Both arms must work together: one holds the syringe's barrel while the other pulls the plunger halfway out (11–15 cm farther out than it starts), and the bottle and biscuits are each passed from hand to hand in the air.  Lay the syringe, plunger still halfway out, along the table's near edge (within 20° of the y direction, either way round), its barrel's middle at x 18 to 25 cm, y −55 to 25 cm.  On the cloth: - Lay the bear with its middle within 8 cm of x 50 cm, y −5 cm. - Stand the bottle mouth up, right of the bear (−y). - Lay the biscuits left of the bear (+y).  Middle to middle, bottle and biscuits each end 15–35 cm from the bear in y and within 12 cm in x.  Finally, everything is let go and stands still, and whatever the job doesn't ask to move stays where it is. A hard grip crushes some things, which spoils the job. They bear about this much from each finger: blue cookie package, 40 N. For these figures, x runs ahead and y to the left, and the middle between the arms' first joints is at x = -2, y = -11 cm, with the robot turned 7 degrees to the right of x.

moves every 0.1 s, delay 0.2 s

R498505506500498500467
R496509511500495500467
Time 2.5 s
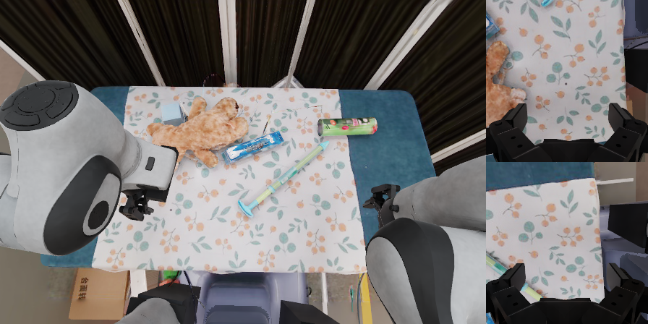C569 R571636263498600498486498401085e556551147 L453634283500600500486500401085e432551166

R489523527500489500469
R483536541500483500483
R477551555499477500500
R473561564497473500500
R472565570496472500500
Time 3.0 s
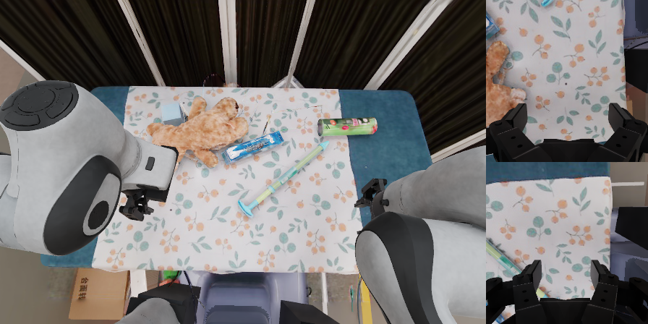C569 R567642272499600502499502400052e558548156 L453634283500600500486500401085e432551166

R472565573496471499500
R473564575496471499500
R473564576497471499500
R474561573498472499500
R475559571498473499500
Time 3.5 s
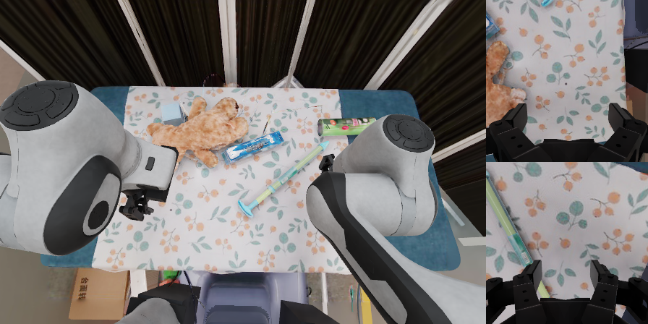C569 R557663295499600501535501406052e560544189 L453634283500600500486500401085e432551166

R479551562499476499500
R483544554499479499500
R488532541500485499500
R492522530500489499500
R496512518500493499500
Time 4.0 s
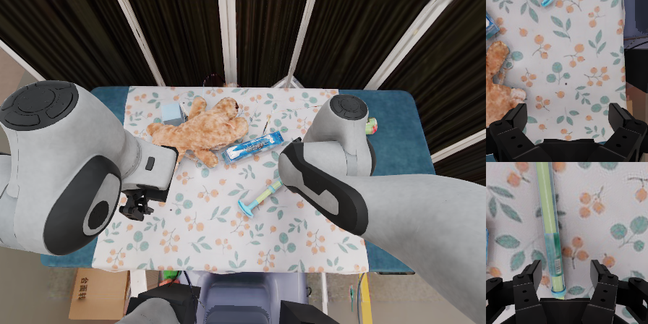C569 R549681316499600499559500420052e559550217 L453634283500600500486500401085e432551166

R499506510500495499500
R500502505500496499500
R500502503500497499500
R501503502500497499500
R501503501
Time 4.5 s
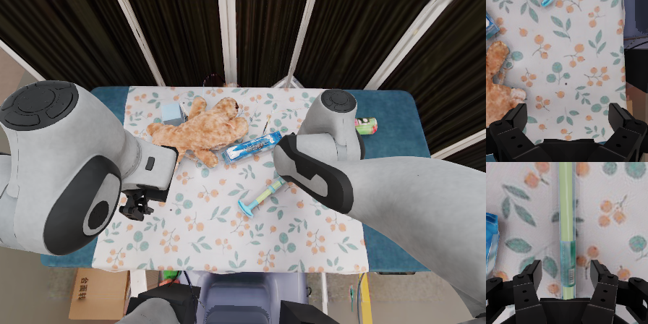C569 R548684320499600500563500422052e558554224 L453634283500600500486500401085e432551166

R500503501
R500503501
R500503501
R501502501
hold
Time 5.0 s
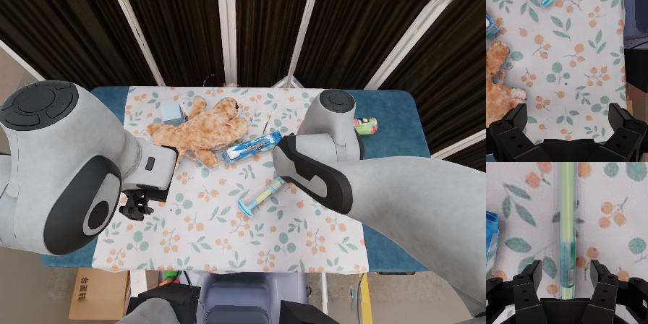C569 R548684320500600499565500424052e558554224 L453634283500600500486500401085e432551166

hold
hold
hold
hold
hold
hold
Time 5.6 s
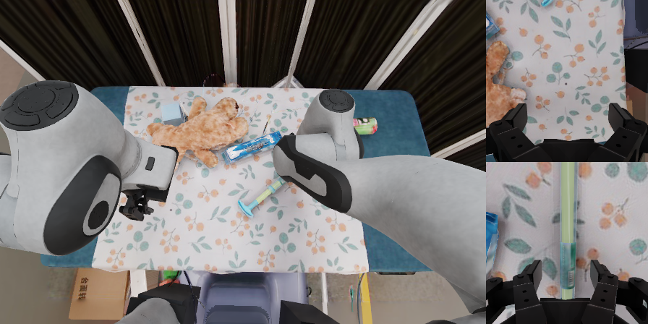C569 R548685321500600499565500424052e558554225 L453634283500600500486500401085e432551166

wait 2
R499508499
R500517499
R500537498
R501554497
R501556496
R501552496
R501538498
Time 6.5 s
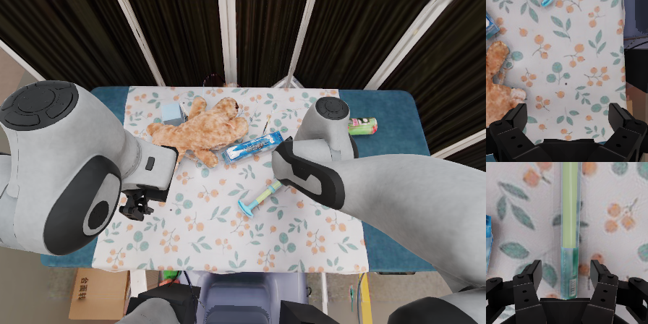C569 R548696321500600500565500424052e558558230 L453634283500600500486500401085e432551166

R501524500
R501510502
R501502503
R501498503
R502498502
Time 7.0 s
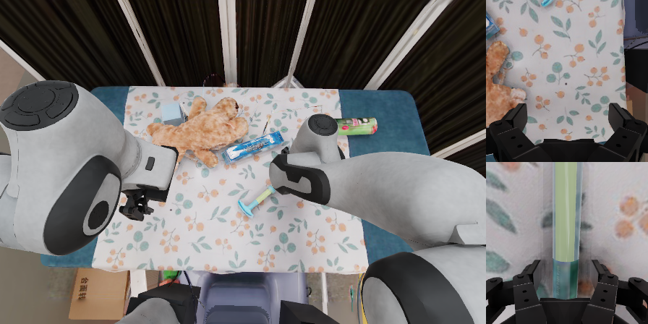C569 R548707320499600499566500424052e558563237 L453634283500600500486500401085e432551166

R502499501
hold
R502500499
hold
hold
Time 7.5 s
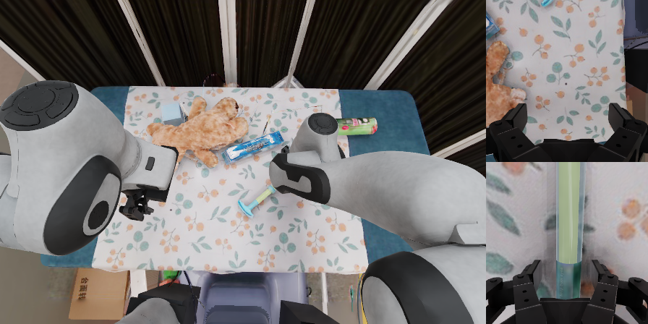C569 R548706321499600500565500424052e558563237 L453634283500600500486500401085e432551166

hold
hold
hold
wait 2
R499500499499500499460
R499500499499501499460
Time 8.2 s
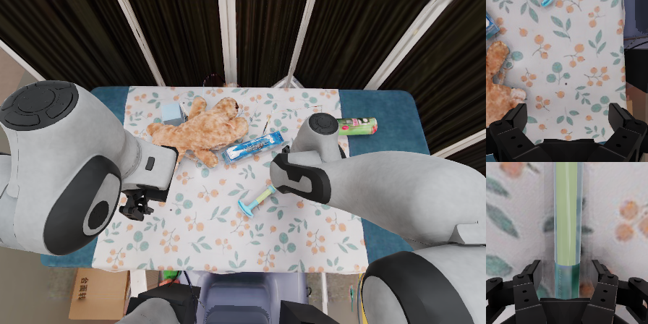C569 R548706321500600500565500424052e558563237 L453634283500600500486500401085e432551166

R499500499499501500460
R500499499500500500465
R500500499500500500475
R501499500500500500475
R500499500500500500475
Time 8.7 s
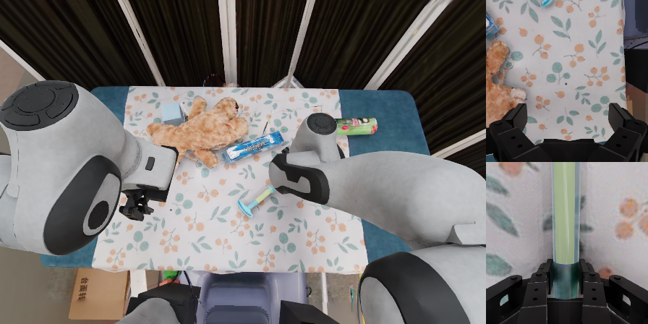C569 R548706320500600499564499423026e557563237 L453634283500600500486500401085e432551166

R500499500
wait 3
R500491499 L505506499500500499461
R500482498 L509513498500499498461
R496475485500507500490 L523532495500498496463
R492469472500512500490 L536550492499496494479
R484472444500524500490 L548569488498495493494
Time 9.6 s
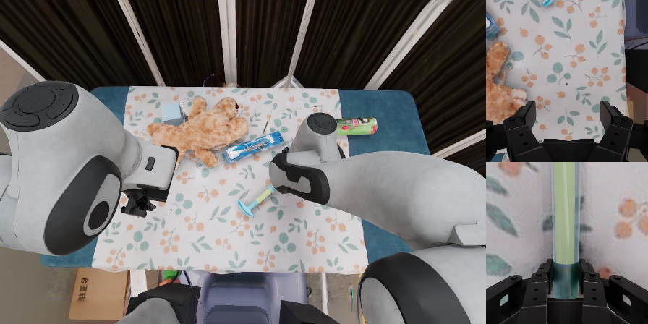C569 R548705320500600499563499423026e557561235 L454635283502600501486501401052e432551167

R478476419500532500490 L554579486497494492500
R475481402501537501490 L556584486496494491500
R474483396502540501490 L556585486496494491500
R478485406503536502490 L553584487496494492500
R482485418503533502490 L551583488496494493500
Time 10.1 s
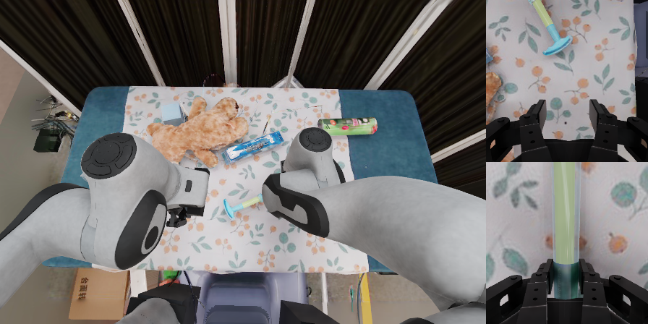C569 R540700297502600497530496405026e555553222 L473660279514599502492503400046e432547176

R489486442504524502490 L541577491496495496500
R493488460504518502490 L531572493496497498500
R497490479503511503490 L520564497497499500500
R499492491503506503490 L513558500
R499493497503504503490 L509546504
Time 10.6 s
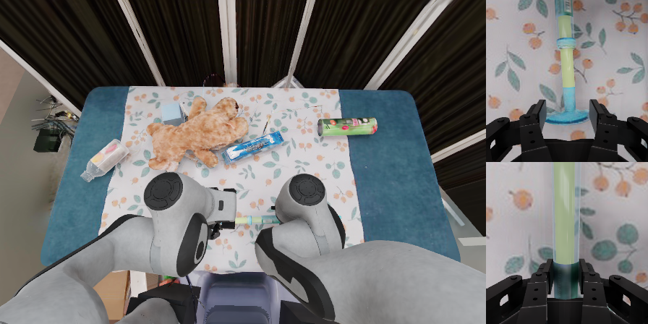C569 R535697275502600497500497400026e554547207 L488685274521598501498502400046e439543200

R499494499503503502490 L507536505
R499495499503502502490 L504524506
R499495499502502502490 L503514505
R499495498502502502490 L501508504
R499495498 L500505503
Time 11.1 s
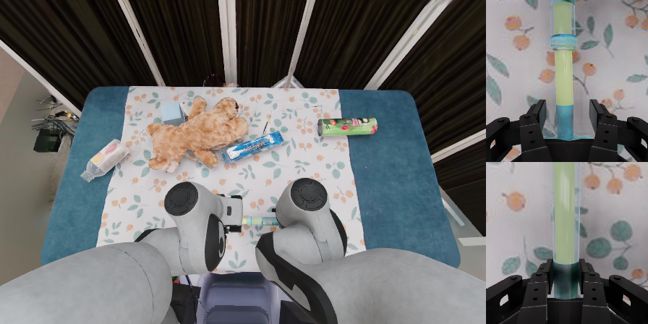C569 R535697274501600498498498400026e555546205 L490696274521598500498500400046e449544215

R499496498 L500505503
R499498499 L499505502
L499505502
L500505501
R501502501 L501504501
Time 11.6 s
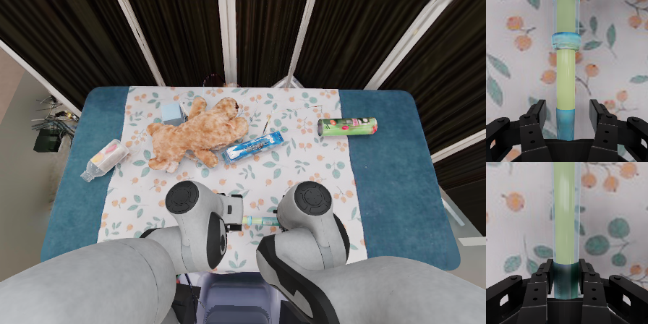C569 R535695274500600500496500400026e555545203 L490697275521598500498500400046e450545216

R501502501 L501503501
R501502501
R501502501
R500502501
hold
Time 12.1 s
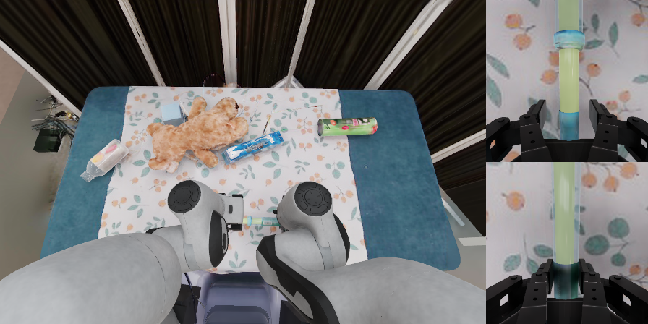C569 R535695274499600500497500400026e555545203 L491698275520598500498500400046e451545218

hold
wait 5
L500498499500500500460
L499498499500500500460
L499498499500500500460
L499498499500500500472
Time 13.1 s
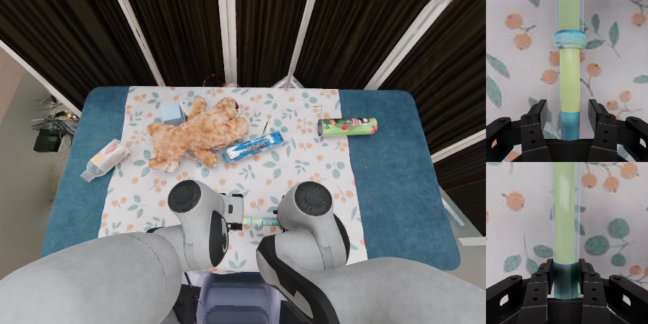C569 R535695274500600500497500400026e555545203 L491698275520598500498500400028e451545218

L500498500500500500482
L500498499500500500482
L500498499500500500482
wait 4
L492498499
L485498500
L466498500
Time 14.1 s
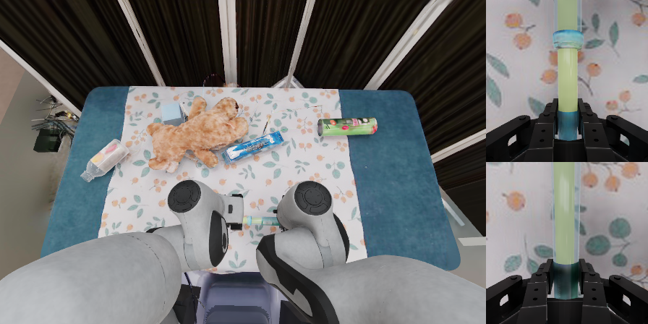C569 R535696274499600500497500400026e555545204 L491698275520598499498500400018e450545218

R502500499 L449499500
R503500498 L434499500
R503500497 L428499500
R503500497 L432498500
R503499497 L439498500
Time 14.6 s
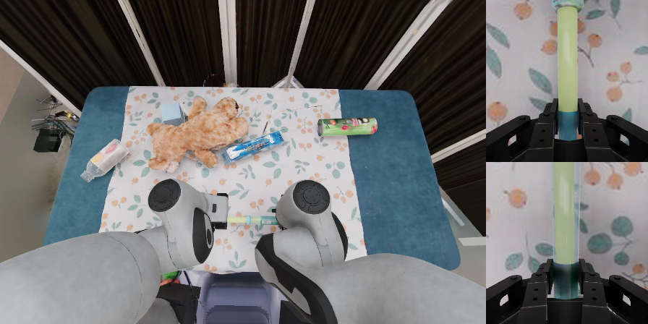C569 R534696275499600500497500400026e555546204 L475698276520598499498500400018e446544216

R503499497 L455498500
R503499497 L468499500
R503499498 L482499500
R503499498 L490499500
R502499499 L494499501500501499528
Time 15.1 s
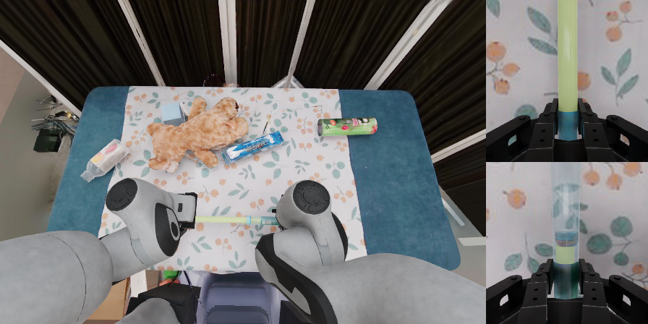C569 R534696274499600499497499400026e555546204 L459698276520598499499500400018e440543213

R501498499 L495500501500500499528
R500498500 L495500501500500499528
R499497502 L495500500500500499519
R497496504 L497501499500501499506
R497496504 L499501498
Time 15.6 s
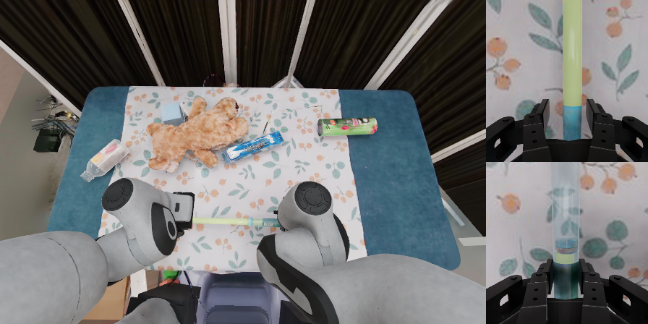C569 R535697273500600498497498400026e555546204 L458697276520598500499500400045e440543213

R497496504 L500501498
R497496504 L501501499
R497496504
R498497502
R498498501
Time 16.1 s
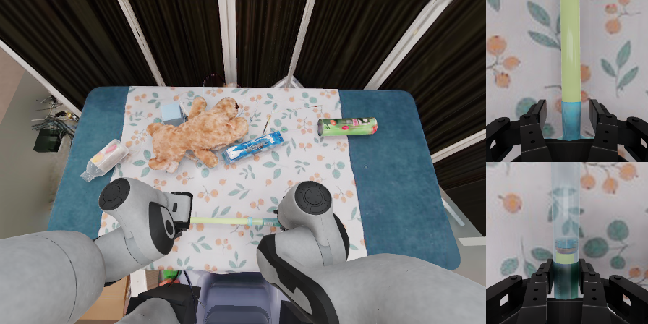C569 R535696274500600499497499400026e555546204 L457698276521598499497500400046e439543213

hold
L501492500
L501483500
R499502489 L497459502500499501500
R500503480 L494437504500497501500
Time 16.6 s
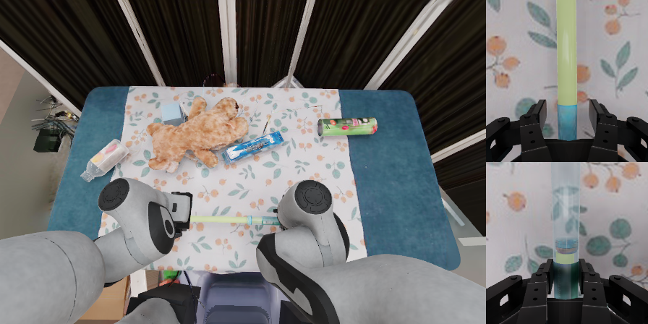C569 R535696274499600499497499400026e555545203 L457697276521598499497499400046e438543208

R500507457 L480427514501492502539
R500509438 L467425523502488503539
R500513433 L447445536502482506537
R500515435 L434467545500478508525
R500515456 L425491553497475509512
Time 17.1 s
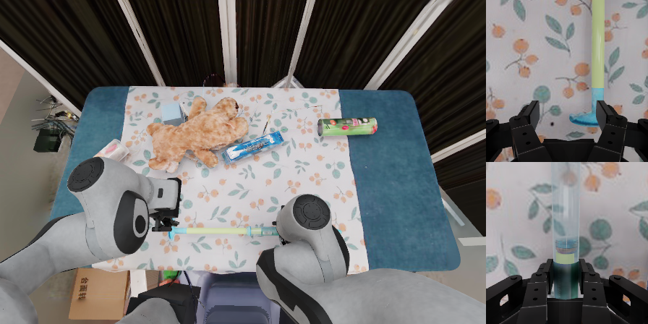C569 R534699261500600498499498400026e555545201 L450674282522598500506499400073e434543191

R500516475501503501490 L421508558494474509500
R500514491501503501490 L419518562492474508500
R499513499500504501490 L417524566491474508500
R499513500499504500527 L416527570492474509500
R499512500499504500527 L416527572492474509500
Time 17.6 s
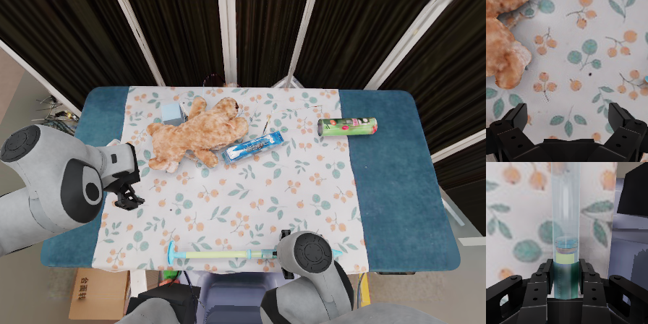C569 R534703250500600500501500400026e555544198 L423669299515599506538500407084e435544198

R499511500499503500527 L418526571493474509500
R499510500499503500519 L420524569494475509500
R499504500499502500507 L429522561494478508500
R499497499 L438519553494481507500
R499478501 L455516541495486506500
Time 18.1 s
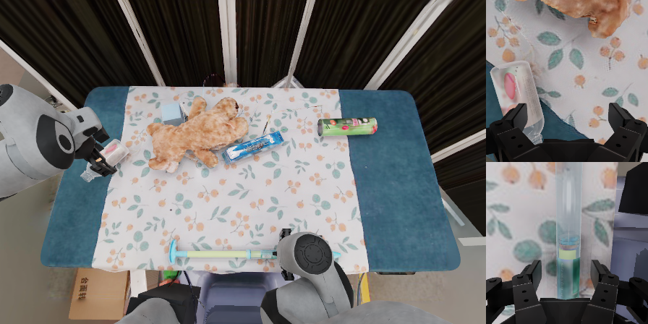C569 R534703250500600501499501400053e555544197 L394674320506600504565499424084e429547225

R499459502 L468514531495490505500
R499440511499502500516 L482511520496494504500
R499427520501502501516 L490509513497497504500
R499430523502501502515 L494508509497498504500
R501440522 L495508506497499504500
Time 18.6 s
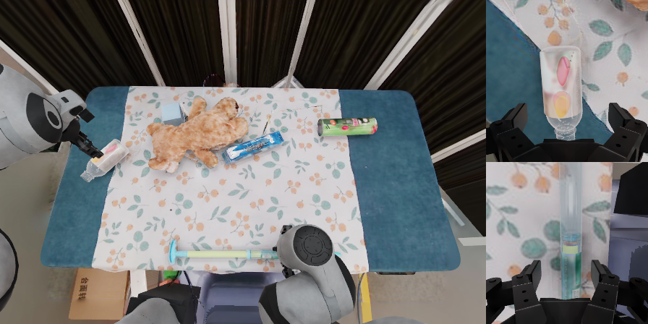C569 R534693253502600498498498400065e558543187 L383676330503600502574499433084e426552237

R503460515 L496508506497499503500
R504475510 L496508506497499503500
R503489504497500502500 L497507507498499503500
R502496500497500501500 L499507506
R502498498497500501500 L501505505
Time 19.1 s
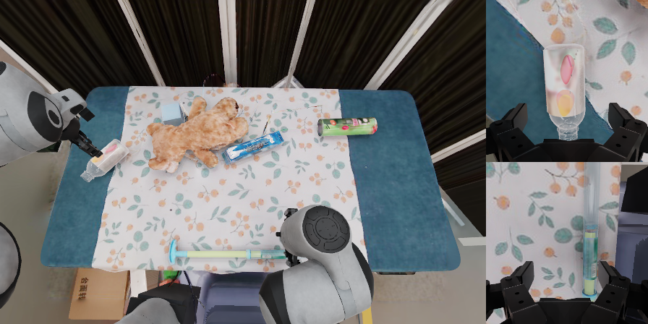C569 R534676261501600502498502400068e563544170 L381677330501600500575500434084e425553239

R501499498497501501500 L502502503
R501499498497500501500
R501499498497501502500 L500497500
L500497499
L500498498
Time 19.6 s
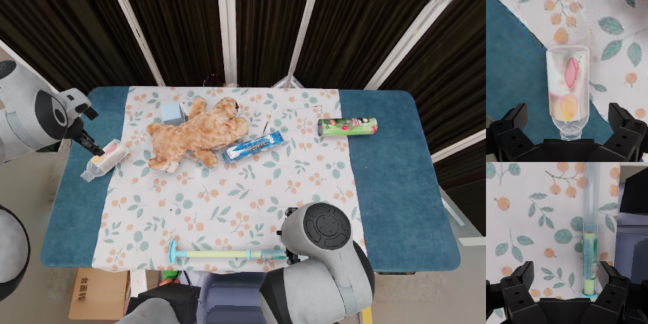C569 R534676260501600500498501400068e563544170 L382679332500600499575500434084e425554241

L500498498
L500498498
L500498498
L500498498
L500498498
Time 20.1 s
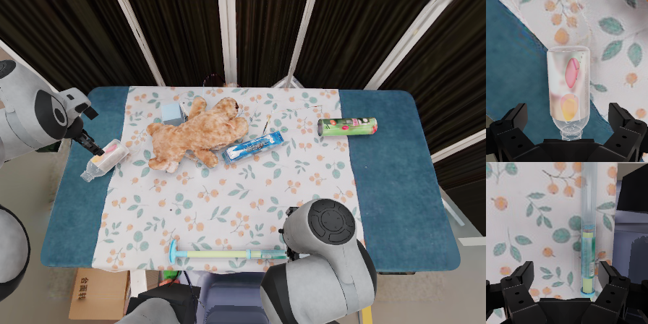C569 R534676260499600499497499400068e563544170 L382679332500600499575500434084e425554241

L501507498501499500500
L501516498500498500500
L503539498500496499500
L503559499500495499500
L503569501500496499500
L503572503500497498500
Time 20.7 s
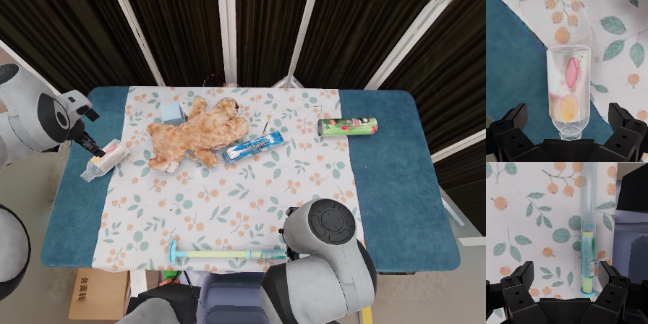C569 R534676260499600499497499400068e563544170 L381683331499600500576501435084e425556243

L503559504
L502544505
L500525506
L499512508
L499505509
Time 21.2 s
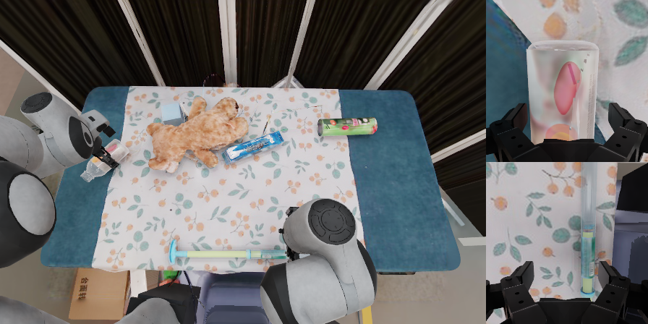C569 R534676260499600499497499400068e563544170 L383703330498600499578501437084e423562252

L500504509
L501505507
L502505506
L501506505
L500506503
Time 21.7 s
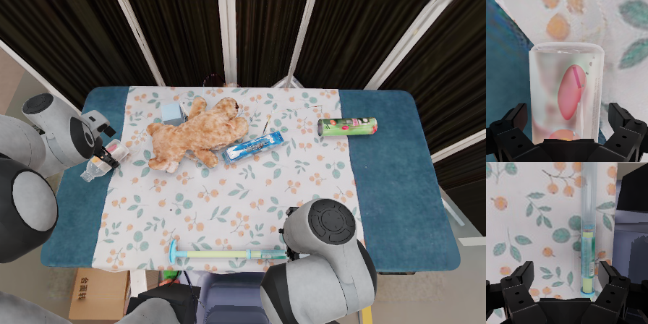C569 R534676260499600499497499400068e563544170 L382703331499600500578501438084e422563253

L499505502
L499503501
hold
hold
L501498499
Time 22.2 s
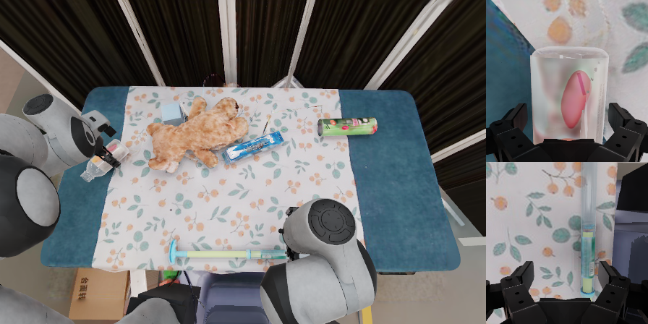C569 R534676260499600499497499400068e563544170 L382705332500600500578500437084e422564254

L501498499
L501498499
L501498498
L501498498
L501498499
L501498499
L501498499
L501498499500500500460
L501498499500500500460
L501498499500500500460
L501498499500500500460
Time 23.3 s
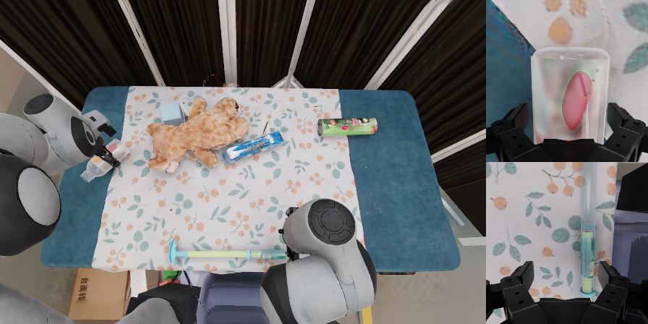C569 R534676260499600499497499400068e564544170 L382705332500600500578500437067e422564255

L501499499500500500460
L500500499500500500460
L500500499500500500460
hold
hold
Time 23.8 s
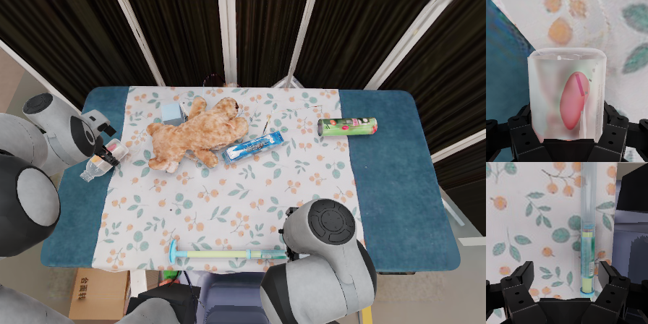C569 R534676260499600499497499400068e564544170 L382704332501600500578500437062e422563253

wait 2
L500491499
L500482499
L501457499
L501434498
L508414495497496501490
L516403492495492502490
L536410487489481501490
L553423484485474501490
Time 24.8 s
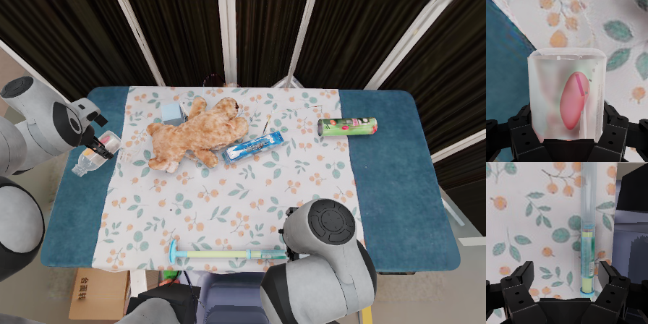C569 R534676260499600499497499400068e564544170 L385683332503600498579496439062e425556244

L570449482480466501490
L578471482477461501490
R497494505501501502500 L582490482475458501490
R493489509502503505500 L585500484475456501490
R483472521504508512500 L587504485475455500490
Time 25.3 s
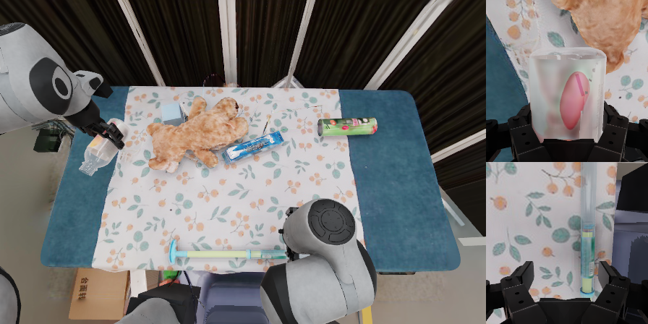C569 R534676260499600499497499400068e564544170 L413659323513597477596482479061e432548231

R475456531506511519500 L586505486474455499490
R467439542509515525500 L586505487474455499490
R463427546511517528500 L585505488474455499490
R461421547511518530500 L584505489474455499490
R460419545511518530500 L584506486474456499490
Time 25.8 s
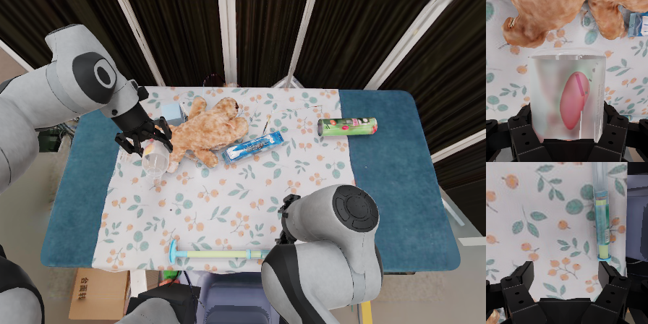C569 R525664272476597507479502402068e567544170 L450658314536585461589481540061e437549232

R461422542511518530500 L573507486477461500490
R463426540510517529500 L563507486479466500490
R466439534509514525500 L543507491486475502490
R469450530507511521500 L528505494490481503490
R470474525505507514500 L512504497495487503490
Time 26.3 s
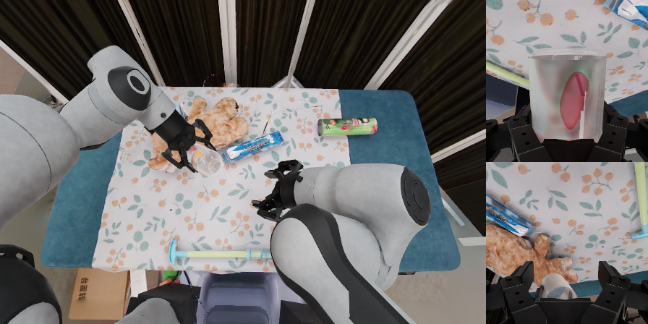C569 R511638290447580529454501411068e574545169 L480658309558571459561495579061e440549233

R469495522504504509500 L503503500498491503490
R470513522502502503500 L498503501499494503490
R470525523 L497503501499495503490
R475524522 L497504502500496503490
R479518520 L497504502500496503490
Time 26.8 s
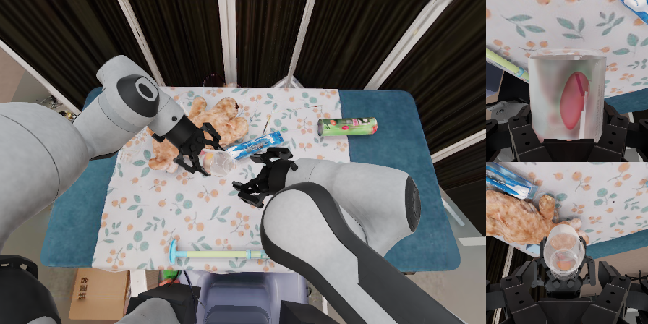C569 R501636296439570536447498415068e574544176 L484657307561569461555499584061e440548232

R486508516 L497504501500497503490
R491498512 L498502500
R495492509503499501500
R496490506503499502500
R496490505503498502500
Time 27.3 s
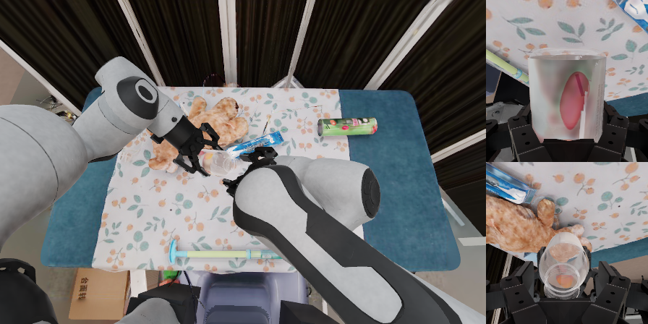C569 R496643300441572536447498415068e568543185 L484658308561570463552500586061e440548231

R496491504
R496492503
R496494501
R498497499
R499499498
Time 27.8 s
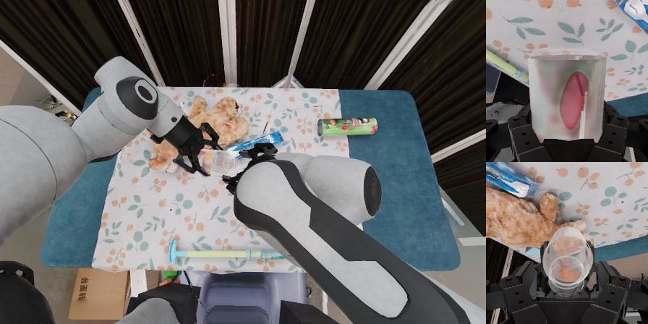C569 R496641301440571537448500415068e568543186 L484658308561570463552500586061e440548231

hold
hold
hold
hold
hold
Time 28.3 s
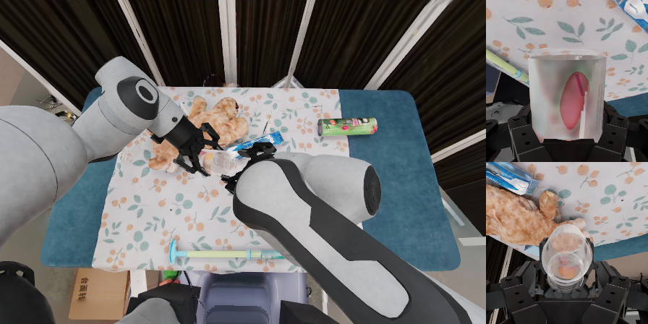C569 R495640301439570537448500415068e568543186 L484658308561570463552500586061e440548231

R503497498
R504494497
R504494497
R504494497
R504495497
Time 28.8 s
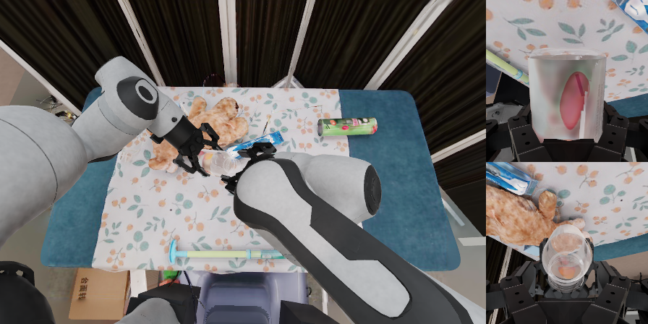C569 R495640301439570537448500414068e568543186 L483658308560571463552501586061e440548231

R504495497
R504497496
R503498496
R501500496
R500501496
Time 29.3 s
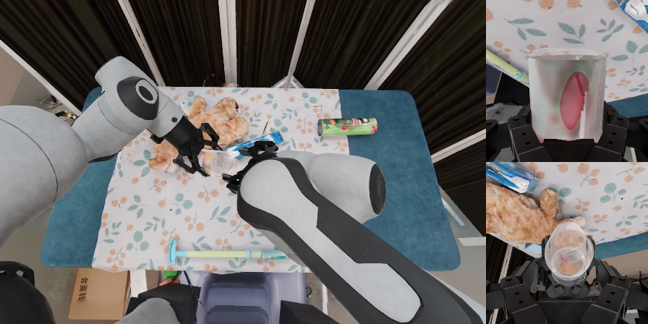C569 R496639301439570537448500414068e569543185 L483658308560571463552501585061e440548231

R499502497
hold
hold
R500500502
R501500502
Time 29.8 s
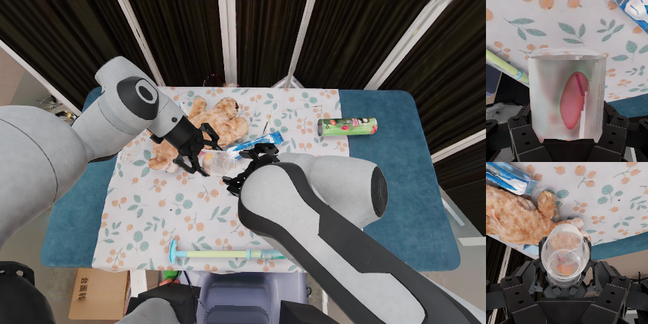C569 R496639300439570536449499414068e569543184 L483658308560571463552501585061e440548231

R501500502
R500500502
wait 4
R498502503
R495505505
R495505505
R495505505
R495505505500501499460
R496505505500501499460
R496505505500501499460
R497505504500501500460
R498503504500500500463
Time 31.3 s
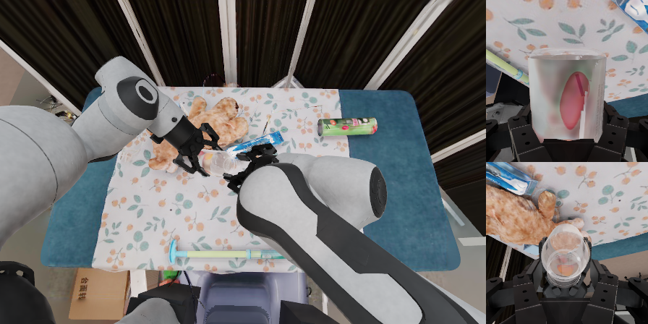C569 R496639300439570537448500414038e569543184 L483658308560571463552501585061e440548231

R498503502499500500469 L503499500
R499502502499500500470 L504499500
R500502501499500500470 L505499499
L505498499
L505498499
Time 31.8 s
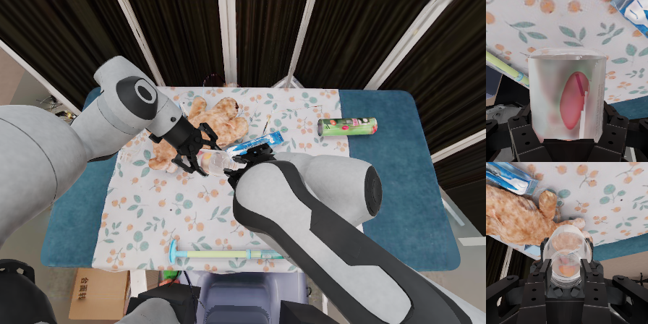C569 R495640301439570537448500415030e568543185 L482659308560571463552501586061e440548231

L505498498
L505498498
L505498498499500499524
L505498498499500499524
L504498498499500499524
L502499499500500499516
R500498499 L495500503
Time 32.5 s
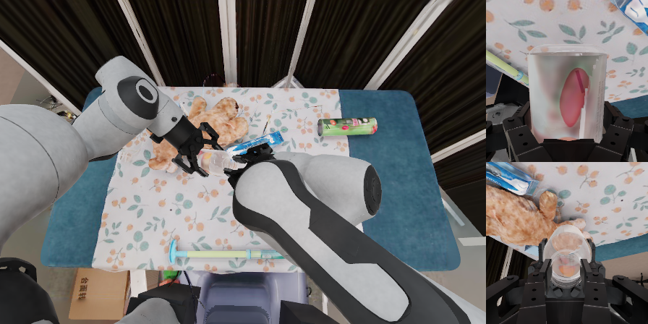C569 R495641301440571537448500415030e567543186 L485658307560570462553501585081e440548231

R500495498 L491501504
R500494498 L490501504
R501494498 L491501503
R501495497 L494501502
R502496497 L497501501
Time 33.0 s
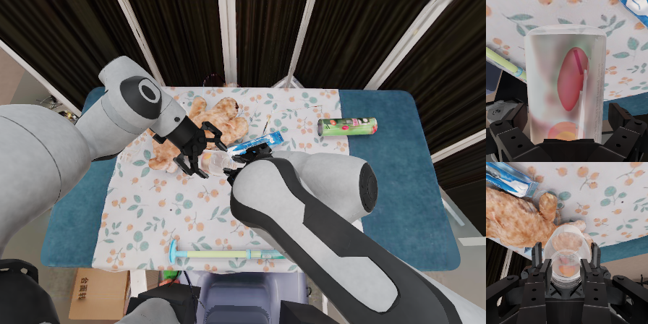C569 R495641302440571536448499415030e566543187 L484658308561570462552501585084e441548231

R502496497
R502496497
R510498499499500498490 L495495503
R519501501498500495490 L490489506
R542507506493499487490 L478477510503505502500
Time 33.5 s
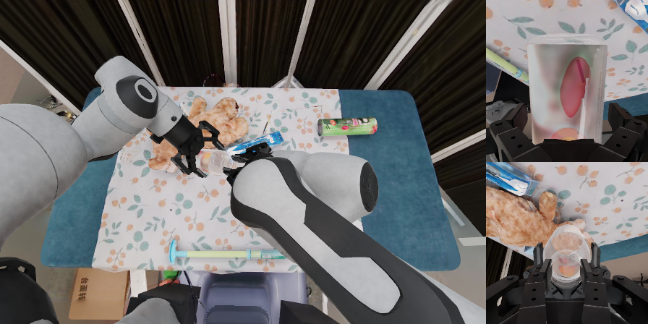C569 R495640302440571536448499415030e567543186 L483658308561570463552501586084e440548231

R562513510489499481490 L468468512505511503500
R583517515485500475490 L463467507510524507493
R594518520484501471490 L463470503515535511493
R598518524483501468490 L469479498519544513494
R597521529482500467490 L475485494521549515500
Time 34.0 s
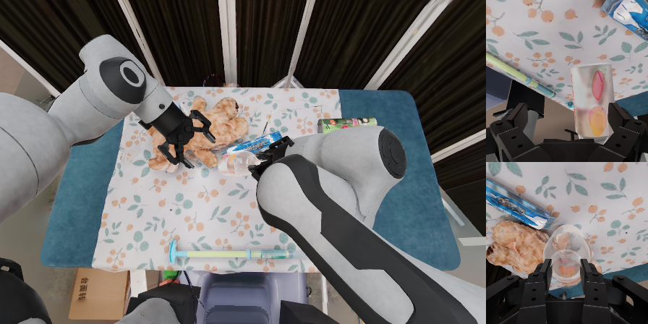C569 R519644304457587524448498414030e567543186 L473650312550577461566495575078e439548229

R586528532482500469490 L481490491522551516500
R576534534483499471490 L484493490523552516500
R552545531487499477490 L484495489526552512500
R534553526490499483490 L483497486527552508500
R516557519494499489490 L481498482528552502500
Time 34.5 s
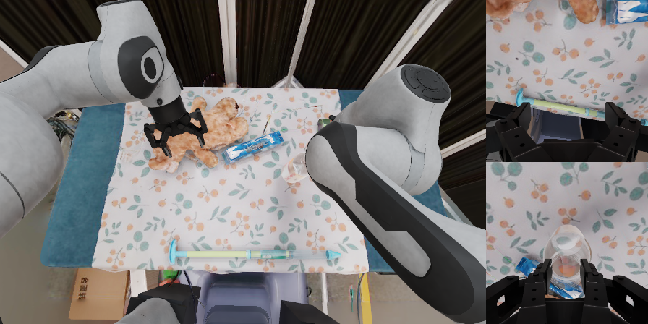C569 R553649310490599505447499415030e563544194 L465645313509594467598497518078e440545220

R507556513496499493490 L479498479528552498500
R503545512499499495490 L478498478528552494500
R501535510500498496490 L479498477527552491500
R500525509501498497490 L480498477524550487500
R499519508502498498490 L483499478522549485500
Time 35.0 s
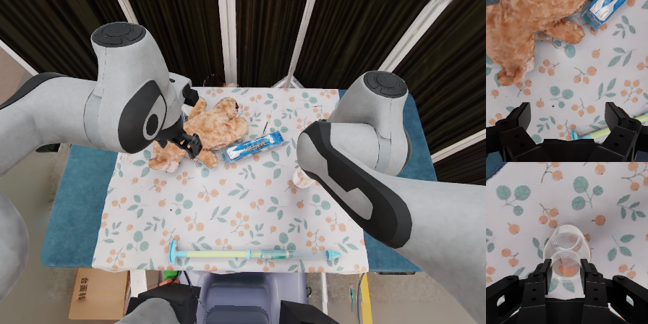C569 R557665312498600498446497416030e559546207 L459644311503600500587497451078e435543201

R498515508 L489499481517542484500
R498515507 L494499484513535485500
R498514506 L500500488509525488500
R498514506 L504500492506518491500
R498514506501498499540 L506500495504511494500
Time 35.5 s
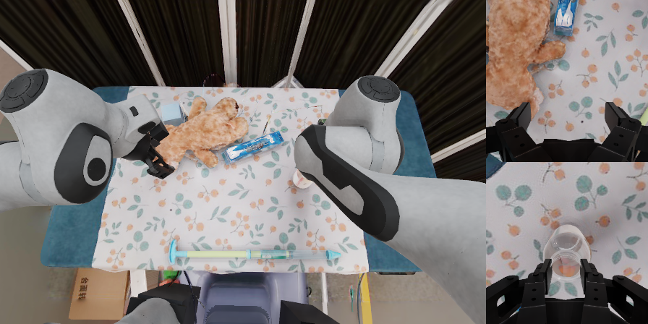C569 R558667313498600499446498416030e559547209 L452643306525596513550499413078e425545186

R498513506501498499540 L507501496502506497500
R498513506501498499540 L507501497501503498500
R498512505500498499539 L506500497
R499509503500498499528 L505500497
R500505502500499499517 L504500497
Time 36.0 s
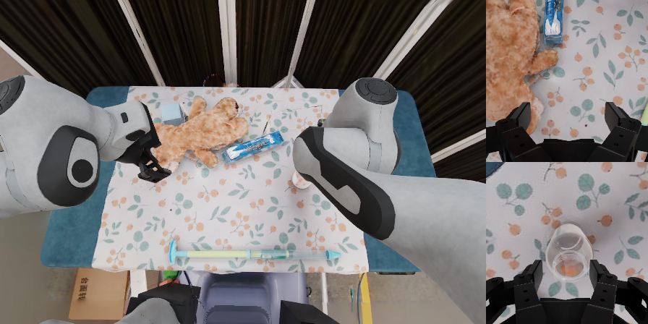C569 R557669314499600500447499415062e558547210 L452643306530595513542500409078e422546185

R501500502500499499505 L503501497
R501497502 L502501497
R501495502 L501500498
R501496501
R501497500
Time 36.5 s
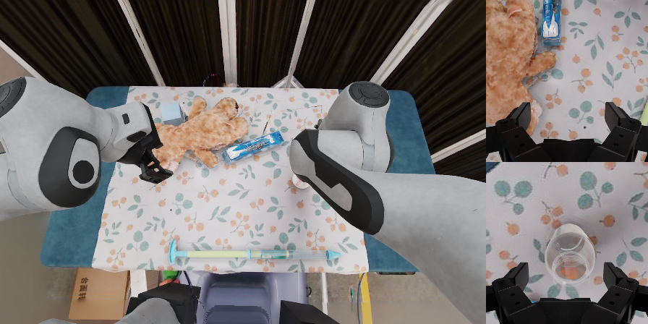C569 R557671314499600500448499415079e558548212 L453643305531594513541499409078e421546184

R501498498
R501499498
R500499497
R500491497
R500484498
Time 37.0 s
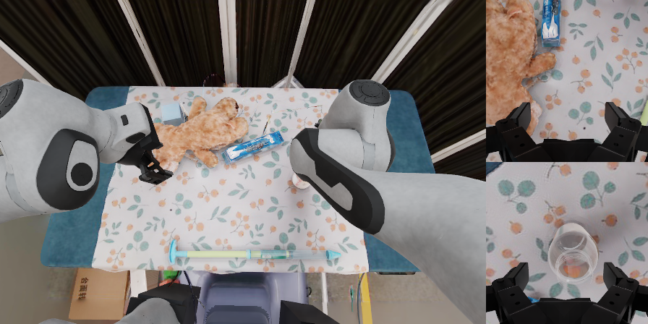C569 R557671315500600500448500414079e558548212 L453643305531594514541500409078e421546184

R499466499
R499451499
R494450504501497503500
R490456509501493505500
R479483522501482509500
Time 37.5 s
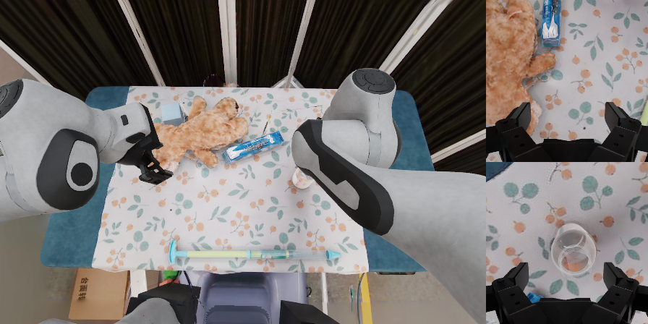C569 R557661316500600499449499414079e558547211 L453643305531594514541500409078e421546184

R469509534501473512500
R458534551500463517500
R452551565499456518500
R451559573499455518500
R452560576499456518500
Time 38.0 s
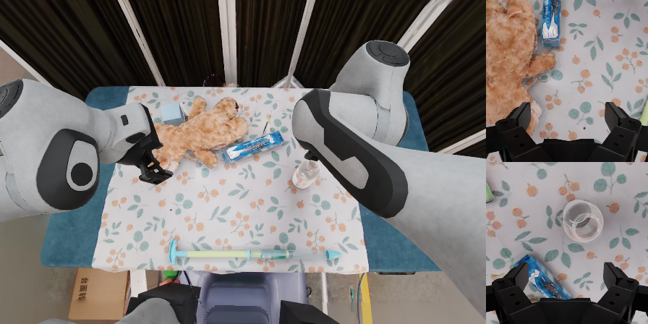C569 R547658326486599499485497401079e557551217 L453643305531594514541500409078e421546184

R457551568499463516500
R462540559500469515500
R470526545500478512500
R476514533501485510500
R483505521501492508500
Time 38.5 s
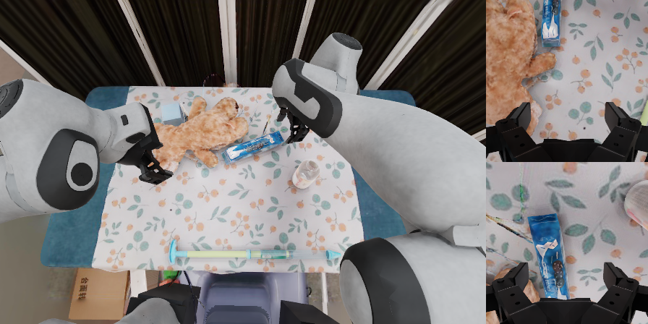C569 R534678347474596486534496406079e554568242 L453643305531594514541500409078e421546184

R487499513501496506500
R490498507500499505500
R491498504500500504500
R491500503500500504500
R492501502500500504500
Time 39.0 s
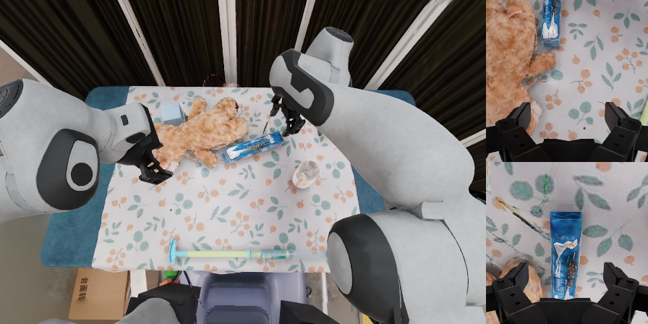C569 R532679352472595485541498409079e555576248 L453643305531594514541500409078e421546184

R493502502500500503500
R496502502
R498502502
hold
hold
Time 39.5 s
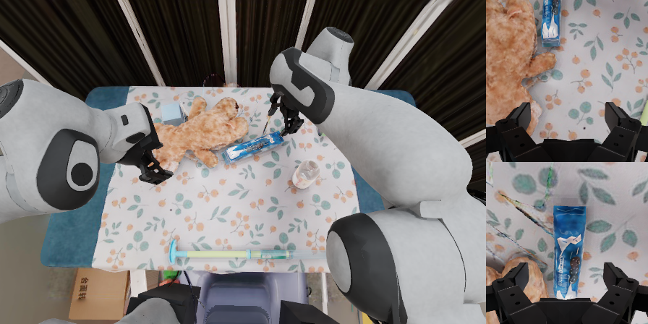C569 R530679352469594485541499409079e555576249 L453643305531594514541500409078e421546184

hold
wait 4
R497508496
R495517494500502500500
R488541489500503500500
R482562484501504500500
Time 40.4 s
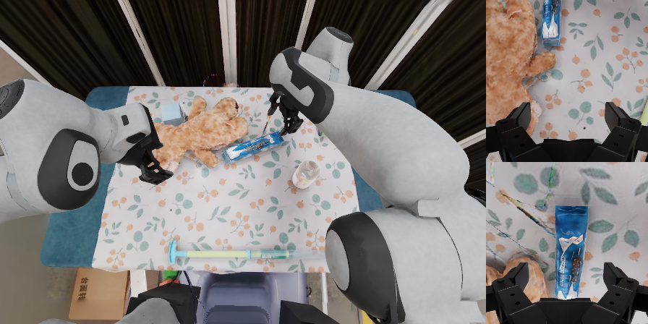C569 R530680352469594485541499409079e554578250 L453643305531594514541500409078e421546184

R480569484501504499500
R480568485
R485550490
R489533495
R495515499
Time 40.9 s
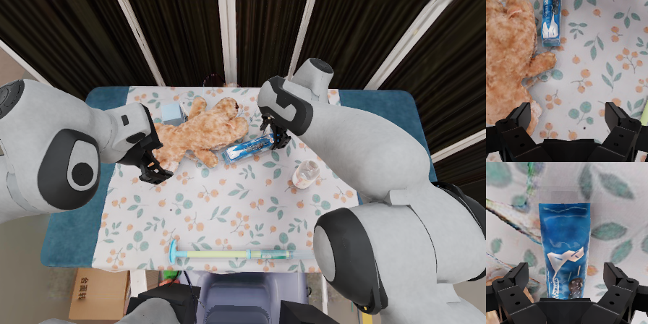C569 R523702347468593484538498408079e552582252 L453643305531594514541500409078e421546184

R498503501
R500498502
R500497502
R499498500
R499498498
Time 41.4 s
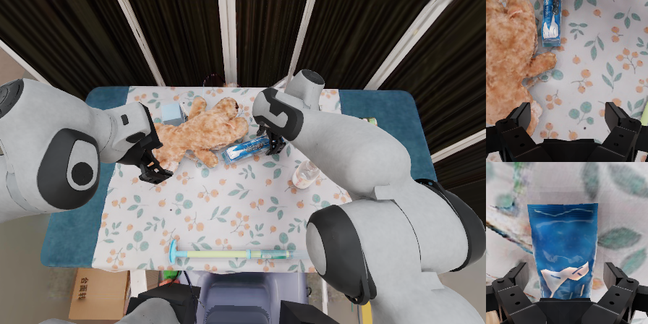C569 R522706347468594486537498407079e551585254 L453643305531594514541500409078e421546184

R499498497
R500498496
R501498496
R501498496
R500498498
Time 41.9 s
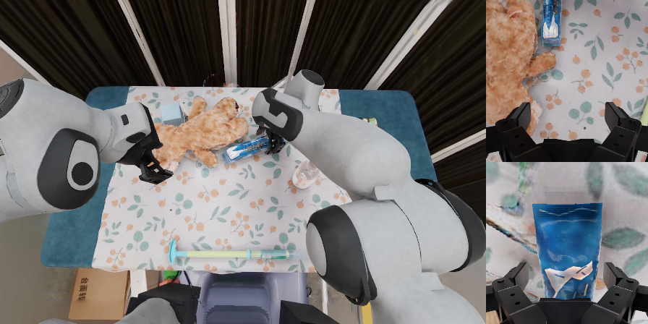C569 R522706347468594487537499407079e551585254 L453643305531594514541500409078e421546184

hold
hold
hold
hold
hold
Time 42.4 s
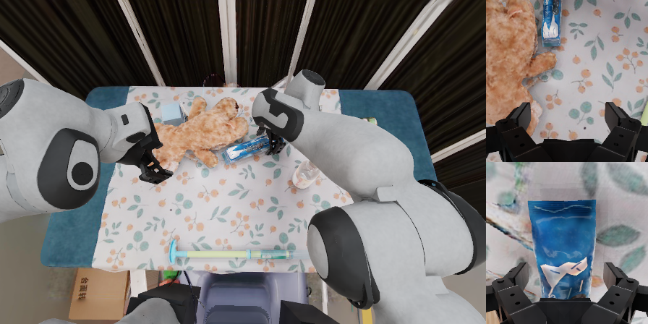C569 R522705347468594487537499407079e551584253 L453643305531594514541500409078e421546184

R500502501500500500460
R500502501500500500460
R500501501500500500460
R500502501500500500460
R500502501500500500460
R500502501500500500460
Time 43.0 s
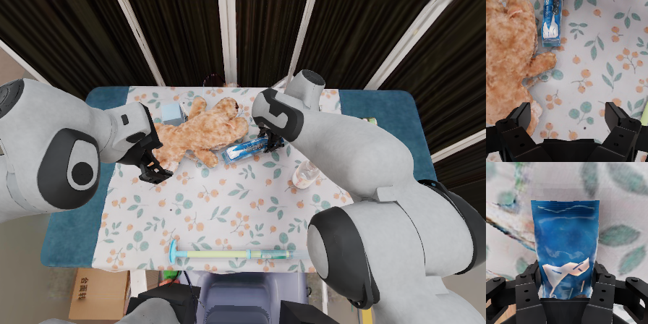C569 R522705347468594487537499407048e551583253 L453643305531594514541500409078e421546184

R500502501500500500460
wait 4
R500493501
R500485501
R500461501
R500437500
R494414494
R490401487
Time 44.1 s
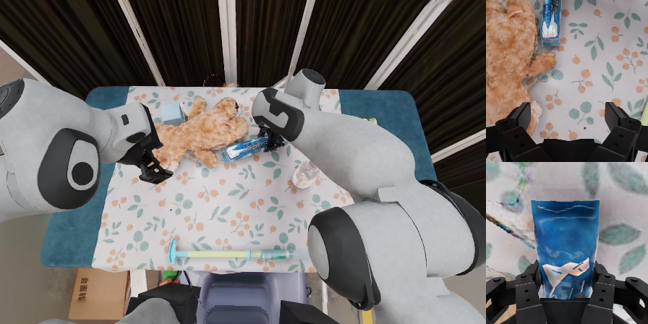C569 R521701348468594488537500407048e551580251 L453643305531594514541500409078e421546184

R476408473
R464423459498498497490
R449449444498497496490
R440468435497497496490
R437481432498497496490
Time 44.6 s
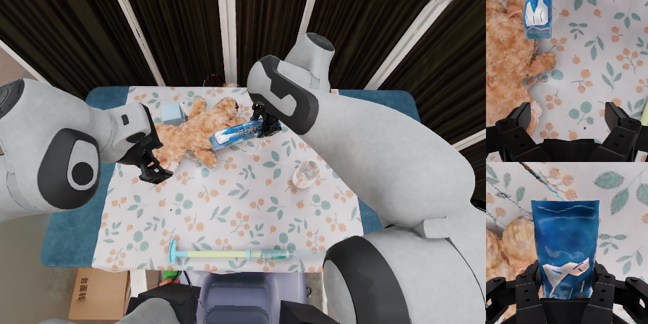C569 R509670343465593488538503407048e549568240 L453643305531594514541500409078e421546184

R440486436499498495490
R452487446500499495490
R462486454501499496490
R478487468501500496490 L502508501
R490488478501500496490 L505515502
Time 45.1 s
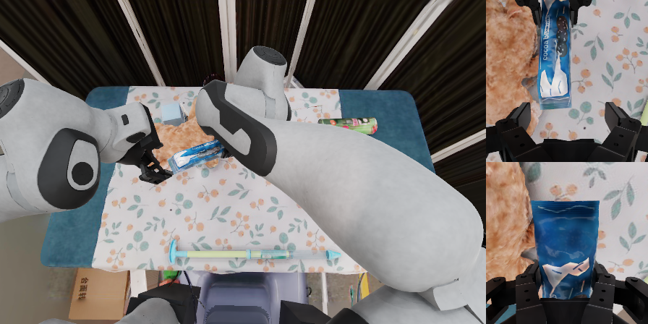C569 R481666322466593484541499409048e544560230 L453643305531594514541500409078e421546185

R502490488501500496490 L510529504
R508492495502500496490 L514540507
R510493498502500496490 L515549508
R510494498502501497490 L514553507
R509493497501500497490 L509544506
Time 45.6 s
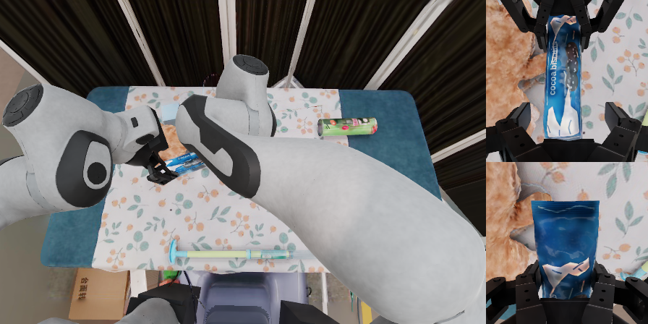C569 R477665317466593484541499409048e543557226 L457651306531594513542498409078e423545190

R509493497501500497490 L505534505
R508493497501500497490 L500519503
R506494497 L498508502
R503496497 L497501501503500499500
R501499498 L497499501503500498500
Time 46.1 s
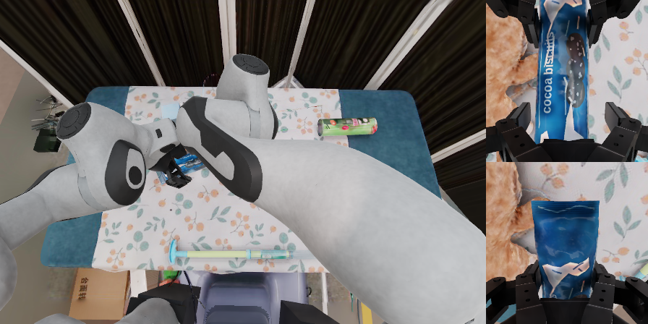C569 R479663317468594486541500409048e543557225 L461663308530595511541497409078e428543201

L497498501503500498500
R499502500 L497499501503500499500
R499502500 L498499500503501499500
R499502501 L500499498
R499501501 L501500496
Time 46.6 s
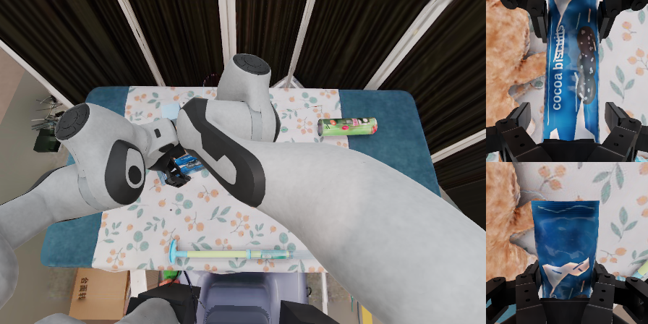C569 R479663316469594486541500409048e544556224 L460663309530594513542499409078e428543201

R499501501 L501499496
R499501502 L501498496
R499501502 L501497497
R499501502 L500497498
R498501502 L500498499
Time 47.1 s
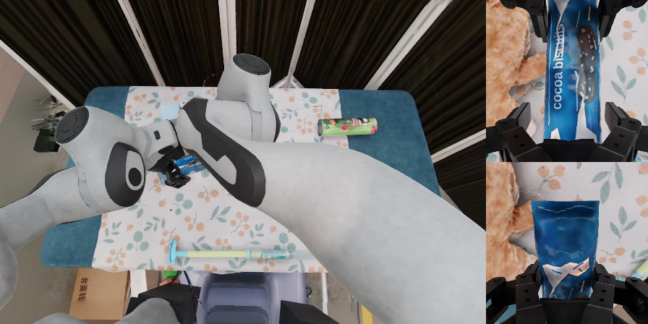C569 R479663316469594485541499409048e544556224 L460663308531594513541500409078e427543201

R498501502
R498501502
R499501502
R499501502
R499501502 L499501501500499501460
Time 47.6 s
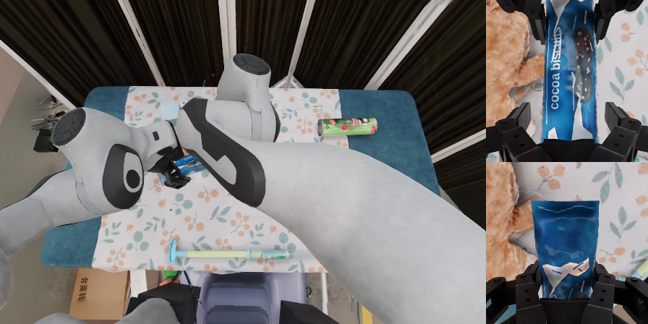C569 R479663316469594485541499409048e544556224 L460663308532594514541500409078e426543200

R499501502 L499501501500499501460
L499501501500499501460
L499501500499500500460
L499501501499500500460
L499501501499500500460
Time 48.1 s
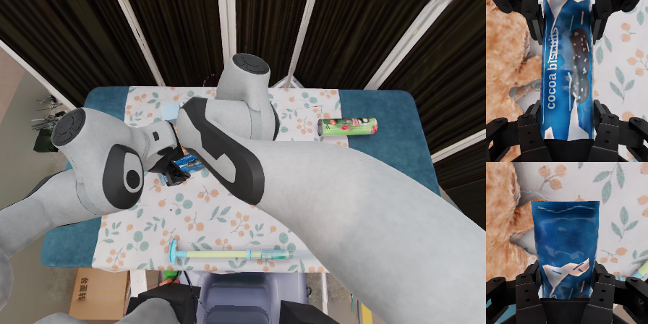C569 R479663316469594485541499409048e544556225 L460663308532594514541500409049e426543200

L499501501499500500460
hold
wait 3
R500500500500500500530
R500500500500500500530
R500499500500500500530
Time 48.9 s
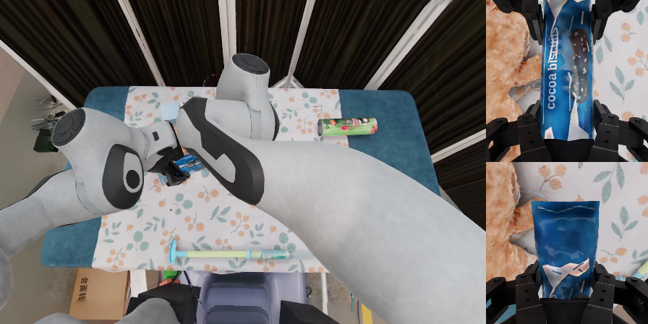C569 R479663316469594485541499409048e543556225 L460663308532594514541500409049e426543200

R500499500500500500523
R501500500500500500512 L500499502
L501499502
L501499502
L501499501
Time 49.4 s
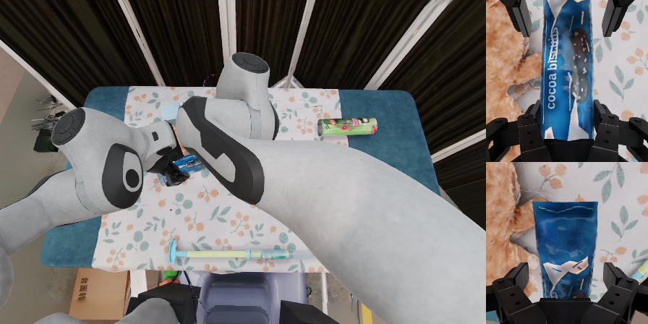C569 R479663316469594485541499409078e544556225 L460663308532594513541499409049e426543200

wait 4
R503492501
R506484502
R511467505500501500500 L495501499501495500490
R516452507501502500500 L489501498501491500490
R515455508501512498484 L470503497501478501490
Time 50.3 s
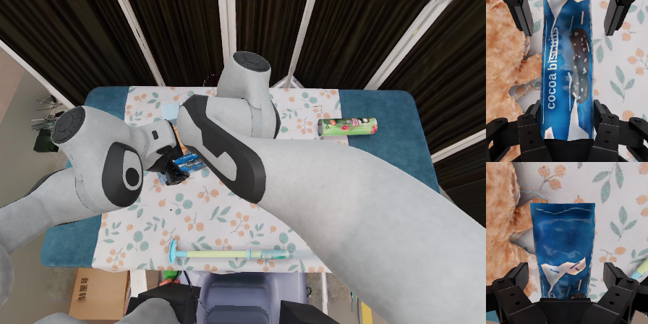C569 R480661317469594484541498409078e544556224 L460663308532594513541499409049e427543200

R513465508501520497484 L454505494501467501490
R505490505500533495485 L439507490501457501490
R498513504499542494500 L431506486501452501490
R493532503500549493500 L429505484502449501490
R491542502500551493500 L429503483503449501490
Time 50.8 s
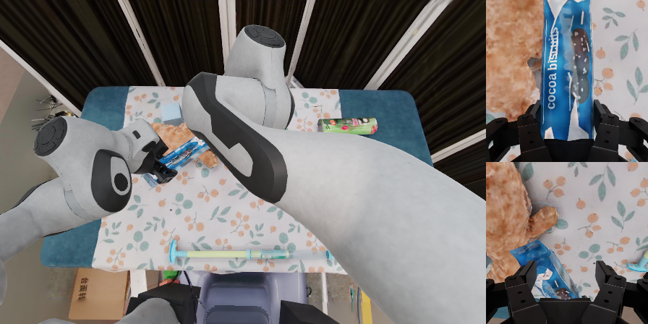C569 R483652322469595492514496401062e545554222 L443666309524594522573497432049e428543199

R490544502500552493500 L432510483503450501490
R490544505501551494500 L434518484503450502490
R492538508501545495500 L447536487502459502490
R493533509501540496500 L458555490501468502490
R495523509502529497500 L474554496500480501490
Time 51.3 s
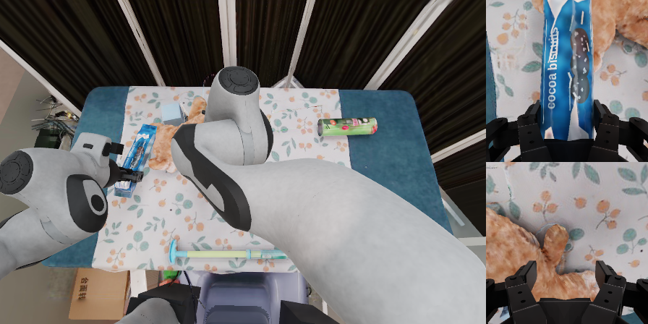C569 R480667323479597508450496413062e540555222 L416671305506594533599498489049e431543200

R498512508502518498500 L488559498499489503490e518511592
R498506507502512499500 L494566502499496505490e539522607
R499500507503508500500 L497562506500499505490e547528602
R498498508503505500500 L498564508501500505490e548533599
R497498507503503500500 L500561507501500504490e543534590
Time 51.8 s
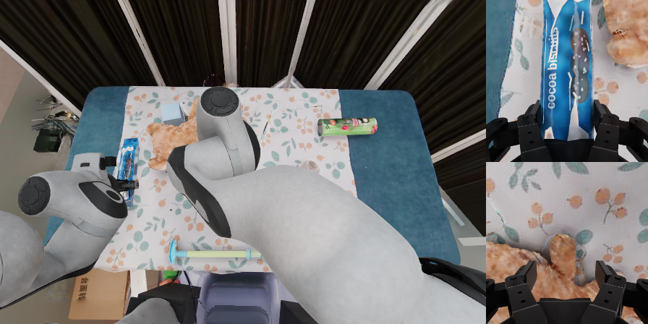C569 R479674323485598512430498429062e536558224 L410687302501594533600496507049e433545218

R497498505503502500500 L504559506501500503490e539534581
R497499505503502500500 L505553507501500503490e534532569
R497499505503502500500 L504544508500500504490e529528556
R497499504 L499531507499501504529e521522540
R498500502 L495518504498500504529
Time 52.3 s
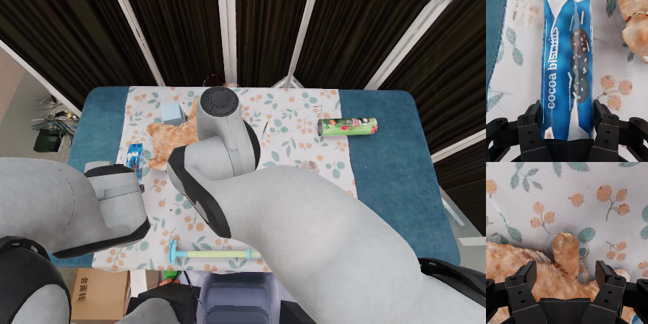C569 R479674325485598514428499430062e535558224 L411701302501594535600496507049e442550235

L494506501499499502529
L495499499500499501522
L496497497500499501509
L496497496
L497497496
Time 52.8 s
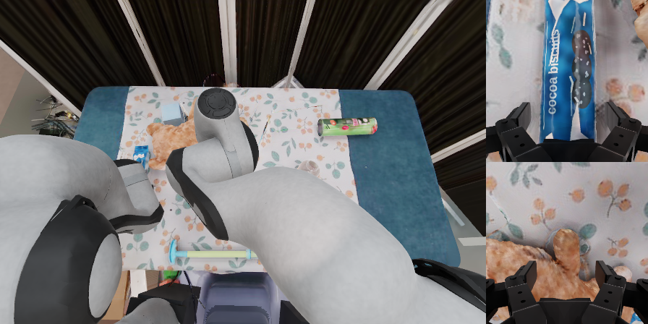C569 R478674325485598515428500431062e535558223 L411706304499594534600499506078e446555244

L498498496
L500498496
L501499496
L501499496
L501499496
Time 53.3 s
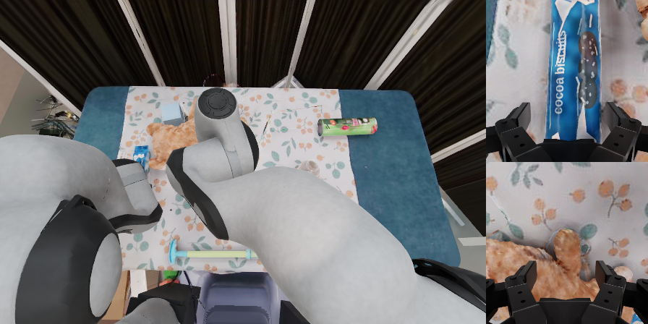C569 R479674325485598515428500431062e535558223 L410706304498594534600500507078e446555244

L501490497
L501480498
L501455499
L503433499
L503412491502500497500e453458367
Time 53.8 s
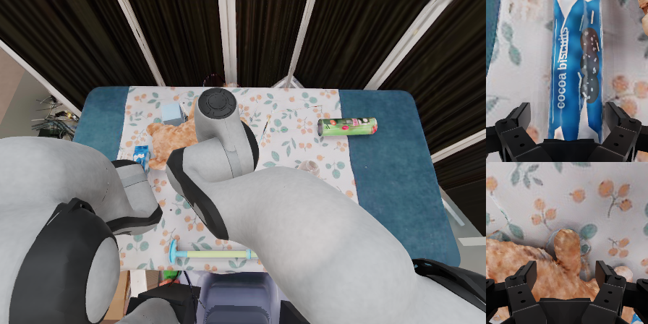C569 R479674325485598515428500431062e535558223 L408703303496595532600502506078e444553239

L502396482504500496500e473464337
L498384468504499497500e497477314
L491370456503499499500e525493296
L486368446502499502500e547508296
L480370436501498506500e566523304
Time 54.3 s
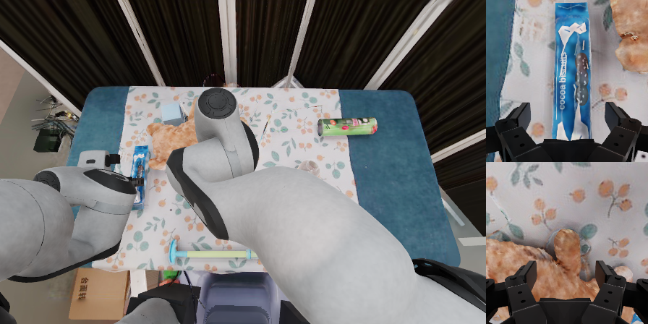C569 R479674325485598515428500431062e535558223 L410686306504594533600494505078e438546215

L474389432499496511500e574531332
L473416434498495513500e572536369
L480451449498494511500
L492483470499496507500
L498503487497497504500
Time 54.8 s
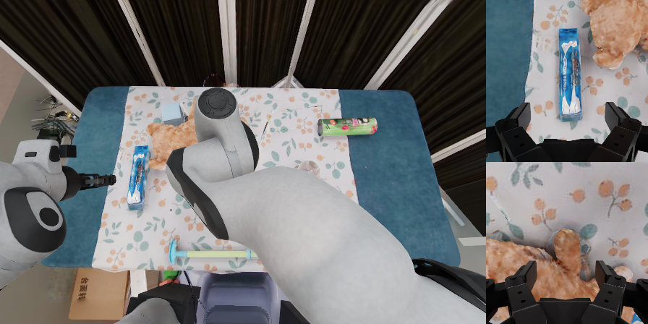C569 R479674325485598515428500431062e535558223 L405650292502593537600496504078e446548174

L497511495495498503500
L495509499495498503500
L494506500495498503500
L494504501496498502500
L494502502498498501500
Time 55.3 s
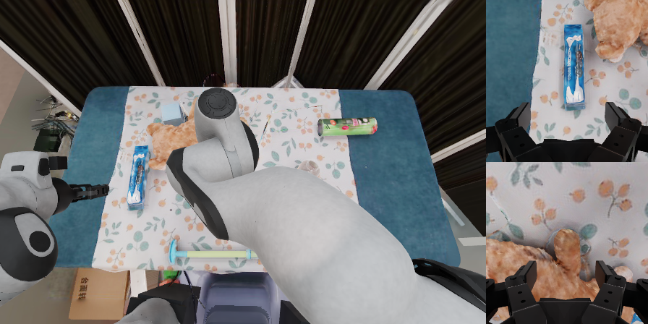C569 R478674325485598515428500431062e535558223 L406650288500593536600498505078e452553164

L494499502
L495498502
L497498502
hold
hold
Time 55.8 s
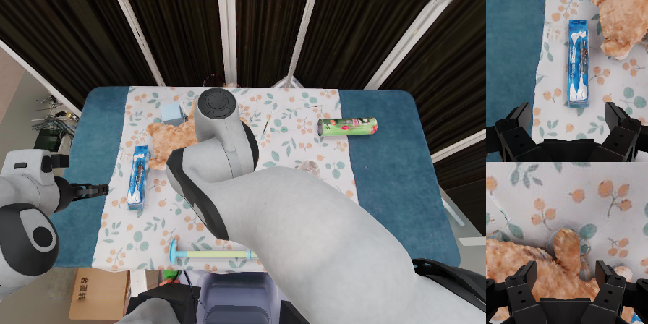C569 R478674325485598515428500431062e535558224 L404651288498594534600499507078e452552167

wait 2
R499507501
R498515502
R495534504500499500500
R492553507
R490566510500498500500
R488573513
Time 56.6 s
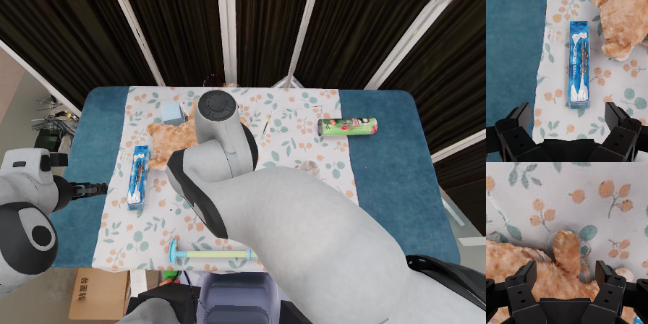C569 R478679325485598515428500431062e533561226 L404650289498594534600499507078e451551167

R488566514
R488556515
R490539513
R491526511
R493513508
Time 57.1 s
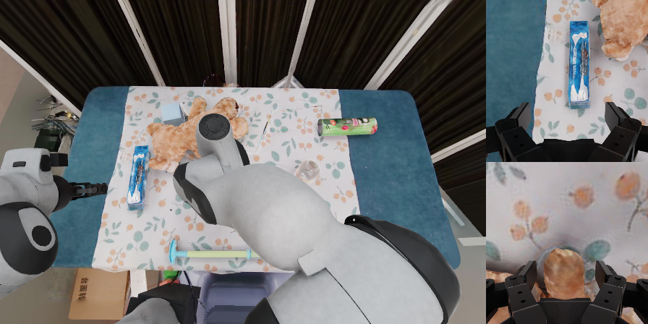C569 R475703327487598514429501430062e527572236 L404650289498594534600499507078e451551167

R495505506
R496501504
R497500503
R498501501
R499502500
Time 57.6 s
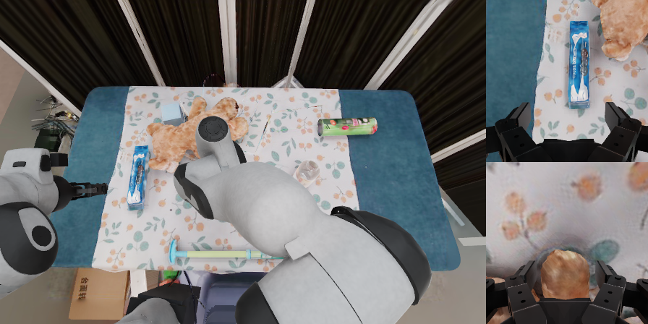C569 R474705329486598515429500430062e526576238 L404651289498594534600499507078e451551167

R499503500
R499503500
hold
hold
hold
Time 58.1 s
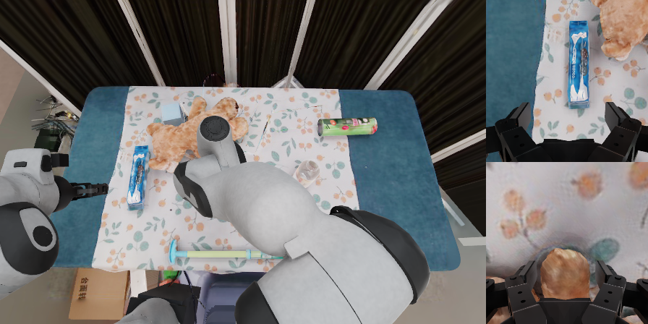C569 R474706330485598514429499430062e525576239 L405651289498594534600499507078e451551167

hold
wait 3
R500499499500500500460
R500499499500500500460
R500499499500500500460
R500499499500500500460
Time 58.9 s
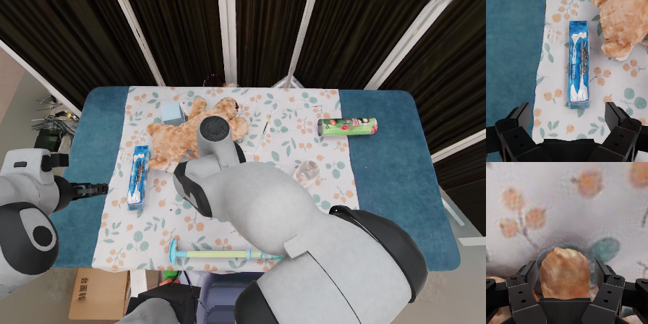C569 R474706330485598515429499430046e525576239 L405651289498594534600499507078e451551167

R501500499500500500463
R501500499500500500464
R501500499500500500464
hold
hold
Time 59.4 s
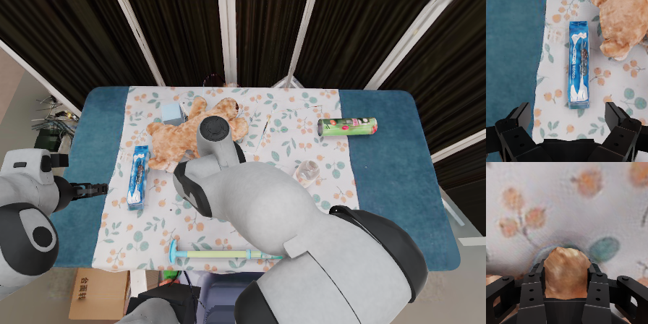C569 R473706330485598515429499430036e526575238 L405650289498594534600499507078e452552167

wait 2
R501491499
R501481499
R502459498
R503438497
R513433485
R523437474
R543459451
R558481433
R566498423
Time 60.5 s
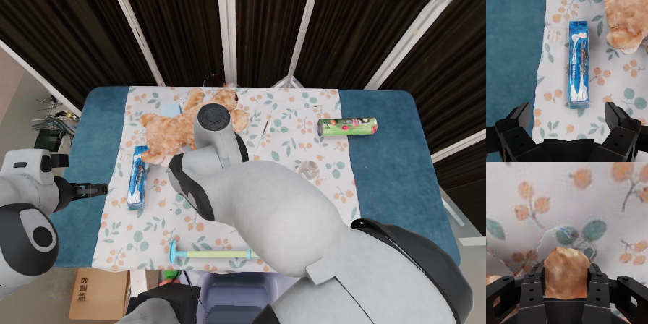C569 R475689327483597515429499429036e530566231 L405650289498594534600499507078e452552167

R567505421
R554514437
R540519453
R521525474
R508531489
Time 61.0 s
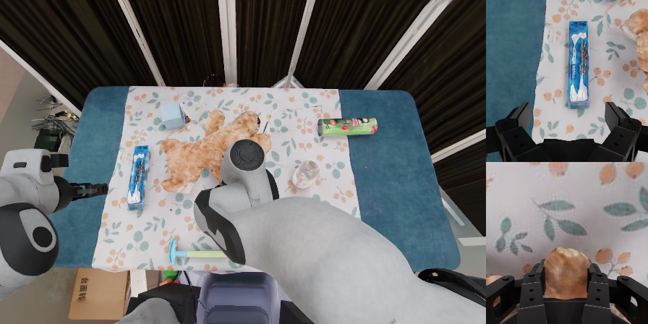C569 R496695303486598514429499430036e537557222 L405650289498594534600499507078e452552167

R501527499
R498525505
R497516507
R496507508
R495501509
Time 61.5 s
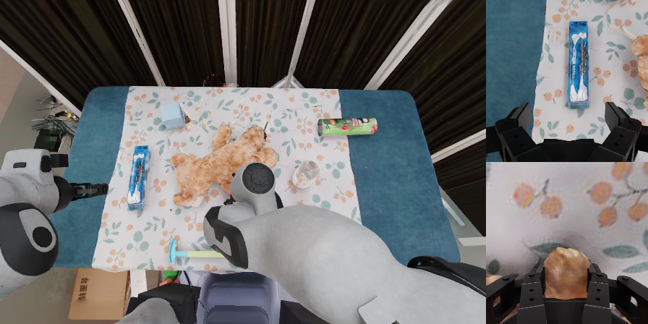C569 R499705298486598514429500429036e537558225 L405650289498594534600499507078e452552167

R495500508
R496500507
R496500507
R496500506500500501528
R497500505500500501528
R498500503500500500528
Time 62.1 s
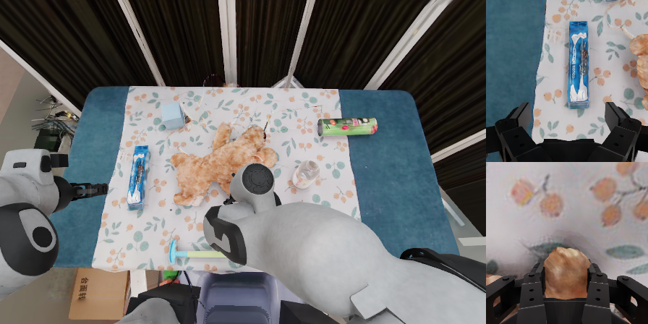C569 R498706300485598515429500430036e537559226 L405650289498594534600499507078e452552167

R500500500499500500520
R501501497499500500509
R502502496
R502502496
R502502496
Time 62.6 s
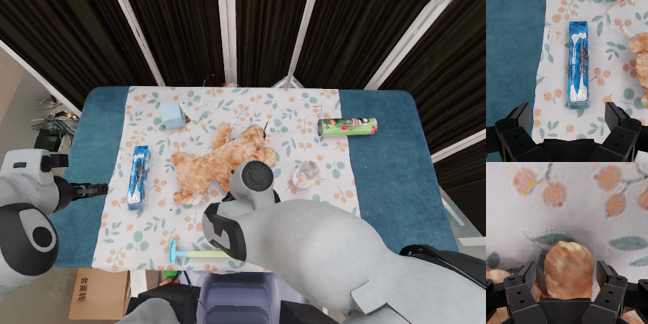C569 R497705301484598515429499430064e537560227 L405650289498594534600499507078e452552167

R501501497
R501500497
R501499498
R501499498
R502490498
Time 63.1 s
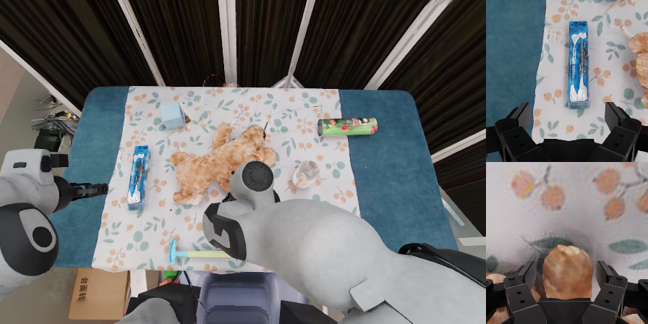C569 R498706301484598514429499430064e538559226 L405650289498594534600499507078e452552167

R503480497
R506454493
R510428491
R516404488500500499500
R522389485500500498500
R536388486497501495500
R548395489495502492500
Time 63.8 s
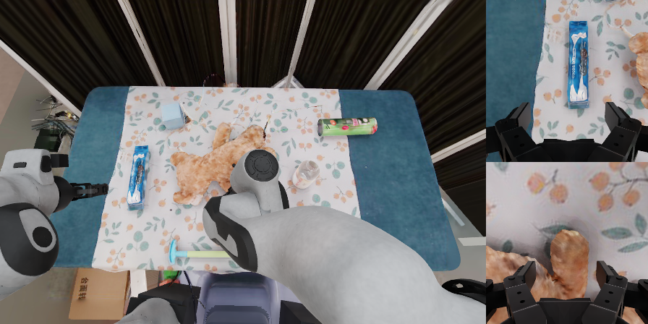C569 R499687301484598512430497429064e544552215 L405651288498594534600499507078e452552167

R562409497493502489500
R570421507491502486500
R567436514491502486500
R559448518492502487500
R543464516494501489500
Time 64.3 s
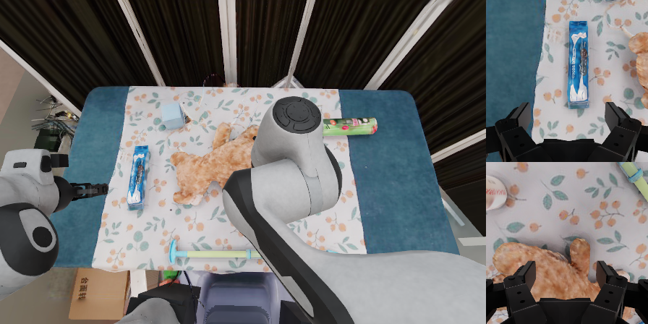C569 R519652298494600501430496429064e558543195 L405651288498594534600499507078e452552167

R532476513496501491500
R520488509498500493500
R513496508500500494500
R511500508500500494500
R510501507500501494500
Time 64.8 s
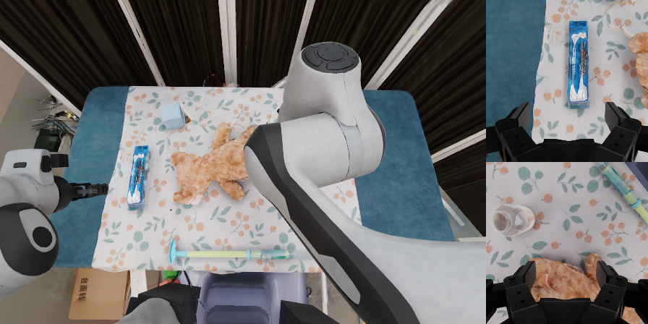C569 R528641301499600494429496429064e559543194 L405651288498594534600499507078e452552167

R510501507501501495500
R509500508501501495500
R507499507501501496500
R504499505501502497500
R501500502
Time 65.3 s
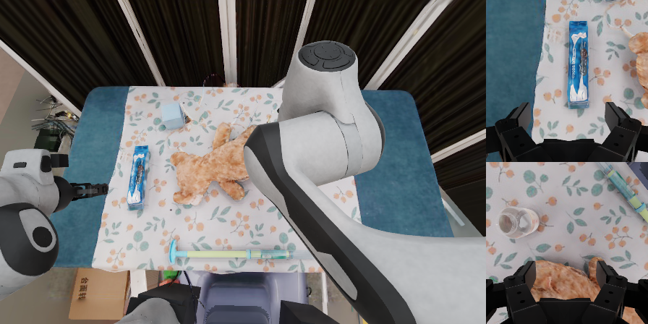C569 R530642302503600495430498429064e559543194 L405651288498594534600499507078e452552167

hold
hold
hold
hold
hold
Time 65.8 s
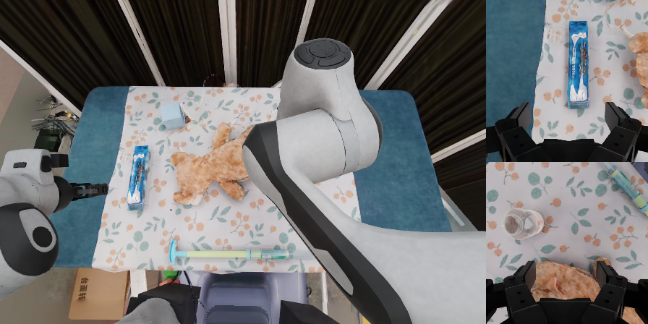C569 R531642303505600495429500430064e559544195 L405651288498594534600499507078e452552167

hold
hold
hold
hold
hold
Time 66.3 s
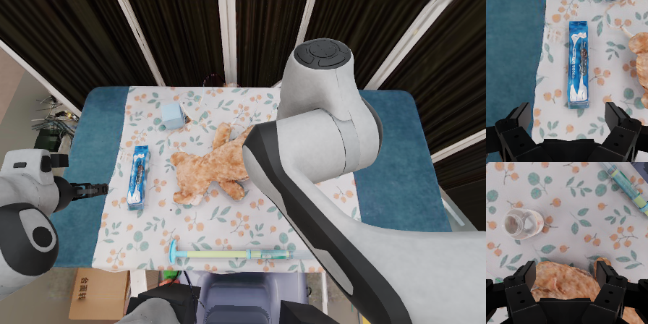C569 R531642303505600495429500430064e559544195 L405651288498594534600499507078e452552167

hold
hold
hold
hold
hold
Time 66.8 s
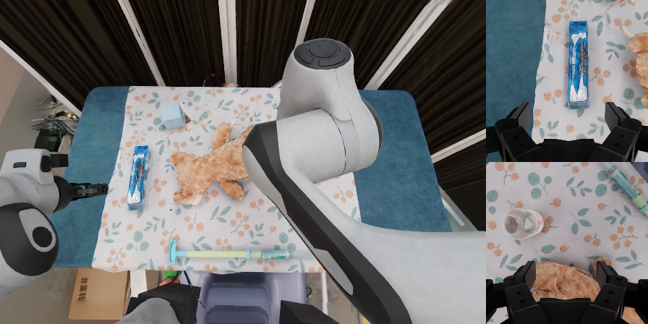C569 R531642303505600495429500430064e559544195 L405650289498594534600499507078e452552167

hold
hold
hold
hold
hold
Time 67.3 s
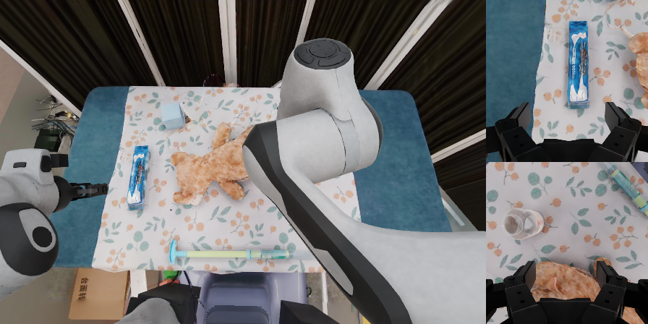C569 R531642303505600495429500430064e559544195 L405650289498594534600499507078e452552167

done
